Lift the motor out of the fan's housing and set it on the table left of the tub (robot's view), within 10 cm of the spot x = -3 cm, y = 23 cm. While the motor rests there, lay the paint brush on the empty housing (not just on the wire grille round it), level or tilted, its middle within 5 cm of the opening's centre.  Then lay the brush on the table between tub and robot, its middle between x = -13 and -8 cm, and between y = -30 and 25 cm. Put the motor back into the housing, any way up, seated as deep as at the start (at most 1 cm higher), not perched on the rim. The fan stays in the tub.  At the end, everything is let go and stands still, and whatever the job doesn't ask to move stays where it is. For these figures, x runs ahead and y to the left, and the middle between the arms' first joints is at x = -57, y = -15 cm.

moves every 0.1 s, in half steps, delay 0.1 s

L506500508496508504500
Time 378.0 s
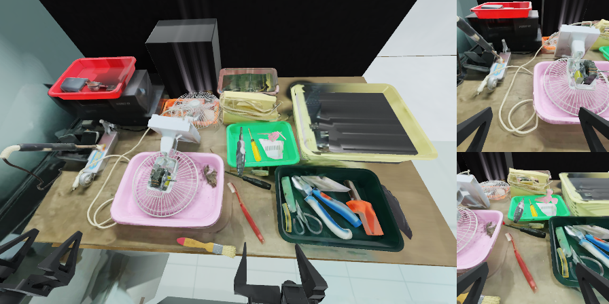C559 R517596253502536593600501498099e524609136 L403593259504533594600501495099e386608144

L513502515495514510500
L517498525493522516500
L520500533491526521500
L520500537491528523500
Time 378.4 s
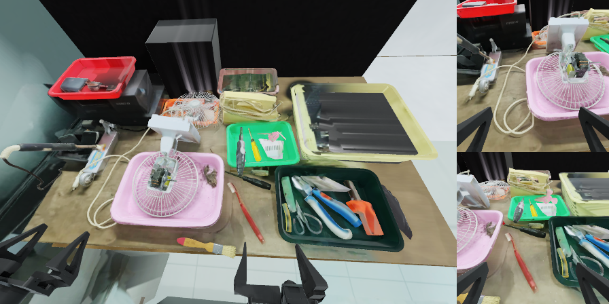C559 R517596253502536593600501498100e524609136 L408593260513539591598507483099e382606148

L520504535489528521500
L518504535489526521500
L518504535489526523500
L520502535489528523500
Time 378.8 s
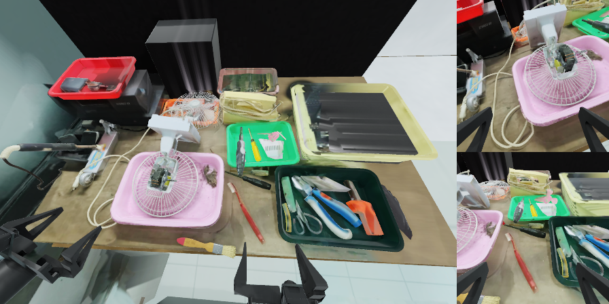C559 R517596253502536593600501498100e524609136 L414594266526548584590519461099e373602160

L520502535489528521500
L516504537489526521500
L516506537489526521500
L516506537489526523500
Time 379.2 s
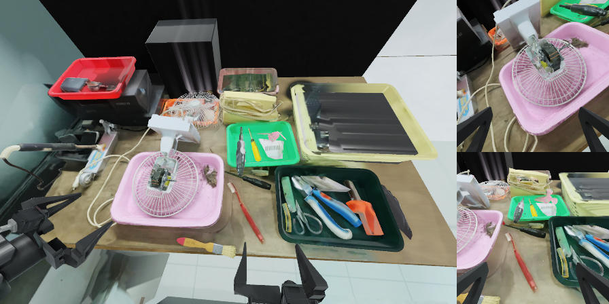C559 R517596253502536593600501498100e524609136 L420594271536559573576527441099e367595173

L514506537487526523500
L516506535487526521500
L514506537489524521500
L514508535487526521495
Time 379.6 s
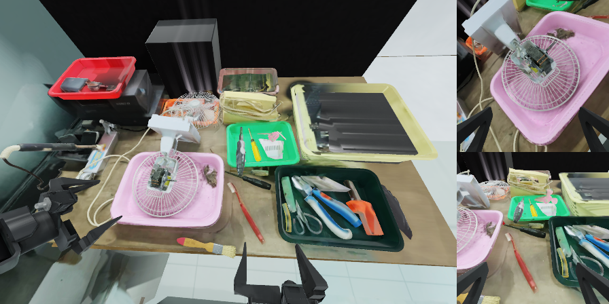C559 R517596253502536593600501498100e524609136 L426595276541569560557532424099e365587187

L514510535487526523495
L510508540489524523500
L516508537487524521500
L520510535487524521500
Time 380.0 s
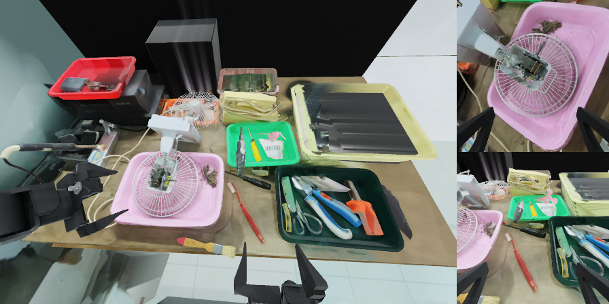C559 R517596253502536593600501498100e524609136 L430596282540580545534533412094e366577201

L526508535487526519500
L538508532485528517500
L538508534485526517500
L532506532487524517500
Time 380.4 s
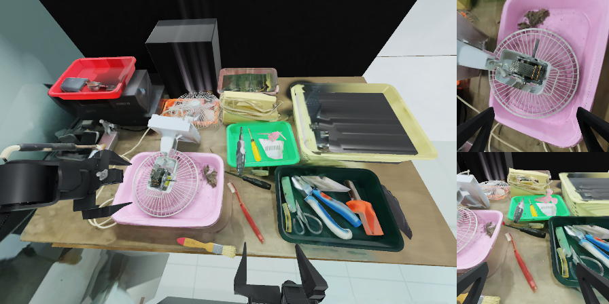C559 R517596253502536593600501498100e524609136 L433598287535588531510529405094e372565214

L525508527489518517500
L521508521491514513500
L515506511494508506500
L513504509494506506495
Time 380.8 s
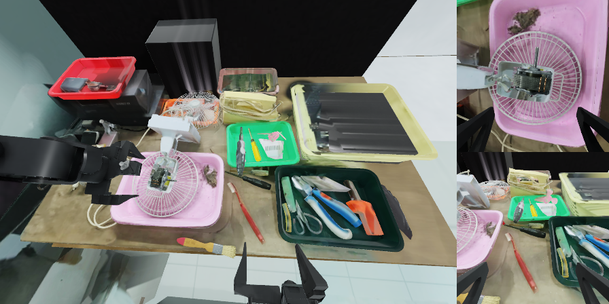C559 R517596253502536593600501498100e524609136 L437599292530593521495523403094e380554223

L514504507494510508495
L523498513494512508500e534444530
L525494515496512506500e538438530
L511500515497510512500
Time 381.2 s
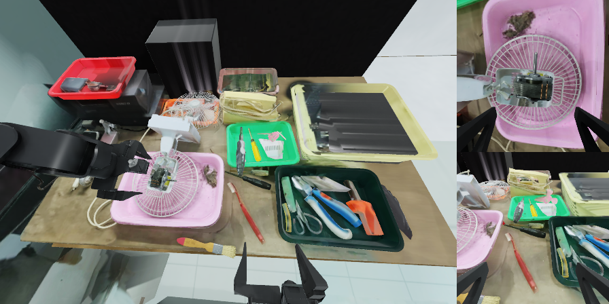C559 R517596253502536593600501498100e524609136 L440600293528595516487520403089e385548227

L508502508496506508500
L510500501
L510498499
L508496502
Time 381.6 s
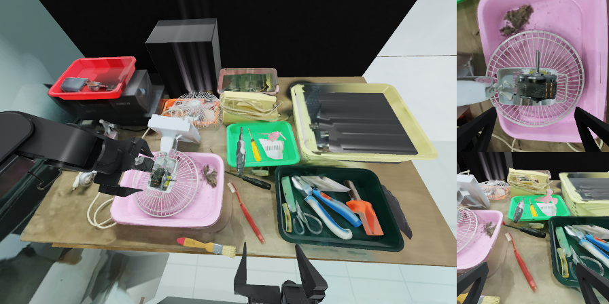C559 R517596253502536593600501498100e524609136 L440600295524596513483518403089e389542230

L508496502
L510496501
L510496501
L506496500
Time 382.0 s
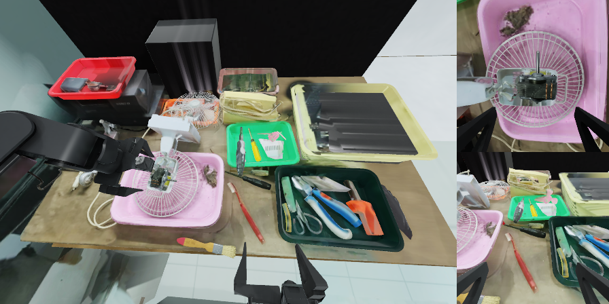C559 R517596253502536593600501498100e524609136 L440600295524596513483518403089e389541230

hold
hold
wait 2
L504524504
L508542508500502500500
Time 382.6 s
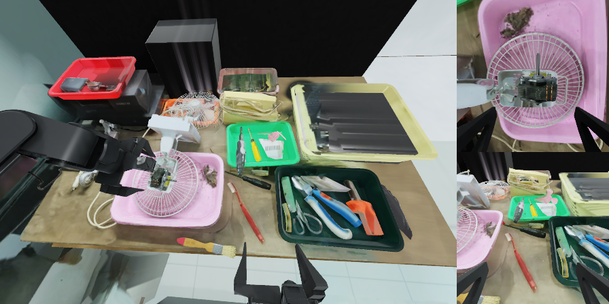C559 R517596253502536593600501498100e524609136 L441600295525596513482518403089e390541230

L508550504
L506534502
L502524504
L498524504
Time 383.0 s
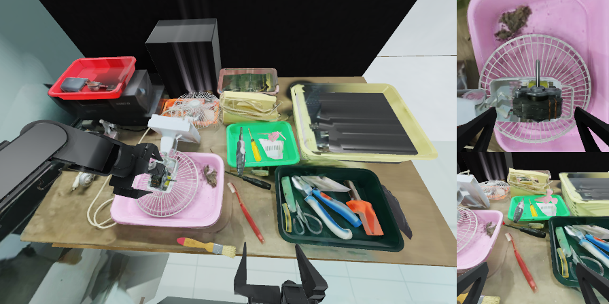C559 R517596253502536593600501498100e524609136 L443608296525596513481518403089e394540231

L500524502
L502520502e518490505
L502518502
L496516502
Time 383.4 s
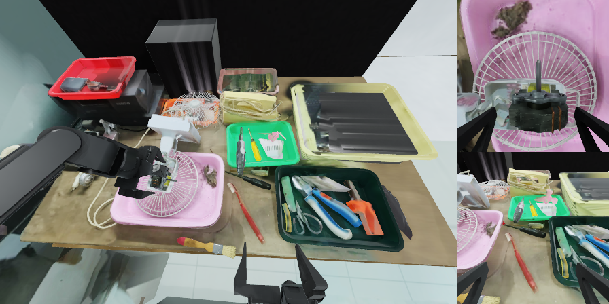C559 R517596253502536593600501498100e524609136 L443612296525596512481517403089e397540232

L498516504
L500516502
L500510500
hold
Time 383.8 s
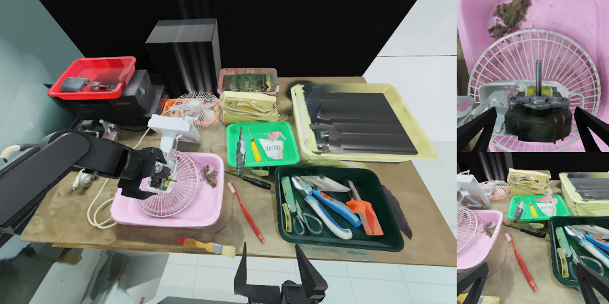C559 R517596253502536593600501498100e524609136 L443614296525596512482517403089e399539232

hold
hold
L500502500500500500460
L500502500500500500460
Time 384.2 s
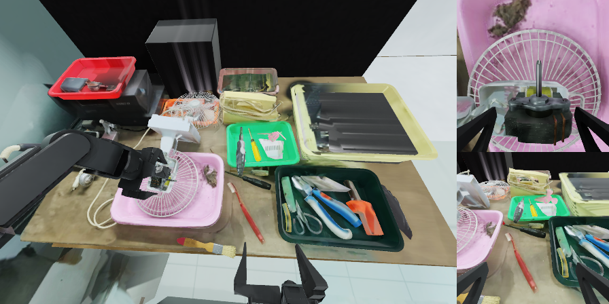C559 R517596253502536593600501498100e524609136 L443615296525596512482517403082e400539232

L500502500500500500460
L500500502500500500460
L500500502500500500460
L502500502502500502460
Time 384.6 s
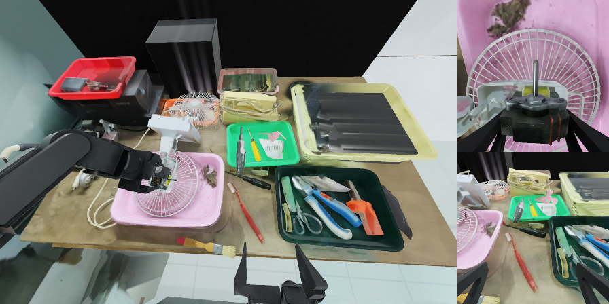C559 R517596253502536593600501498100e524609136 L443615296525596512481517403058e400539232

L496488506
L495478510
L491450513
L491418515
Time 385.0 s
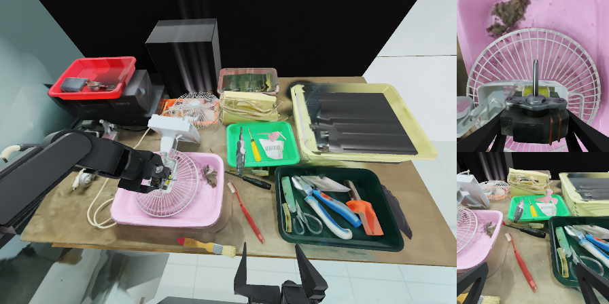C559 R517596253502536593600501498100e524609136 L442614296522597511481516403058e400538232

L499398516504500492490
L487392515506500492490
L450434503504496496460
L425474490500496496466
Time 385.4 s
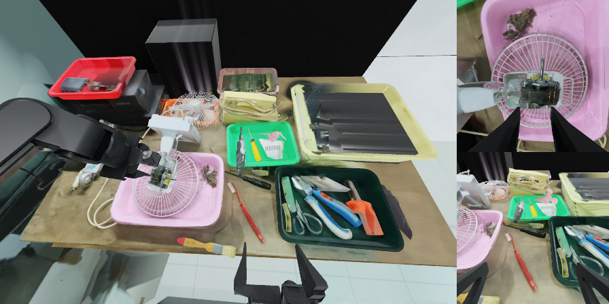C559 R517596253502536593600501498100e524609136 L442597298522597512481517403024e395533233

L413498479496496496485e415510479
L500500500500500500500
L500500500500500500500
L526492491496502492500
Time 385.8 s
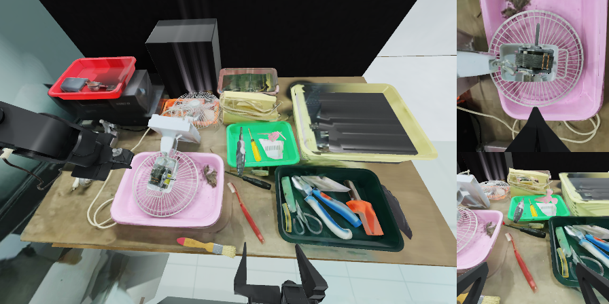C559 R517596253502536593600501498100e524609136 L432596296523597512484516403000e385534231

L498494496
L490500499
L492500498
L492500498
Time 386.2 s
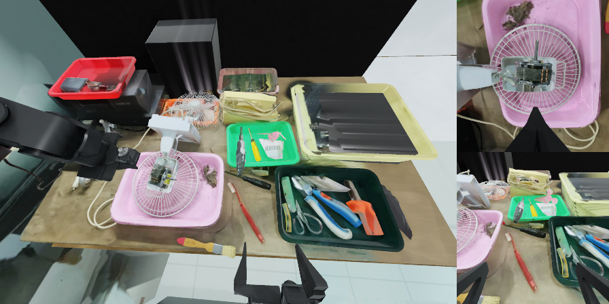C559 R517596253502536593600501498100e524609136 L435595296525596511483516403000e387534231

L504510502502502498540
L510516505504504500540
L516516503504504502540
L514514497502504502540
L520512495502504502540
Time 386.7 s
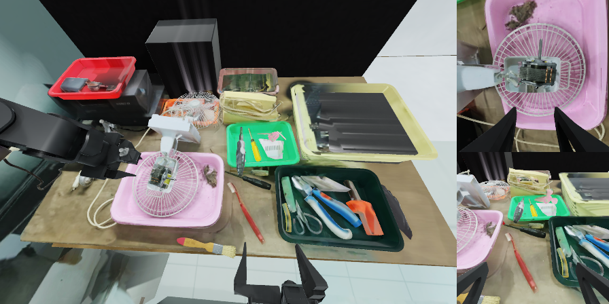C559 R517596253502536593600501498100e524609136 L435596297526596513482518403050e387534231

L524514497502506502532
L528518495500508500515e520490507
L528518495500506502500e520488507
L518516497500504504500
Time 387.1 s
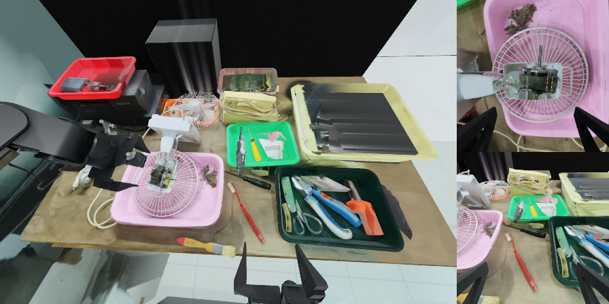C559 R517596253502536593600501498100e524609136 L438599297526596513480519404089e389533232

L518504503502504502500
L514500501
L510498499
L508498500
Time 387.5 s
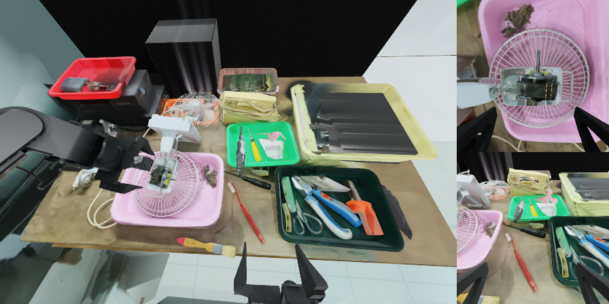C559 R517596253502536593600501498100e524609136 L439601297525596513478519404089e391533232

L508498500
L508498500
L508498500
L506498500
L506498500
L504498500
hold
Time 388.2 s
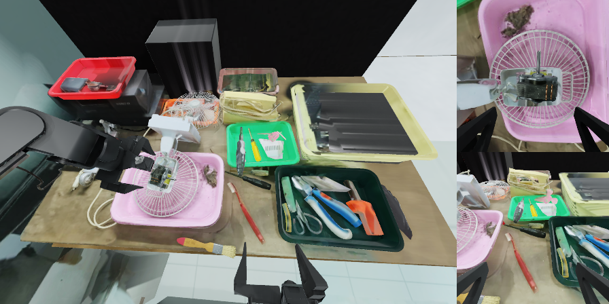C559 R517596253502536593600501498100e524609136 L440601297525596514478519404089e392533232

hold
L506522502
L508540504
L504550500
L498538498
L492534498
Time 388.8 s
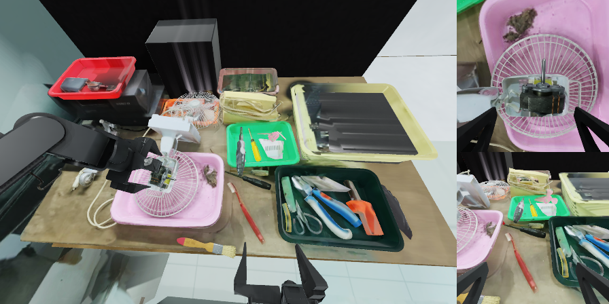C559 R517596253502536593600501498100e524609136 L443604298527595515477521405089e395533233

L490536499
L494538494
L494536494
L494534494
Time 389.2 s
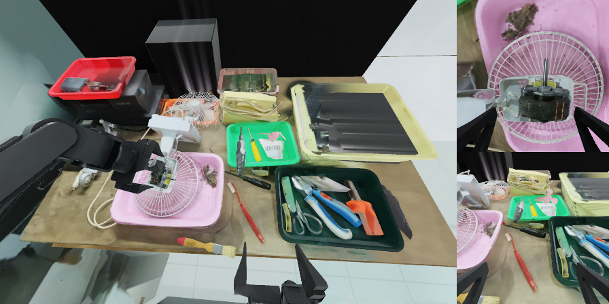C559 R517596253502536593600501498100e524609136 L443608299526595515477522405089e398533233

L492530494
L492530494
L494528494
L494524492
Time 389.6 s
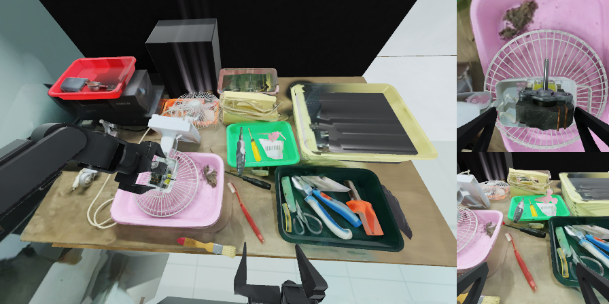C559 R517596253502536593600501498100e524609136 L443611299526595515477521405089e401534233

L494518492
L492516492
L492516492
L494516492
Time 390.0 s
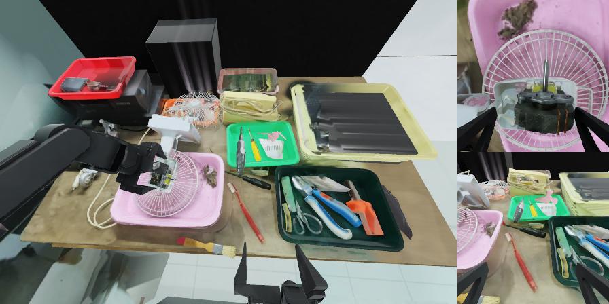C559 R517596253502536593600501498100e524609136 L443612299526595515477521405089e402534233

L494512494
L494506498
L494502500
L494500502
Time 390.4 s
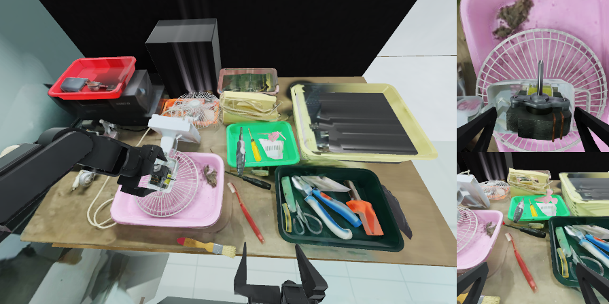C559 R517596253502536593600501498100e524609136 L443613298526596514477520405089e402535233

L494502500
L496500500
hold
L504500500
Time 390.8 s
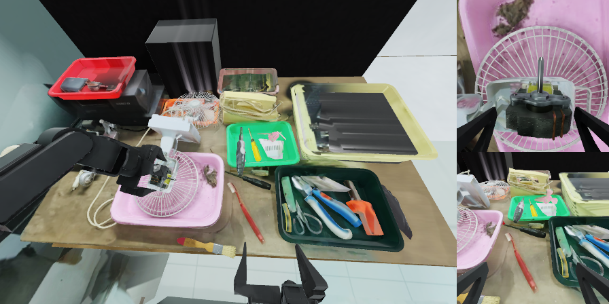C559 R517596253502536593600501498100e524609136 L442614298525596514478520405089e402535233

hold
hold
hold
hold
L498500500500500500460
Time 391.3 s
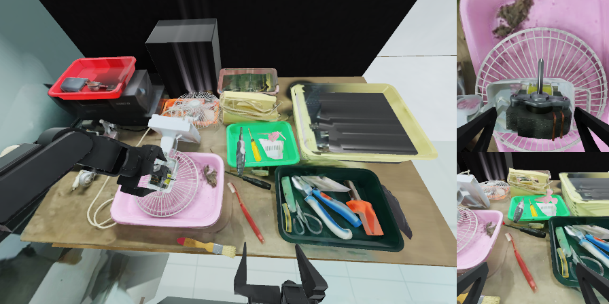C559 R517596253502536593600501498100e524609136 L443614298526596514478520405089e402535233

L498500500500500500460
L500500500500502500460
L502498502502502500460
L498498502502500500460
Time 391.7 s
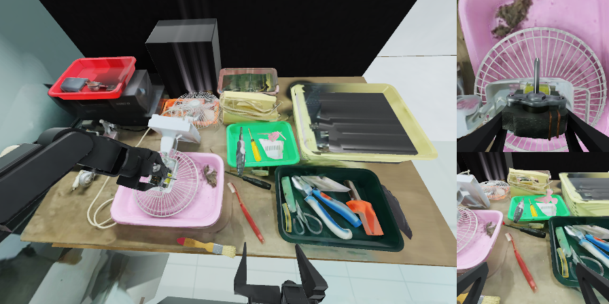C559 R517596253502536593600501498100e524609136 L443614298526596513477520405059e402535233

L500498502502500500460
L500488502
L496476504
L492452504
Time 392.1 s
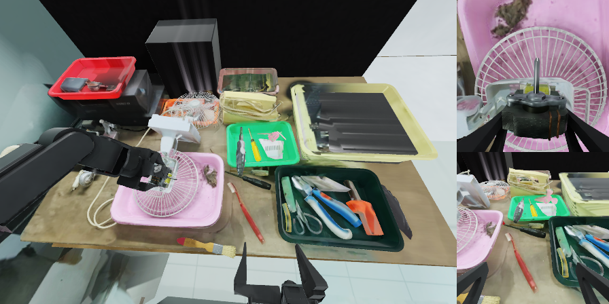C559 R517596253502536593600501498100e524609136 L443614298524596514476520405059e401535233

L490430505
L497406512504500494490
L503392516506502494490
L480412509506502492490
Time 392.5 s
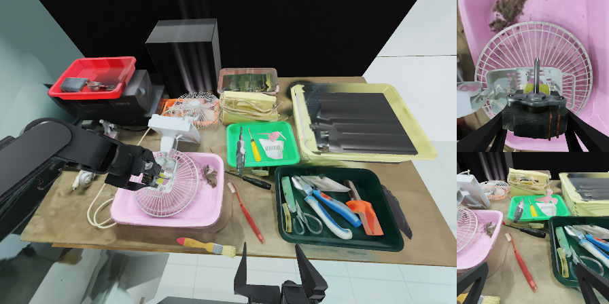C559 R517596253502536593600501498100e524609136 L439606297522597512478516404059e395533233

L450440501504498494490
L428464494500494498490
L425478488500494496490
L439482483500498494490
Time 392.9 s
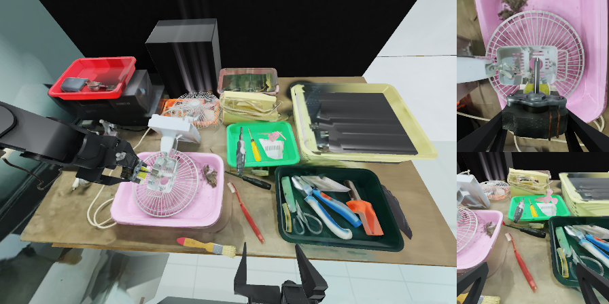C559 R517596253502536593600501498100e524609136 L429598296522597512481517403059e384532231

L445482479500500496490e435490479
L441486479500498496490e435486477
L429490478502498502490
L429492478
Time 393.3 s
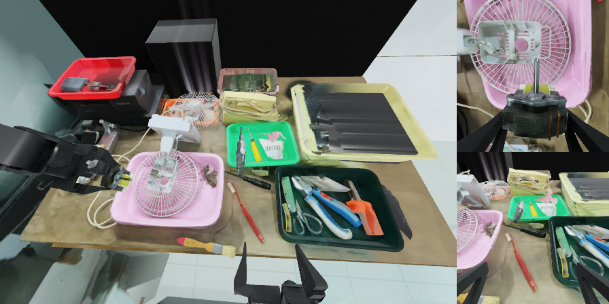C559 R517596253502536593600501498100e524609136 L417599291524597510484514402059e372533226

L436498471500498496490
L444498471500498498490
L444494473500498496490
L442492473500498496490e446482469
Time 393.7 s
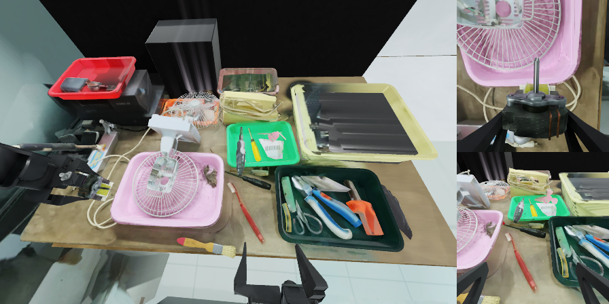C559 R517596253502536593600501498100e524609136 L403602285522597510487513402059e360534220

L436494473500496498490e448478467
L432496470500498500490
L437494475502496498490
L436504473500496500490
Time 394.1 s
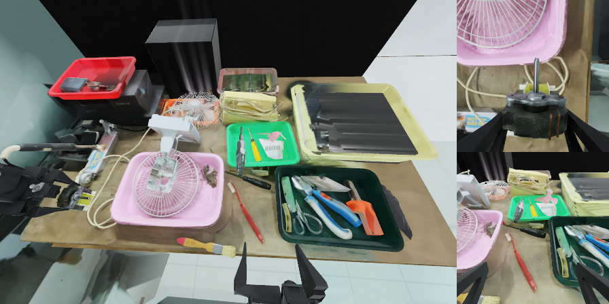C559 R517596253502536593600501498100e524609136 L390604279523597509490511401059e351532214

L441506475500496498490
L439510479500496498490
L437512487500496498490e477482481
L441514489500494498490e483482487
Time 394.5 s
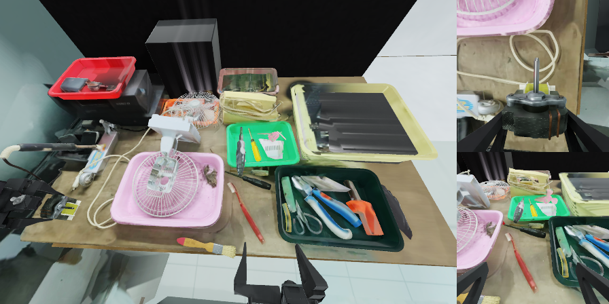C559 R517596253502536593600501498100e524609136 L378609274523597508493510401059e345533209

L433522492498494502490
L432522500500492500490
L440526497498492500490
L458520494498494500490
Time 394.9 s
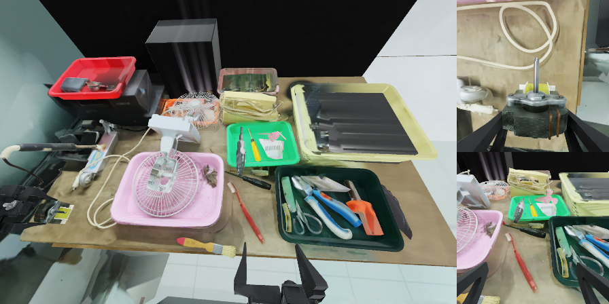C559 R517596253502536593600501498100e524609136 L367615272523597507495509401059e344532208

L470520498
L482518503
L486518501
L492516502
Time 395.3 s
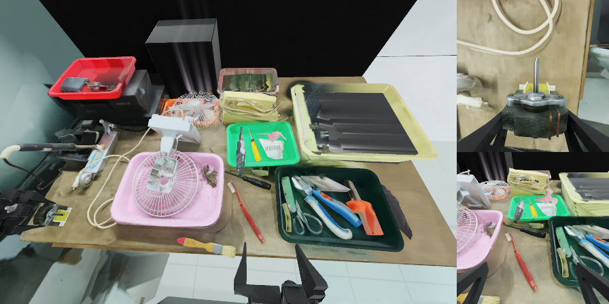C559 R517596253502536593600501498100e524609136 L361620271522597507497508400059e344533208

L498512502
L502508506
L508508508
L508508508
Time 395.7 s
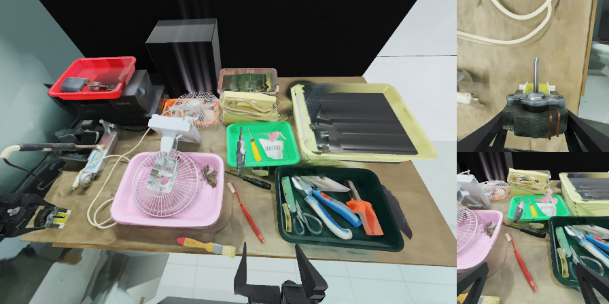C559 R517596253502536593600501498100e524609136 L359624271522597507498508400059e345534208

L506510506
L506504506
L508502506
L510500505
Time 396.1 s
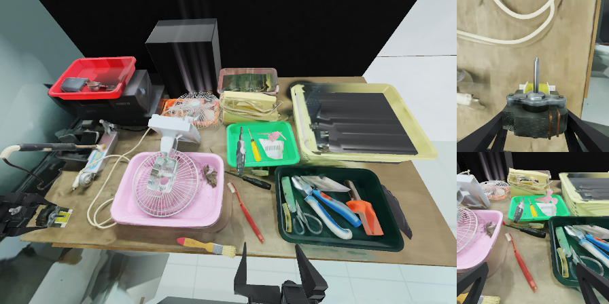C559 R517596253502536593600501498100e524609136 L359625271523597508499508400059e345535209

L510500505
L510500507
L510498507
L510498507
L510500505
L510502505500500500530
L510502505500500500530
L510500505500500498526
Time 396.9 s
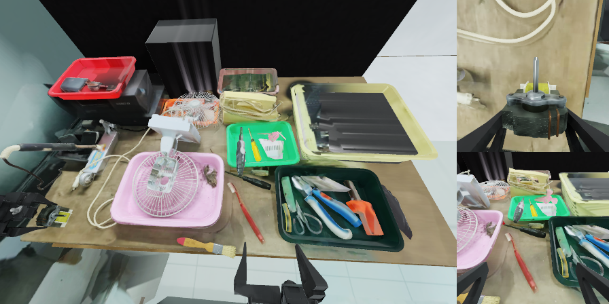C559 R517596253502536593600501498100e524609136 L359625272522597508498509400071e345535209

L504498500498500498506
hold
hold
hold
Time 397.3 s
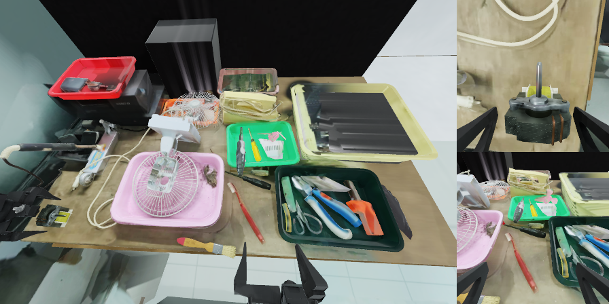C559 R517596253502536593600501498100e524609136 L360625272523597508499508400087e346535210

R492504498496492496500 L496472496
R484510497494484494500 L490442497
R482514495491476490500 L490416505
R480522495487470487500 L476410505506500500500
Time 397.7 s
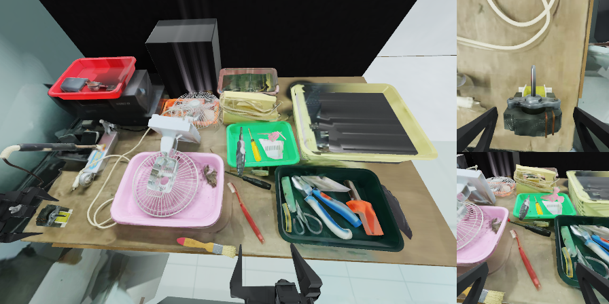C559 R514597252495538592600500505100e527608136 L360620271522597505497505400087e345533209

R480524497485468485500 L478444501
R480524499485470485500 L490474501
R478522501487470487500 L500492498
R478526499487468487500 L496492498
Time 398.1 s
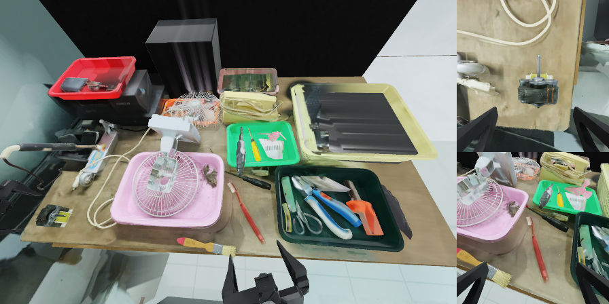C559 R508602251478548585596493529100e537605139 L358612272521597507497507400087e342528207

R480530501485470485500 L496494498
R484530501485470485500 L494494496
R482526501487468489493 L494494496
R488528503485470487493 L494496498e498486498
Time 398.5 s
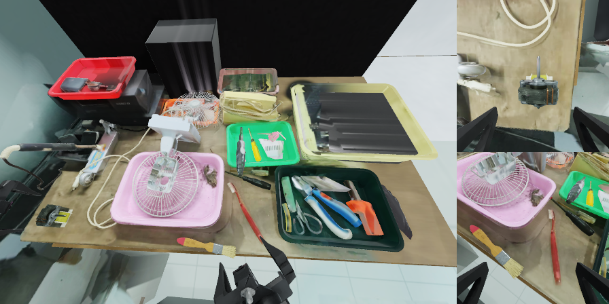C559 R501607250463558573585489552098e546601145 L358611272522597507497508400087e342528207

R492530502485472485489 Le500486502
R488528505487470485493 L492500498
R488530503485470485489
R492532502485470485492
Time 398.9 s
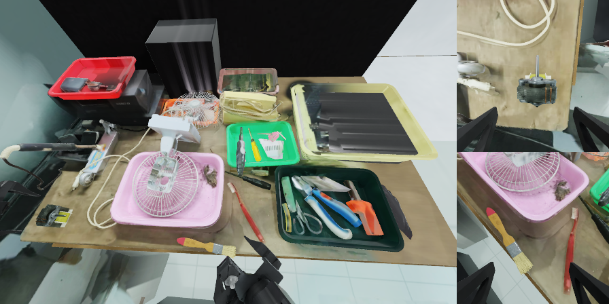C559 R496612249454568557570488571083e552597154 L358611271523597507498507400087e342527207

R492532502485470487488
R494534502483472487493
R494536504485472485489
R494534504485472485492
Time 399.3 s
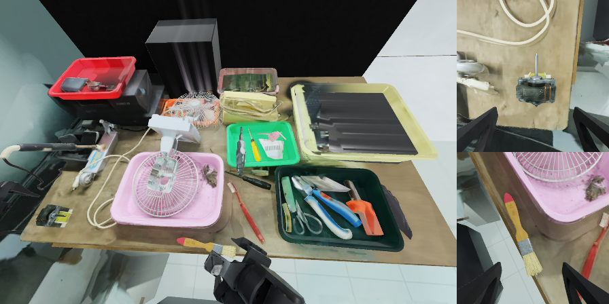C559 R492617248449577538550490586067e555592164 L357611271522597507497507400087e342527207

R496534504485474487488
R500530506487478489493 Le504488504
R500524504489484491500 Le504488504
R502516504494492494500 L494498500
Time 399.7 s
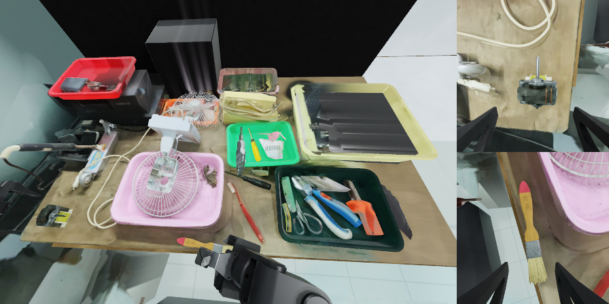C559 R490623248449583522532495595053e555588174 L358611271523597507498508400087e342526207

R498512502494492496492
R494512502494490496492
R494512506494488494500
R490512505494488494500
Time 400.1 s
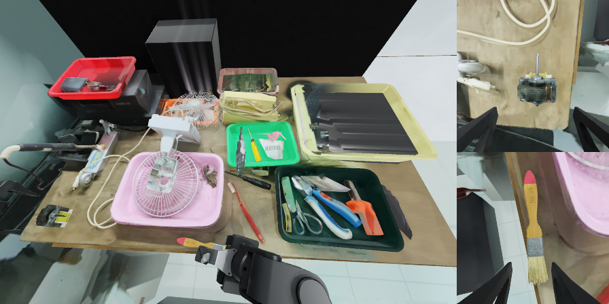C559 R490625248451586515525497597044e555585178 L358611271522597507497508400087e342525207

R484512503494488496500
R484506501496492500500
R490502503
R494500502
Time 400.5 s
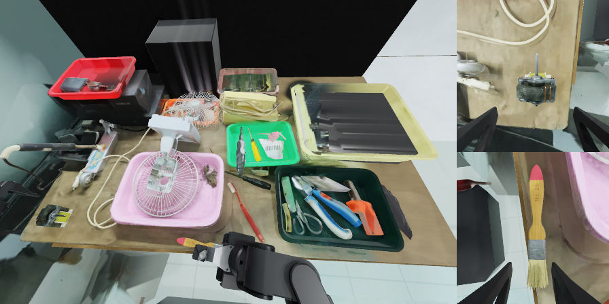C559 R489627248453588509519500598044e554584182 L357611271522597507497507400087e342525207

R494498502
R494498502
R492498504
R492498502
R494498502
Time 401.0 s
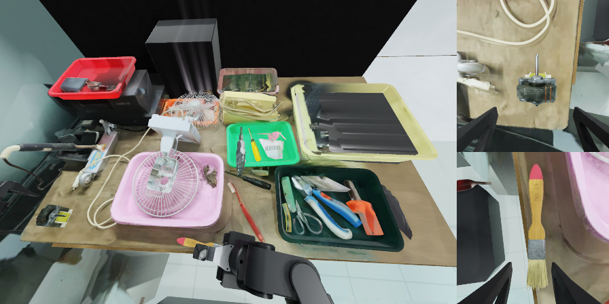C559 R489627248453588509519500598044e554584182 L357611271522597507497508400087e342525207

hold
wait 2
R494504500
R492508502
R488512503
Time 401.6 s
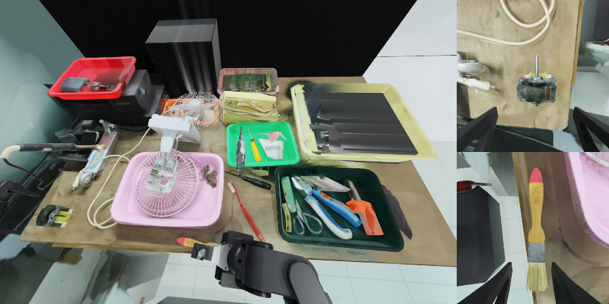C559 R488627248452587509518500598044e553584183 L357611271522597507497508400087e342525207

R492514502
R492514502
R492514502
R492514502500498498500
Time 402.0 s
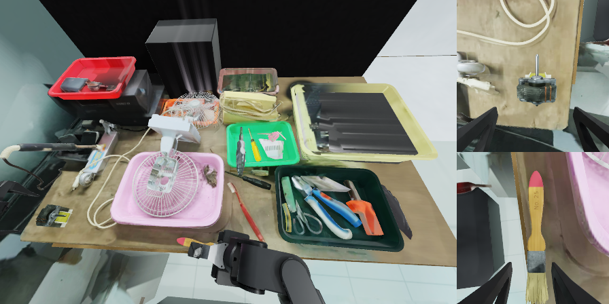C559 R486630249452587509518500598044e551585183 L357611271522597507497508400087e342525207

R492512502
R496508502
R500510502
R502516502
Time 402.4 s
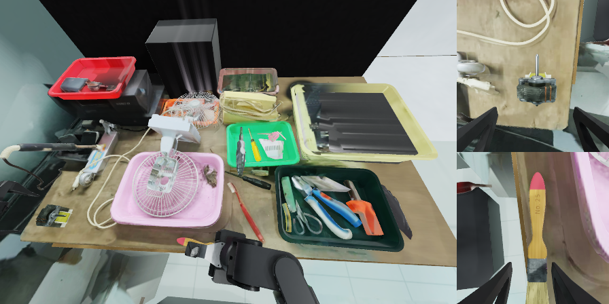C559 R484631249452587508517500599044e550585184 L357611271522597507497508400087e342525207

R502518500
R500518498
R500518498
R502522496
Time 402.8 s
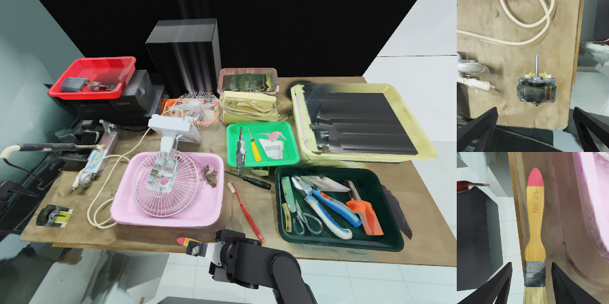C559 R484634250452587509517499599044e549585184 L357611271522597507497508400087e342525207

R502522496
R500500500500500500500
R500500500
hold
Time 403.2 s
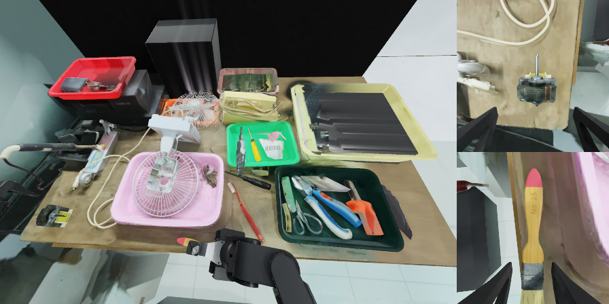C559 R484634250451587509516498599044e549585185 L357611271522597507497508400087e342525207

R500506496
R502504496500500500460
R502504496500500500460
R502504498500500500472
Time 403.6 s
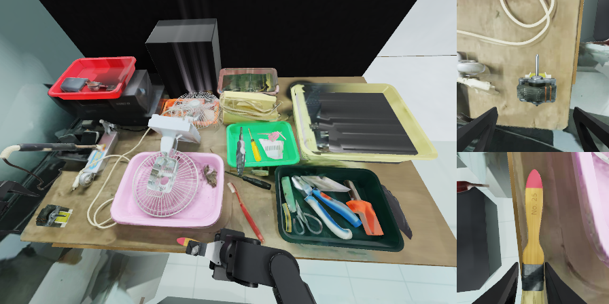C559 R483634250451587509516499599024e549585185 L357611271522597507497508400087e342525207

R504504500500502500482
R504506500500502500482
R504506500500502500482
R506506498
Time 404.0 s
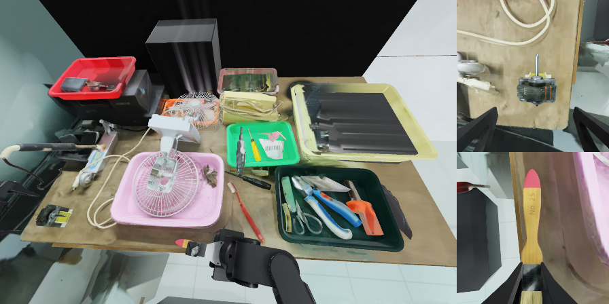C559 R483634250450586509516499599019e549585185 L357611271522597507497508400087e342525207

R504504500
R504502500
R504504500
hold
R504502500
hold
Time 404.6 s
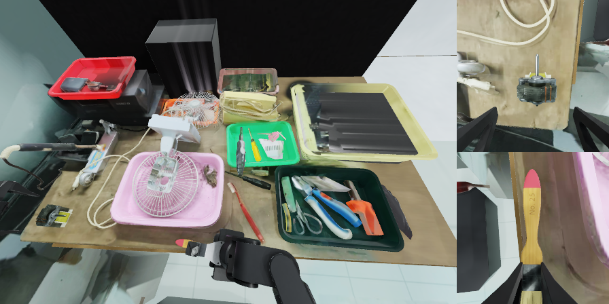C559 R483634250450586509516498599019e549585185 L357611271522597507497508400087e342525207

hold
R504486498
R504470496
R502434496502504500490
R498404498506508502490
R489404521512512501490
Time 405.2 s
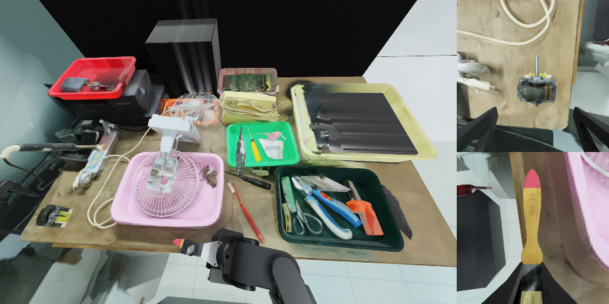C559 R482627249452587509519501598019e549585185 L357611271522597507497508400087e342525207

R478418541512516501490
R459442552508512502490
R441452561510508505490e467478554
R437466559508506506490e463478556
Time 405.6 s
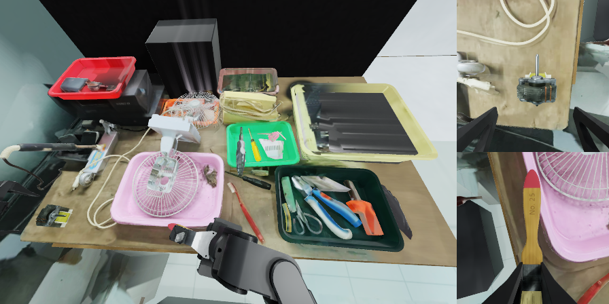C559 R479615257454587519531496595019e547584188 L357611271522597507497508400087e342525207

R457486552504506498490
R455490554502510500490
R447482555502508502490
R447478555502508502490
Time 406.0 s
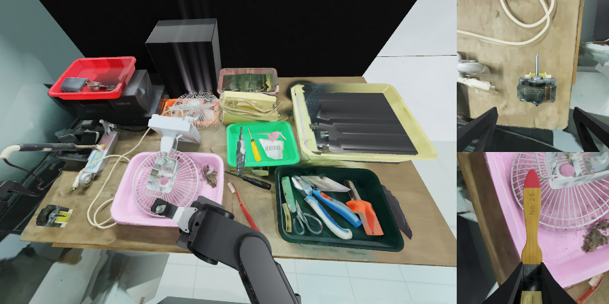C559 R470611269456586526538492592019e539581197 L357611271522597507497508400087e342525207

R451480559504508502490
R453484555504508502490
R451484555502510502490
R449484557502510502490
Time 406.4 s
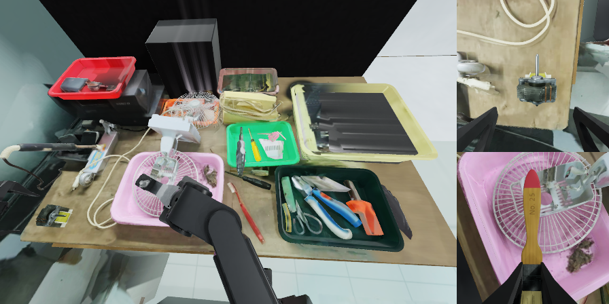C559 R461608280458585531546490588019e529577205 L357611271522597507497508400087e342525207

R451482555502508500490
R451496553502506500490
R453508549502506500490
R460518538498506498490
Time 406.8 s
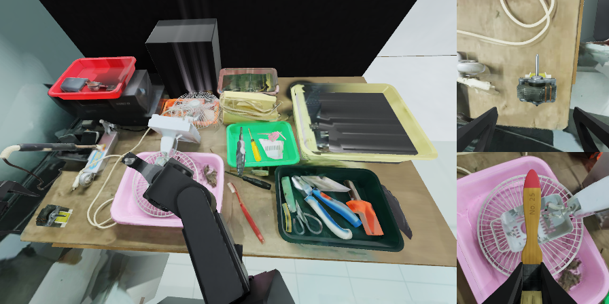C559 R452606292459584537552487585019e520570213 L357611271522597507497508400087e342525207

R475512521
R483514517
R487518517
R485518511
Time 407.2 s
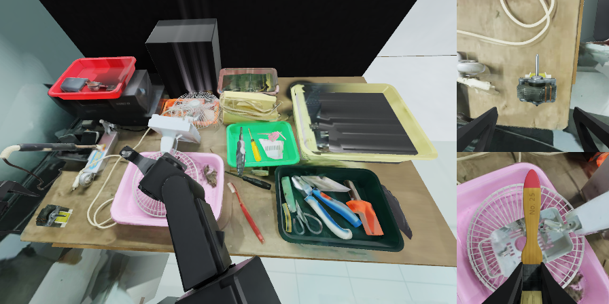C559 R448610297461584538554488583019e513565217 L357611271522597507497508400087e342525207

R482512507
R484506509
R486504509e487474515
R486504509
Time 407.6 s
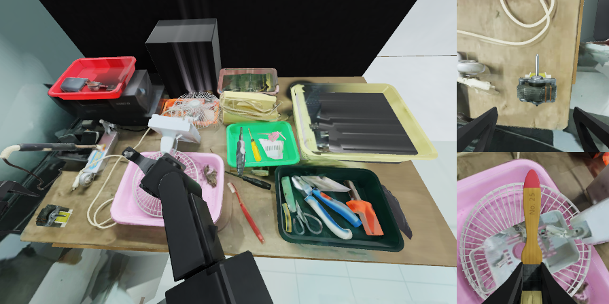C559 R445614299461584537554488583019e509562219 L357611271522597507497508400087e342525207

R488504507
R486504507
R488500505
R494500500
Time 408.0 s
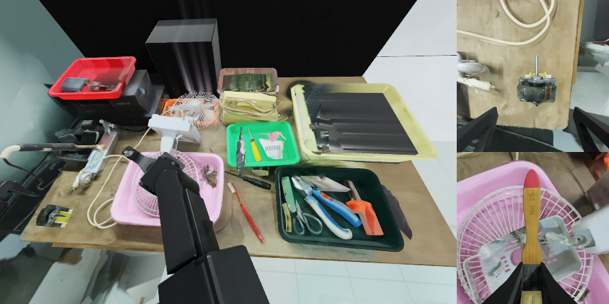C559 R444615300461584537554488583019e506559220 L357611271522597507497508400087e342525207

R496500498
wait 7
R498494498
R498490498
R500492500
R500492502
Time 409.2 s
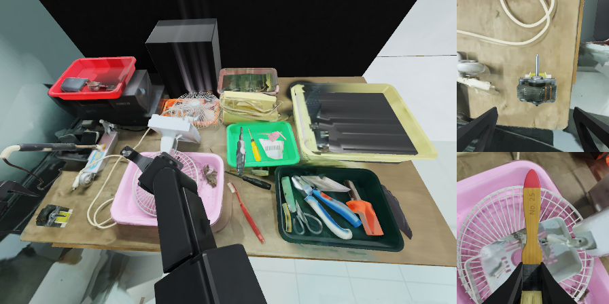C559 R444615300462585537553488584019e506558221 L357611271522597507497508400087e342525207

R500492502502500504525
R500492502502500504525
R502492504502500502521
R504494504
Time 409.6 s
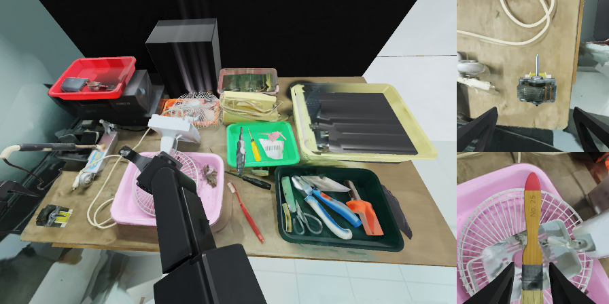C559 R443614300461584537553487584040e506558221 L357611271522597507497508400087e342525207

R504496504
R502498502
hold
R500480502498500500511
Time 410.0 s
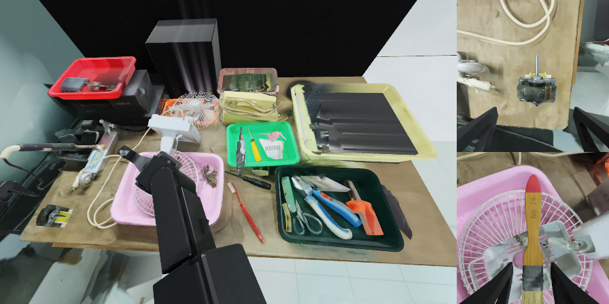C559 R442614300461584537552487584042e506558221 L357611271522597507497508400087e342525207

R502464500498502500511
R502452504500502502511
R506446506500500502507
R516472507
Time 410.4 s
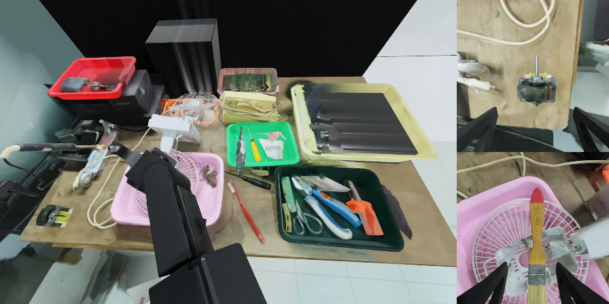C559 R441608299460585535552490585056e506558221 L357611271522597507497508400087e342525207

R517486511
R515494509
R514496507
R512496507
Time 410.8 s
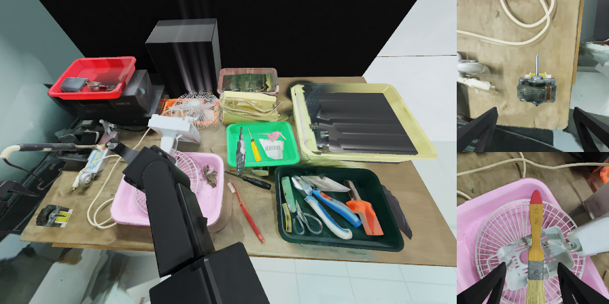C559 R441606299460585535552490585058e507558221 L357611271522597507497508400087e342525207

R508498506
hold
hold
hold
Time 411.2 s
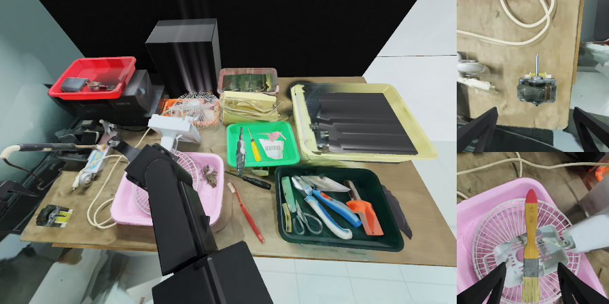C559 R443605300461585535553489584058e508557221 L357611271522597507497508400087e342525207

hold
R498518498
R498534498
R500544494
R497536490
R494528494
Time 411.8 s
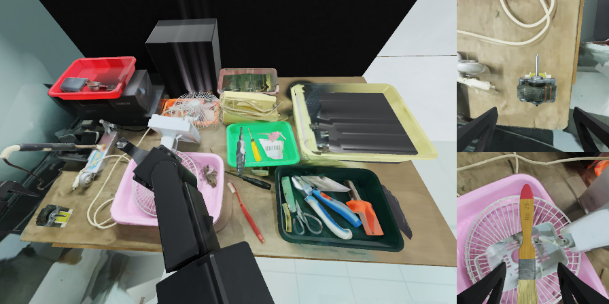C559 R444609301460584537554489584058e508557221 L357611271522597507497508400087e342525207

R490526497
R490530495
R482518495
R478512497
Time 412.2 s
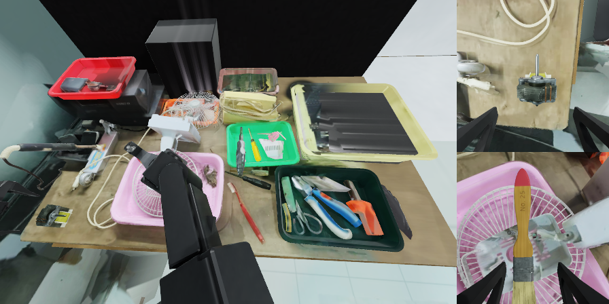C559 R446614301461585536554490583058e507557221 L357611271522597507497508400087e342525207

R480514497
R482516495
R484512493
R484506493
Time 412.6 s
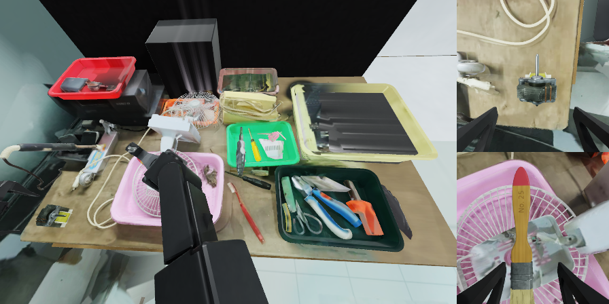C559 R445615302461585536554490583058e504555222 L357611271522597507497508400087e342525207

R484504493
R484504493
R483504491
R483504491
R484502493
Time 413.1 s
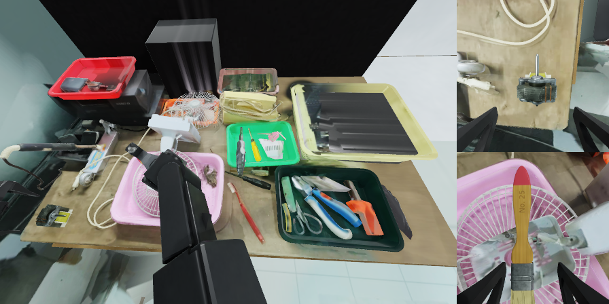C559 R445616302461585536554489584058e504554222 L357611271522597507497508400087e342525207

R488502495
R494504496
R502504498
R504504500
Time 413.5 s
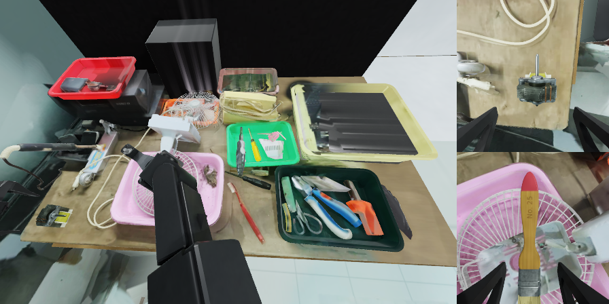C559 R443616301460585536553489584058e503554222 L357611271522597507497508400087e342525207

hold
hold
hold
hold
R500500500500500500460
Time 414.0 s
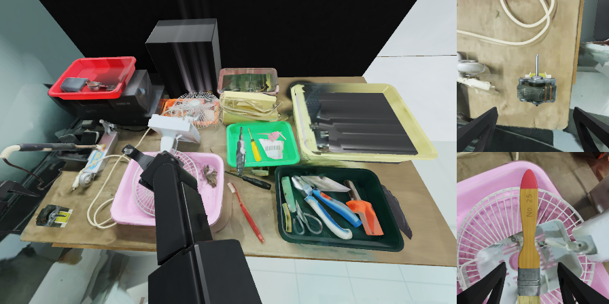C559 R443616301461585535553490584058e503554222 L357611271522597507497508400087e342525207

R500500500500500500460
R500500500500500500460
R500500500500500500478
R500500500500500500482
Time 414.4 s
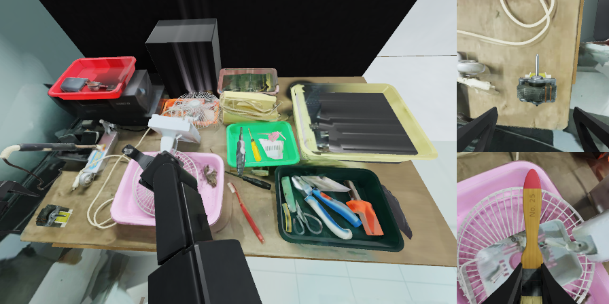C559 R443616301461585535553490584019e503554222 L357611271522597507497508400087e342525207

R500500500500500500482
R500500500500500500482
R506476496
R510454491
R521452477504492508490
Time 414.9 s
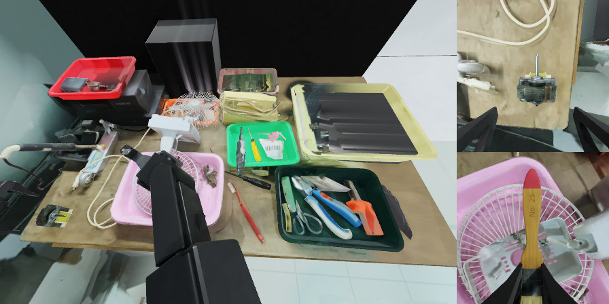C559 R443614300463586534552489585019e504556222 L357611271522597507497508400087e342525207

R554474461502490504490
R568490452500490502490
R559494451500488504490
R547488451500486506490
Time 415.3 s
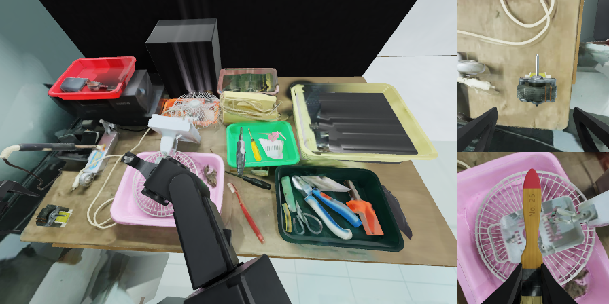C559 R451611291460587529546491589019e517565216 L357611271522597507497508400087e342525207

R549490449500486504490
R542496468502492502490
R546500467500492500490
R548496455498488500490
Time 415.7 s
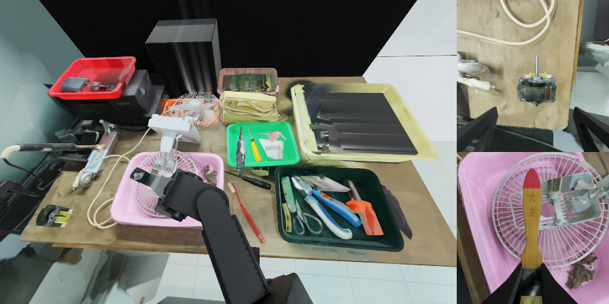C559 R458611282456587524537493593019e527571210 L357611271522597507497508400087e342525207

R557498449500488502490
R550502465500494502490
R548502463500494500490
R546496454498488502490
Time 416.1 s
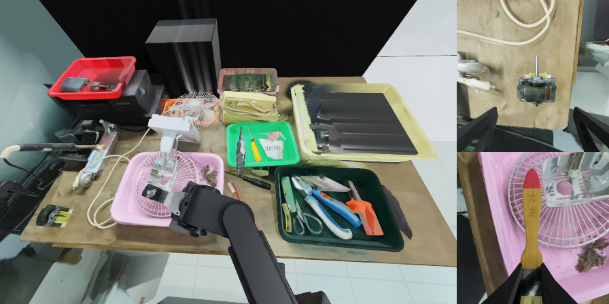C559 R466612273454587519530495595019e536574205 L357611271522597507497508400087e342525207

R559500445498486500490
R554504465500494498490
R548504465500492500490
R544504454498484500490
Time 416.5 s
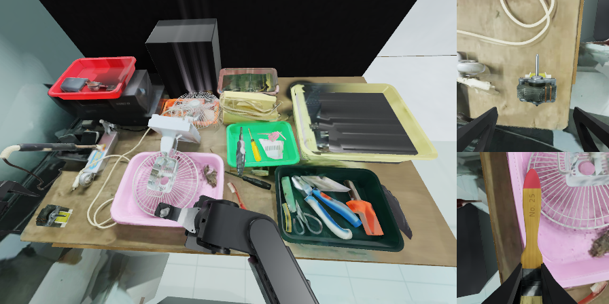C559 R474612264453587513521497598019e544575199 L357611271522597507497508400087e342525207

R559512445498484498490
R552512463498492498490
R539532474496492498490e531492484
R527546479498488500490e516496491
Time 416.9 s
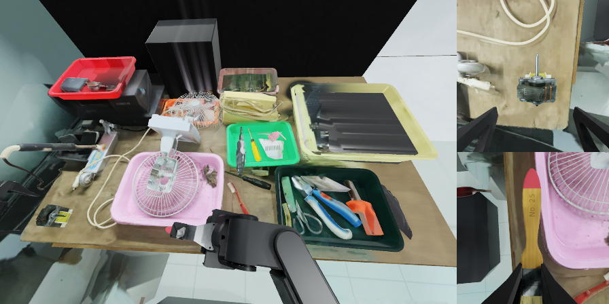C559 R481614257451587507512498599019e551575195 L357611271522597507497508400087e342525207

R539560484496492496490
R542544490494498498490
R532540496
R518534503
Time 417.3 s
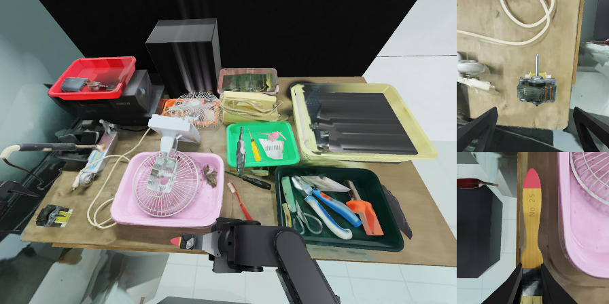C559 R484623254451587502504499600019e552575194 L357611271522597507497508400087e342525207

R510532501
R508526500
R500520500
R494516500
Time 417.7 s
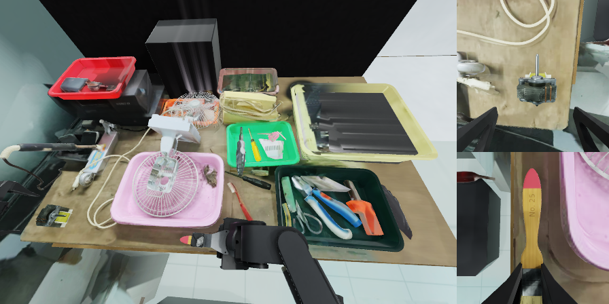C559 R488629254452588503505499600019e552576194 L357611271522597507497508400087e342525207

R492514500
R494514498
R496514500
R496512498
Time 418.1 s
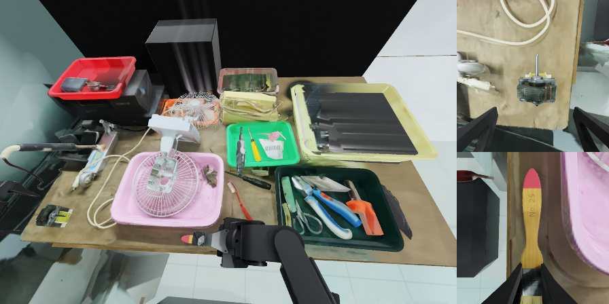C559 R487632255452588503505499600019e551576194 L357611271522597507497508400087e342525207

R494506498
R494502498
R494502498
R494500498
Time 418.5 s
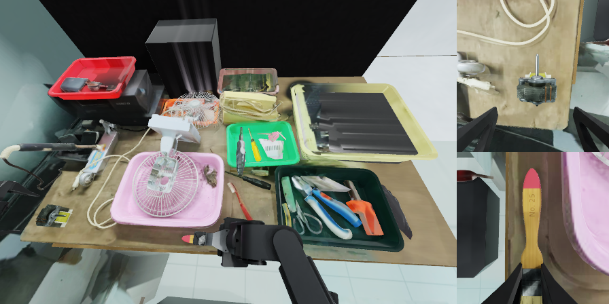C559 R487633255452588503505500600019e550577194 L357611271522597507497508400087e342525207

R494500496
R494500496
R496500498
hold
hold
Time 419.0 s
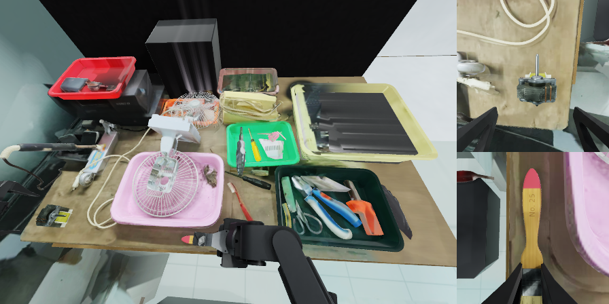C559 R487633255452588503505500600019e550577194 L357611271522597507497508400087e342525207

hold
hold
R500498500500500500520
R498498500500500500520
R500500500500500500518
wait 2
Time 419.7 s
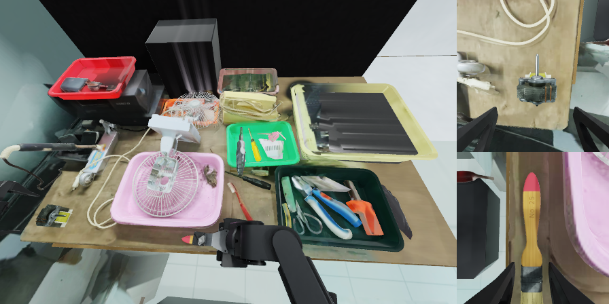C559 R487633255452588503505500600038e550577194 L357611271522597507497508400087e342525207

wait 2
R504478498 L502530502
R508456496 L506560502
R512464499 L504558494
R532458498504500498507 L513558487494502502500
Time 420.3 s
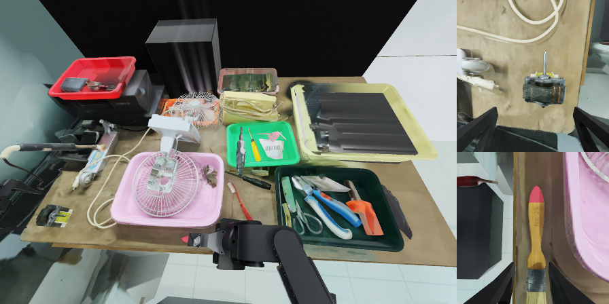C559 R484629253450587501504502600038e551577194 L357615273523597509499510400087e343527208

R554446497502502496507 L512548499
R560440497504502494500 L510550499
R540464502506502494500 L510540491
R534470502506500496516 L506520494
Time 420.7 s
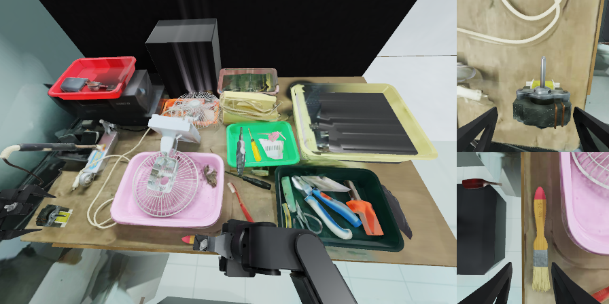C559 R490620252450587501506502600044e556574192 L358623273523597509498509400087e346531210

R536474494502500498516 L504508498
R548474495502500496509 L504506498
R546478500 L504506498
R534480502 L506506498
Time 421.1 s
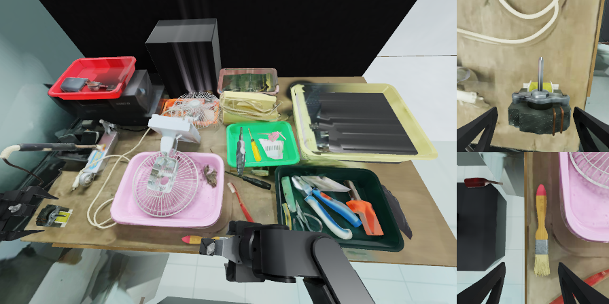C559 R495616250450586501505502600060e560571190 L358624272522597508499509400087e347532211

R528482501 L504506498
R528486499 L506506498
R530486500 L502506498
R530484500 L500504498
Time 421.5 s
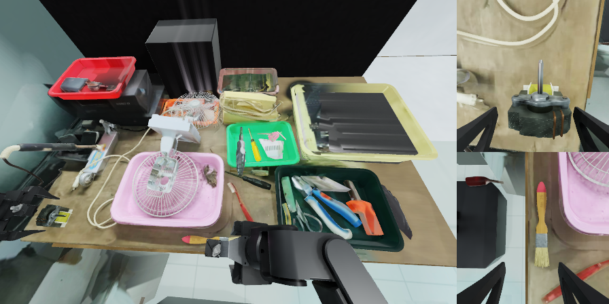C559 R497613250450586501505502600060e563569190 L359624272523597508498509400087e347532211

R530484500
R526488501
R520492501
R516494503
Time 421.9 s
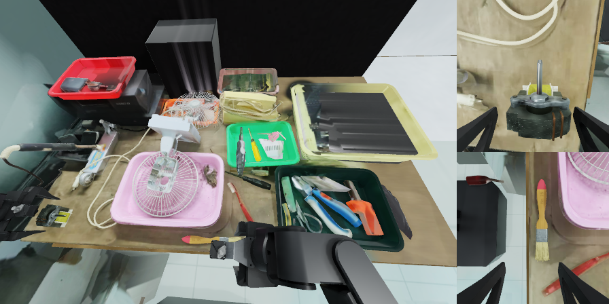C559 R499612250450587501505501600060e564568189 L359624272522597508498508400087e347532211

R516494503
R516494503
R516496503
R512496503
R506498502
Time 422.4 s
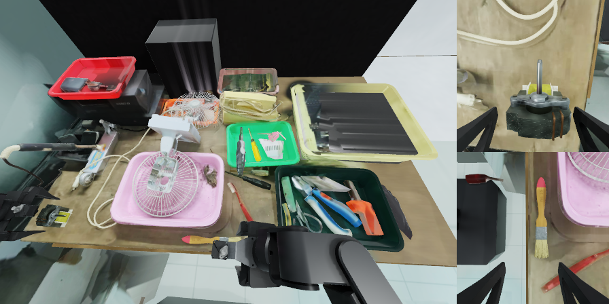C559 R500611250451587502505501600060e565567189 L359624272522597508498508400087e347532211

hold
hold
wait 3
L500500500500500500460
L500500500500500500460
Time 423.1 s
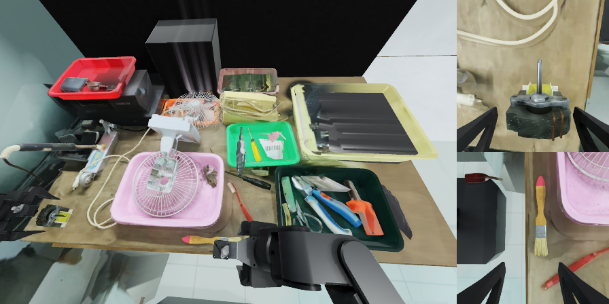C559 R501611250451587502505501600060e565567189 L359624272522597508498508400080e347532211

L500500500500500500460
L500500500500500500460
L500498502500500500460
L500498502500500500460
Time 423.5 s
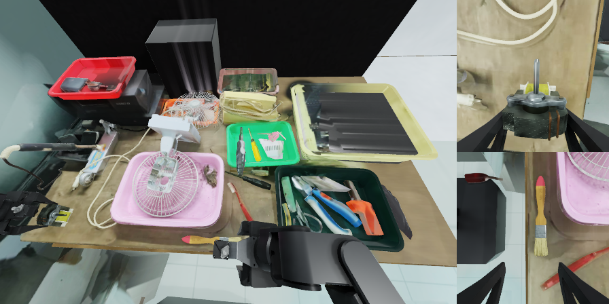C559 R501611250451587502505501600060e565567189 L359624272522597508498508400059e347532211

L504476502
L506452502
L528426504502502498490
L549398519508502494490
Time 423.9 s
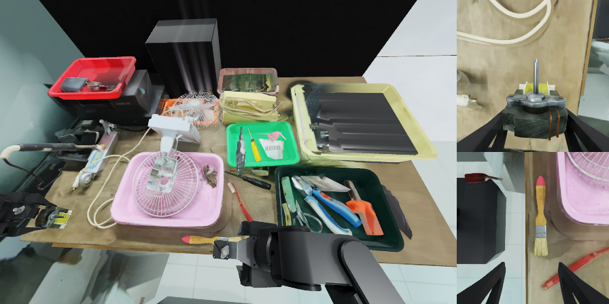C559 R501611250451587502505501600060e565567189 L360623270519598504497504400059e347531211

L560404533514504491490
L566428533512504493490
L569450522508504496490
L549462517506504496490
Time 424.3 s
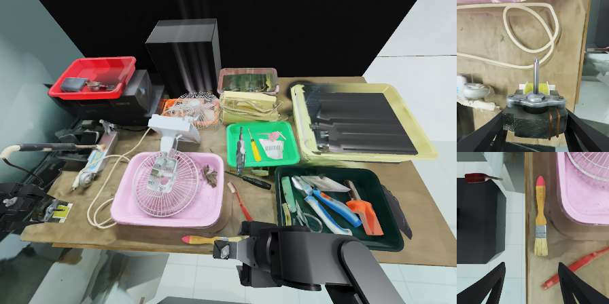C559 R501611250451587502505501600060e565567189 L370612273520598507497508400059e345528210

L565458523508506494490
L576452528508506494490
L588446533510508493490
L568452528510508493490
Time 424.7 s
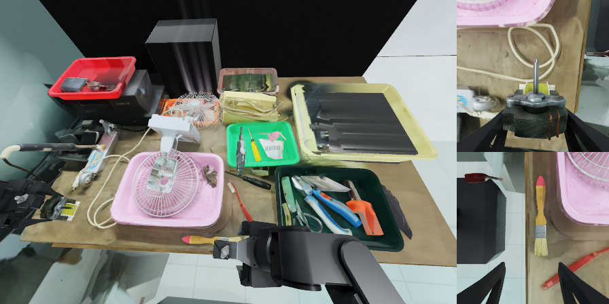C559 R501611250451587502505501600060e565567189 L379609275519598507496508400059e347528211

L566458529510508493490
L566460531508504496490
L584456534508506494490
L566460531508506494490
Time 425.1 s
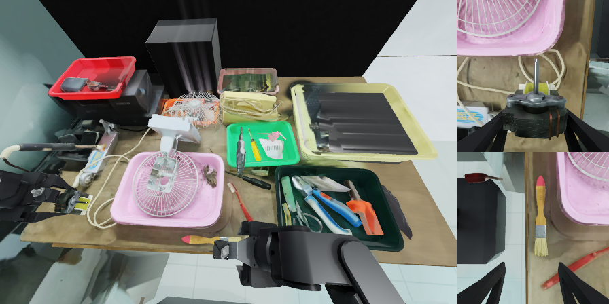C559 R501611250451587502505501600060e565567189 L390606278520598509493510401059e351528215

L560466531508504494490
L558472535508500498490
L570472540508502498490
L566468529506506494490
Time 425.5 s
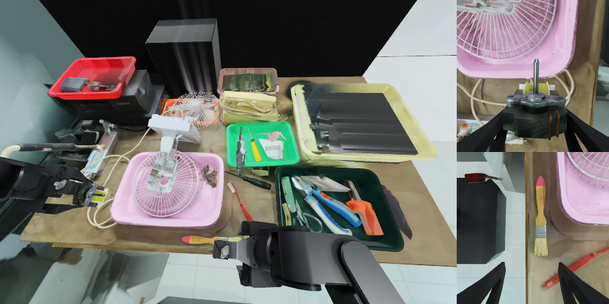C559 R501611250451587502505501600060e565567189 L401605282521597511491513401059e358528220

L560470531506504496490
L554474537506500498490
L564474543508500498490
L558472531506504496490
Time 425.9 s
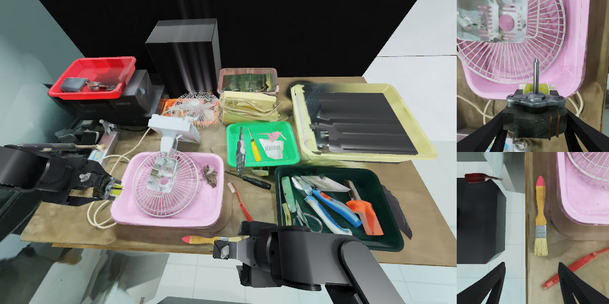C559 R501611250451587502505501600060e565567189 L413604287522597512489514402059e366529224

L558472529506504496490
L552474537508500498490
L558474541508502498490
L554472531506504498490
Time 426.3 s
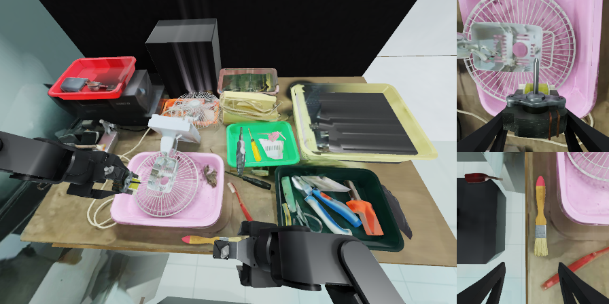C559 R501611250451587502505501600060e565567189 L424604291523596513487516402059e376529229

L545474526
L531480524e528498508
L529482522e528500506
L539484516504498492490
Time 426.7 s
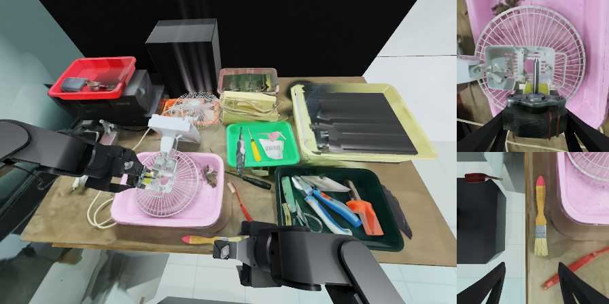C559 R501611250451587502505501600060e565567189 L432604295522597514485518403059e385529231

L535488510502500494490
L526488509
L521486511
L519484511
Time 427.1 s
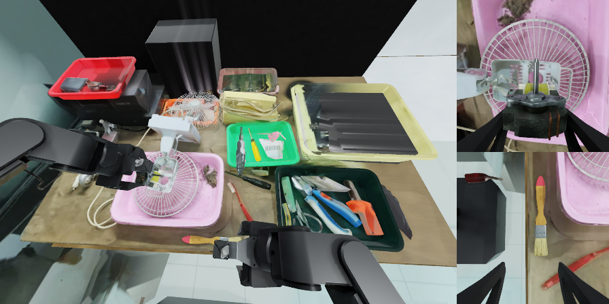C559 R501611250451587502505501600060e565567189 L437605296524596514486518403059e389530232

L519484511
L521484511
L517484509
L511482509
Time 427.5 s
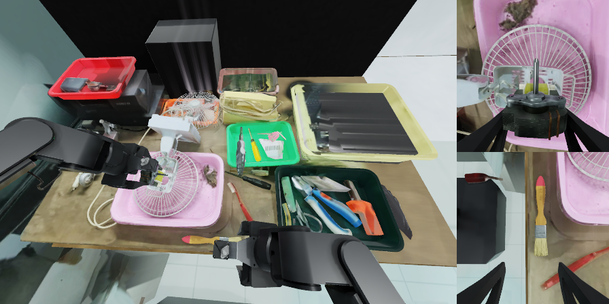C559 R501611250451587502505501600060e565567189 L439605296524596514486518403059e392530233

L504482508
L502480508
L504480508
L504480508
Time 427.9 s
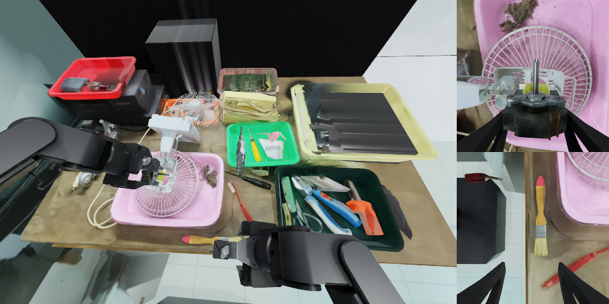C559 R501611250451587502505501600060e565567189 L440606296524596514486518403059e393530233

L502482508
L502484508
L502490504
L502496502
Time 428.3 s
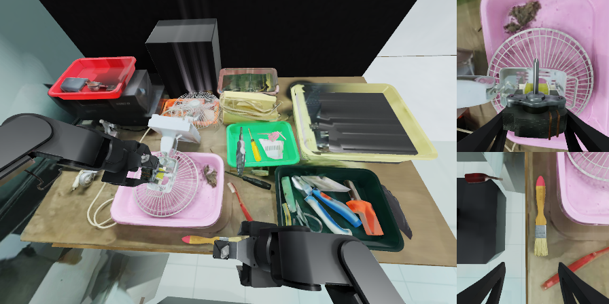C559 R501611250451587502505501600060e565567189 L440603298525596515486519403058e393529233

hold
hold
L502506500
L502510500
L500516498
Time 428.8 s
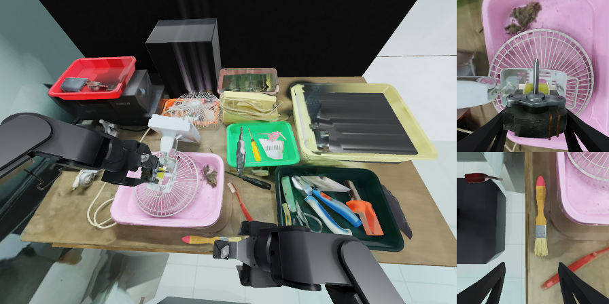C559 R501611250451587502505501600060e565567189 L440603298525596516486519403058e393529233

L498522496
L498528494
L498532492
L500534492
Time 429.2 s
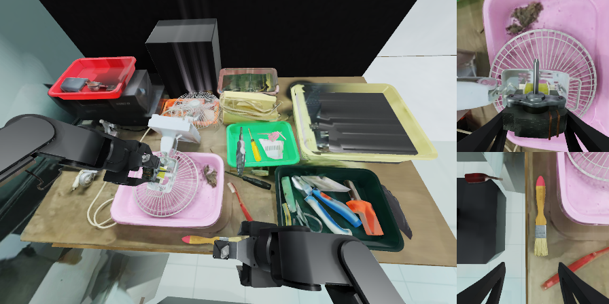C559 R501611250451587502505501600060e565567189 L441605298526595516486520403058e393529233

L500530494
L500528494
L498530492
L496530492
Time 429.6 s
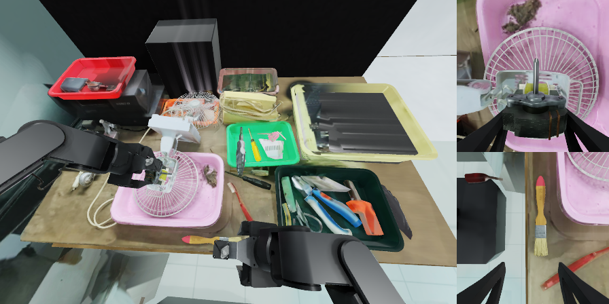C559 R501611250451587502505501600060e565567189 L441608298525595516486520403058e395531233

L498530492
L498530494
L500530494
L498532492
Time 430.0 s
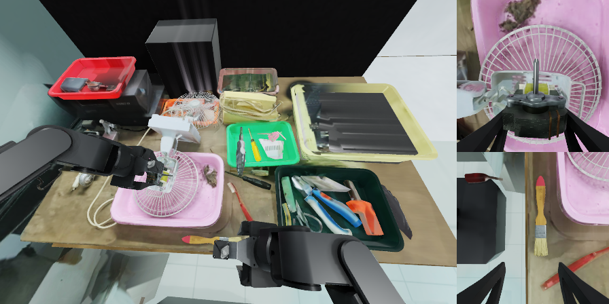C559 R501611250451587502505501600060e565567189 L441611298526595516486520403058e396532233

L498532492
L496532492
L498530494
L498530494
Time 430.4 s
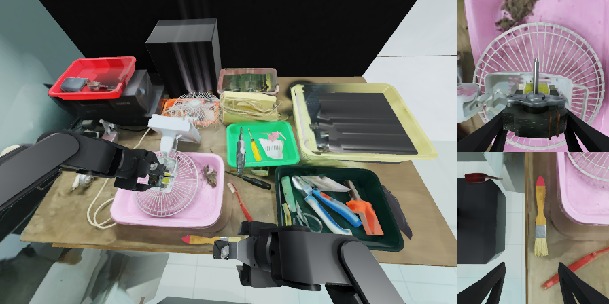C559 R501611250451587502505501600060e565567189 L441613298526595516486520403059e397533233

L500500500500500500490
L500500500
L498506498
L496508498
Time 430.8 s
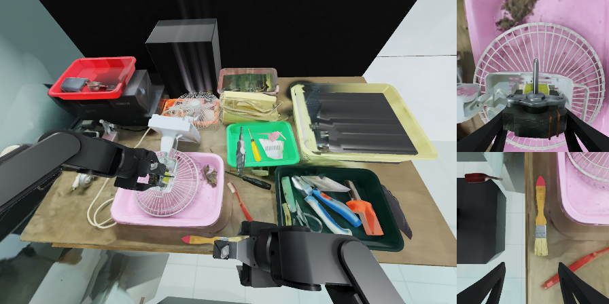C559 R501611250451587502505501600060e565567189 L441613298526595516486520403059e398533233

L496508498
L496508498500500500526
L496508498500500500526
L496506498498500500522
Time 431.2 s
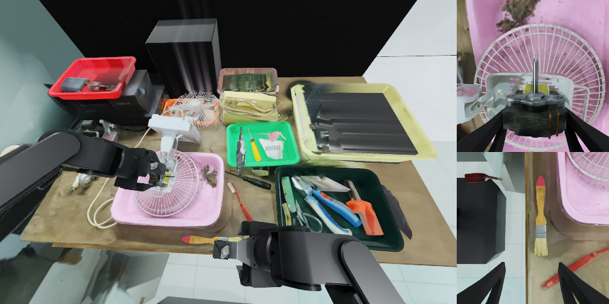C559 R501611250451587502505501600060e565567189 L441613298527595516486521403069e398533233

L496508494498500502505
L494510496
L500508494
L500506496
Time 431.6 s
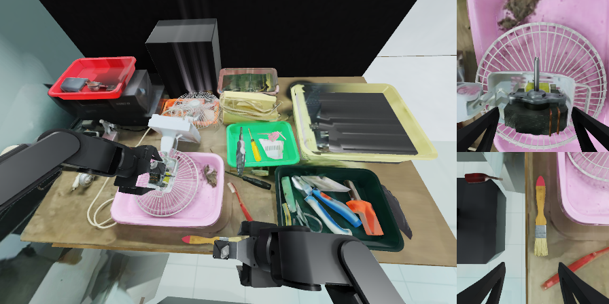C559 R501611250451587502505501600060e565567189 L441613299526595517486521403083e397533233

L492474492502500500500
L485442491504500500500
L473420479508502494500
L451416477510500497500
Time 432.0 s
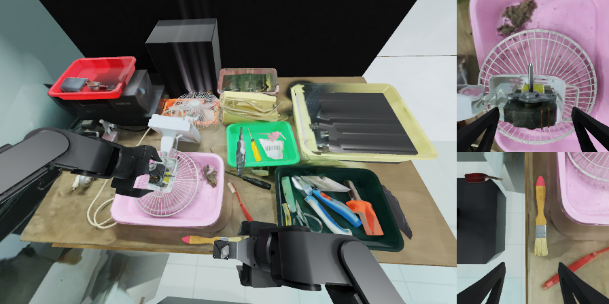C559 R501611250451587502505501600060e565567189 L441608296525595517486521403083e391532232

L444420463512502495500
L450424455512504495500
L472452467506506496500
L491480488
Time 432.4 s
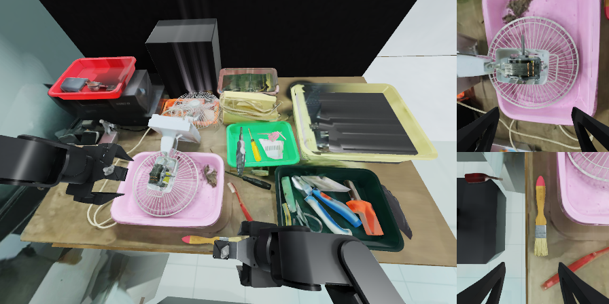C559 R501611250451587502505501600060e565567189 L429595289525594522486526405083e370530226

L504492500
L506492502
L506492502
L506492502
L504492502
L504494500
L504496500
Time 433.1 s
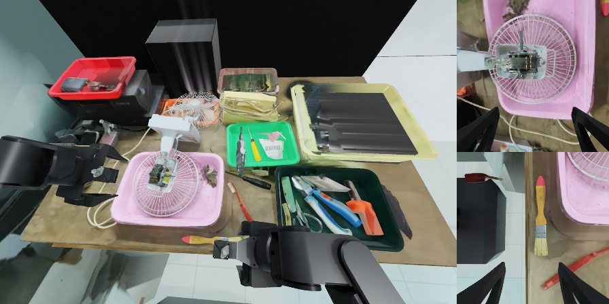C559 R501611250451587502505501600060e565567189 L428593289526594523486527405083e367529225

L504498500
hold
hold
hold
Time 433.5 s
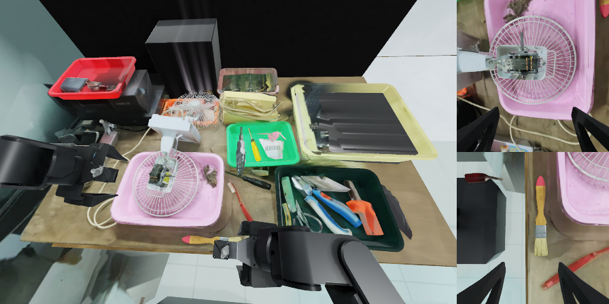C559 R501611250451587502505501600060e565567189 L428593289526594523486527405083e367529225

hold
hold
hold
hold
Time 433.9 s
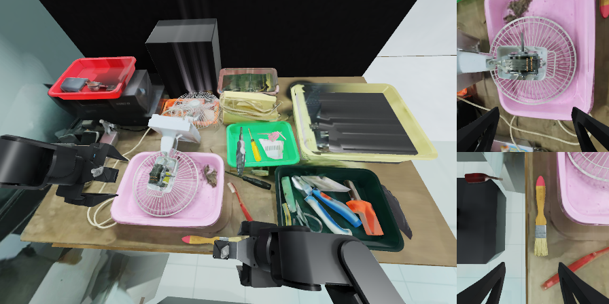C559 R501611250451587502505501600060e565567189 L429593289526594523486527405083e368529225

hold
hold
hold
hold
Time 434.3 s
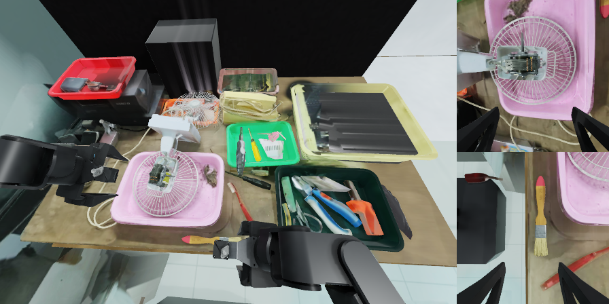C559 R501611250451587502505501600060e565567189 L429593289526594523486527405083e368529225

done
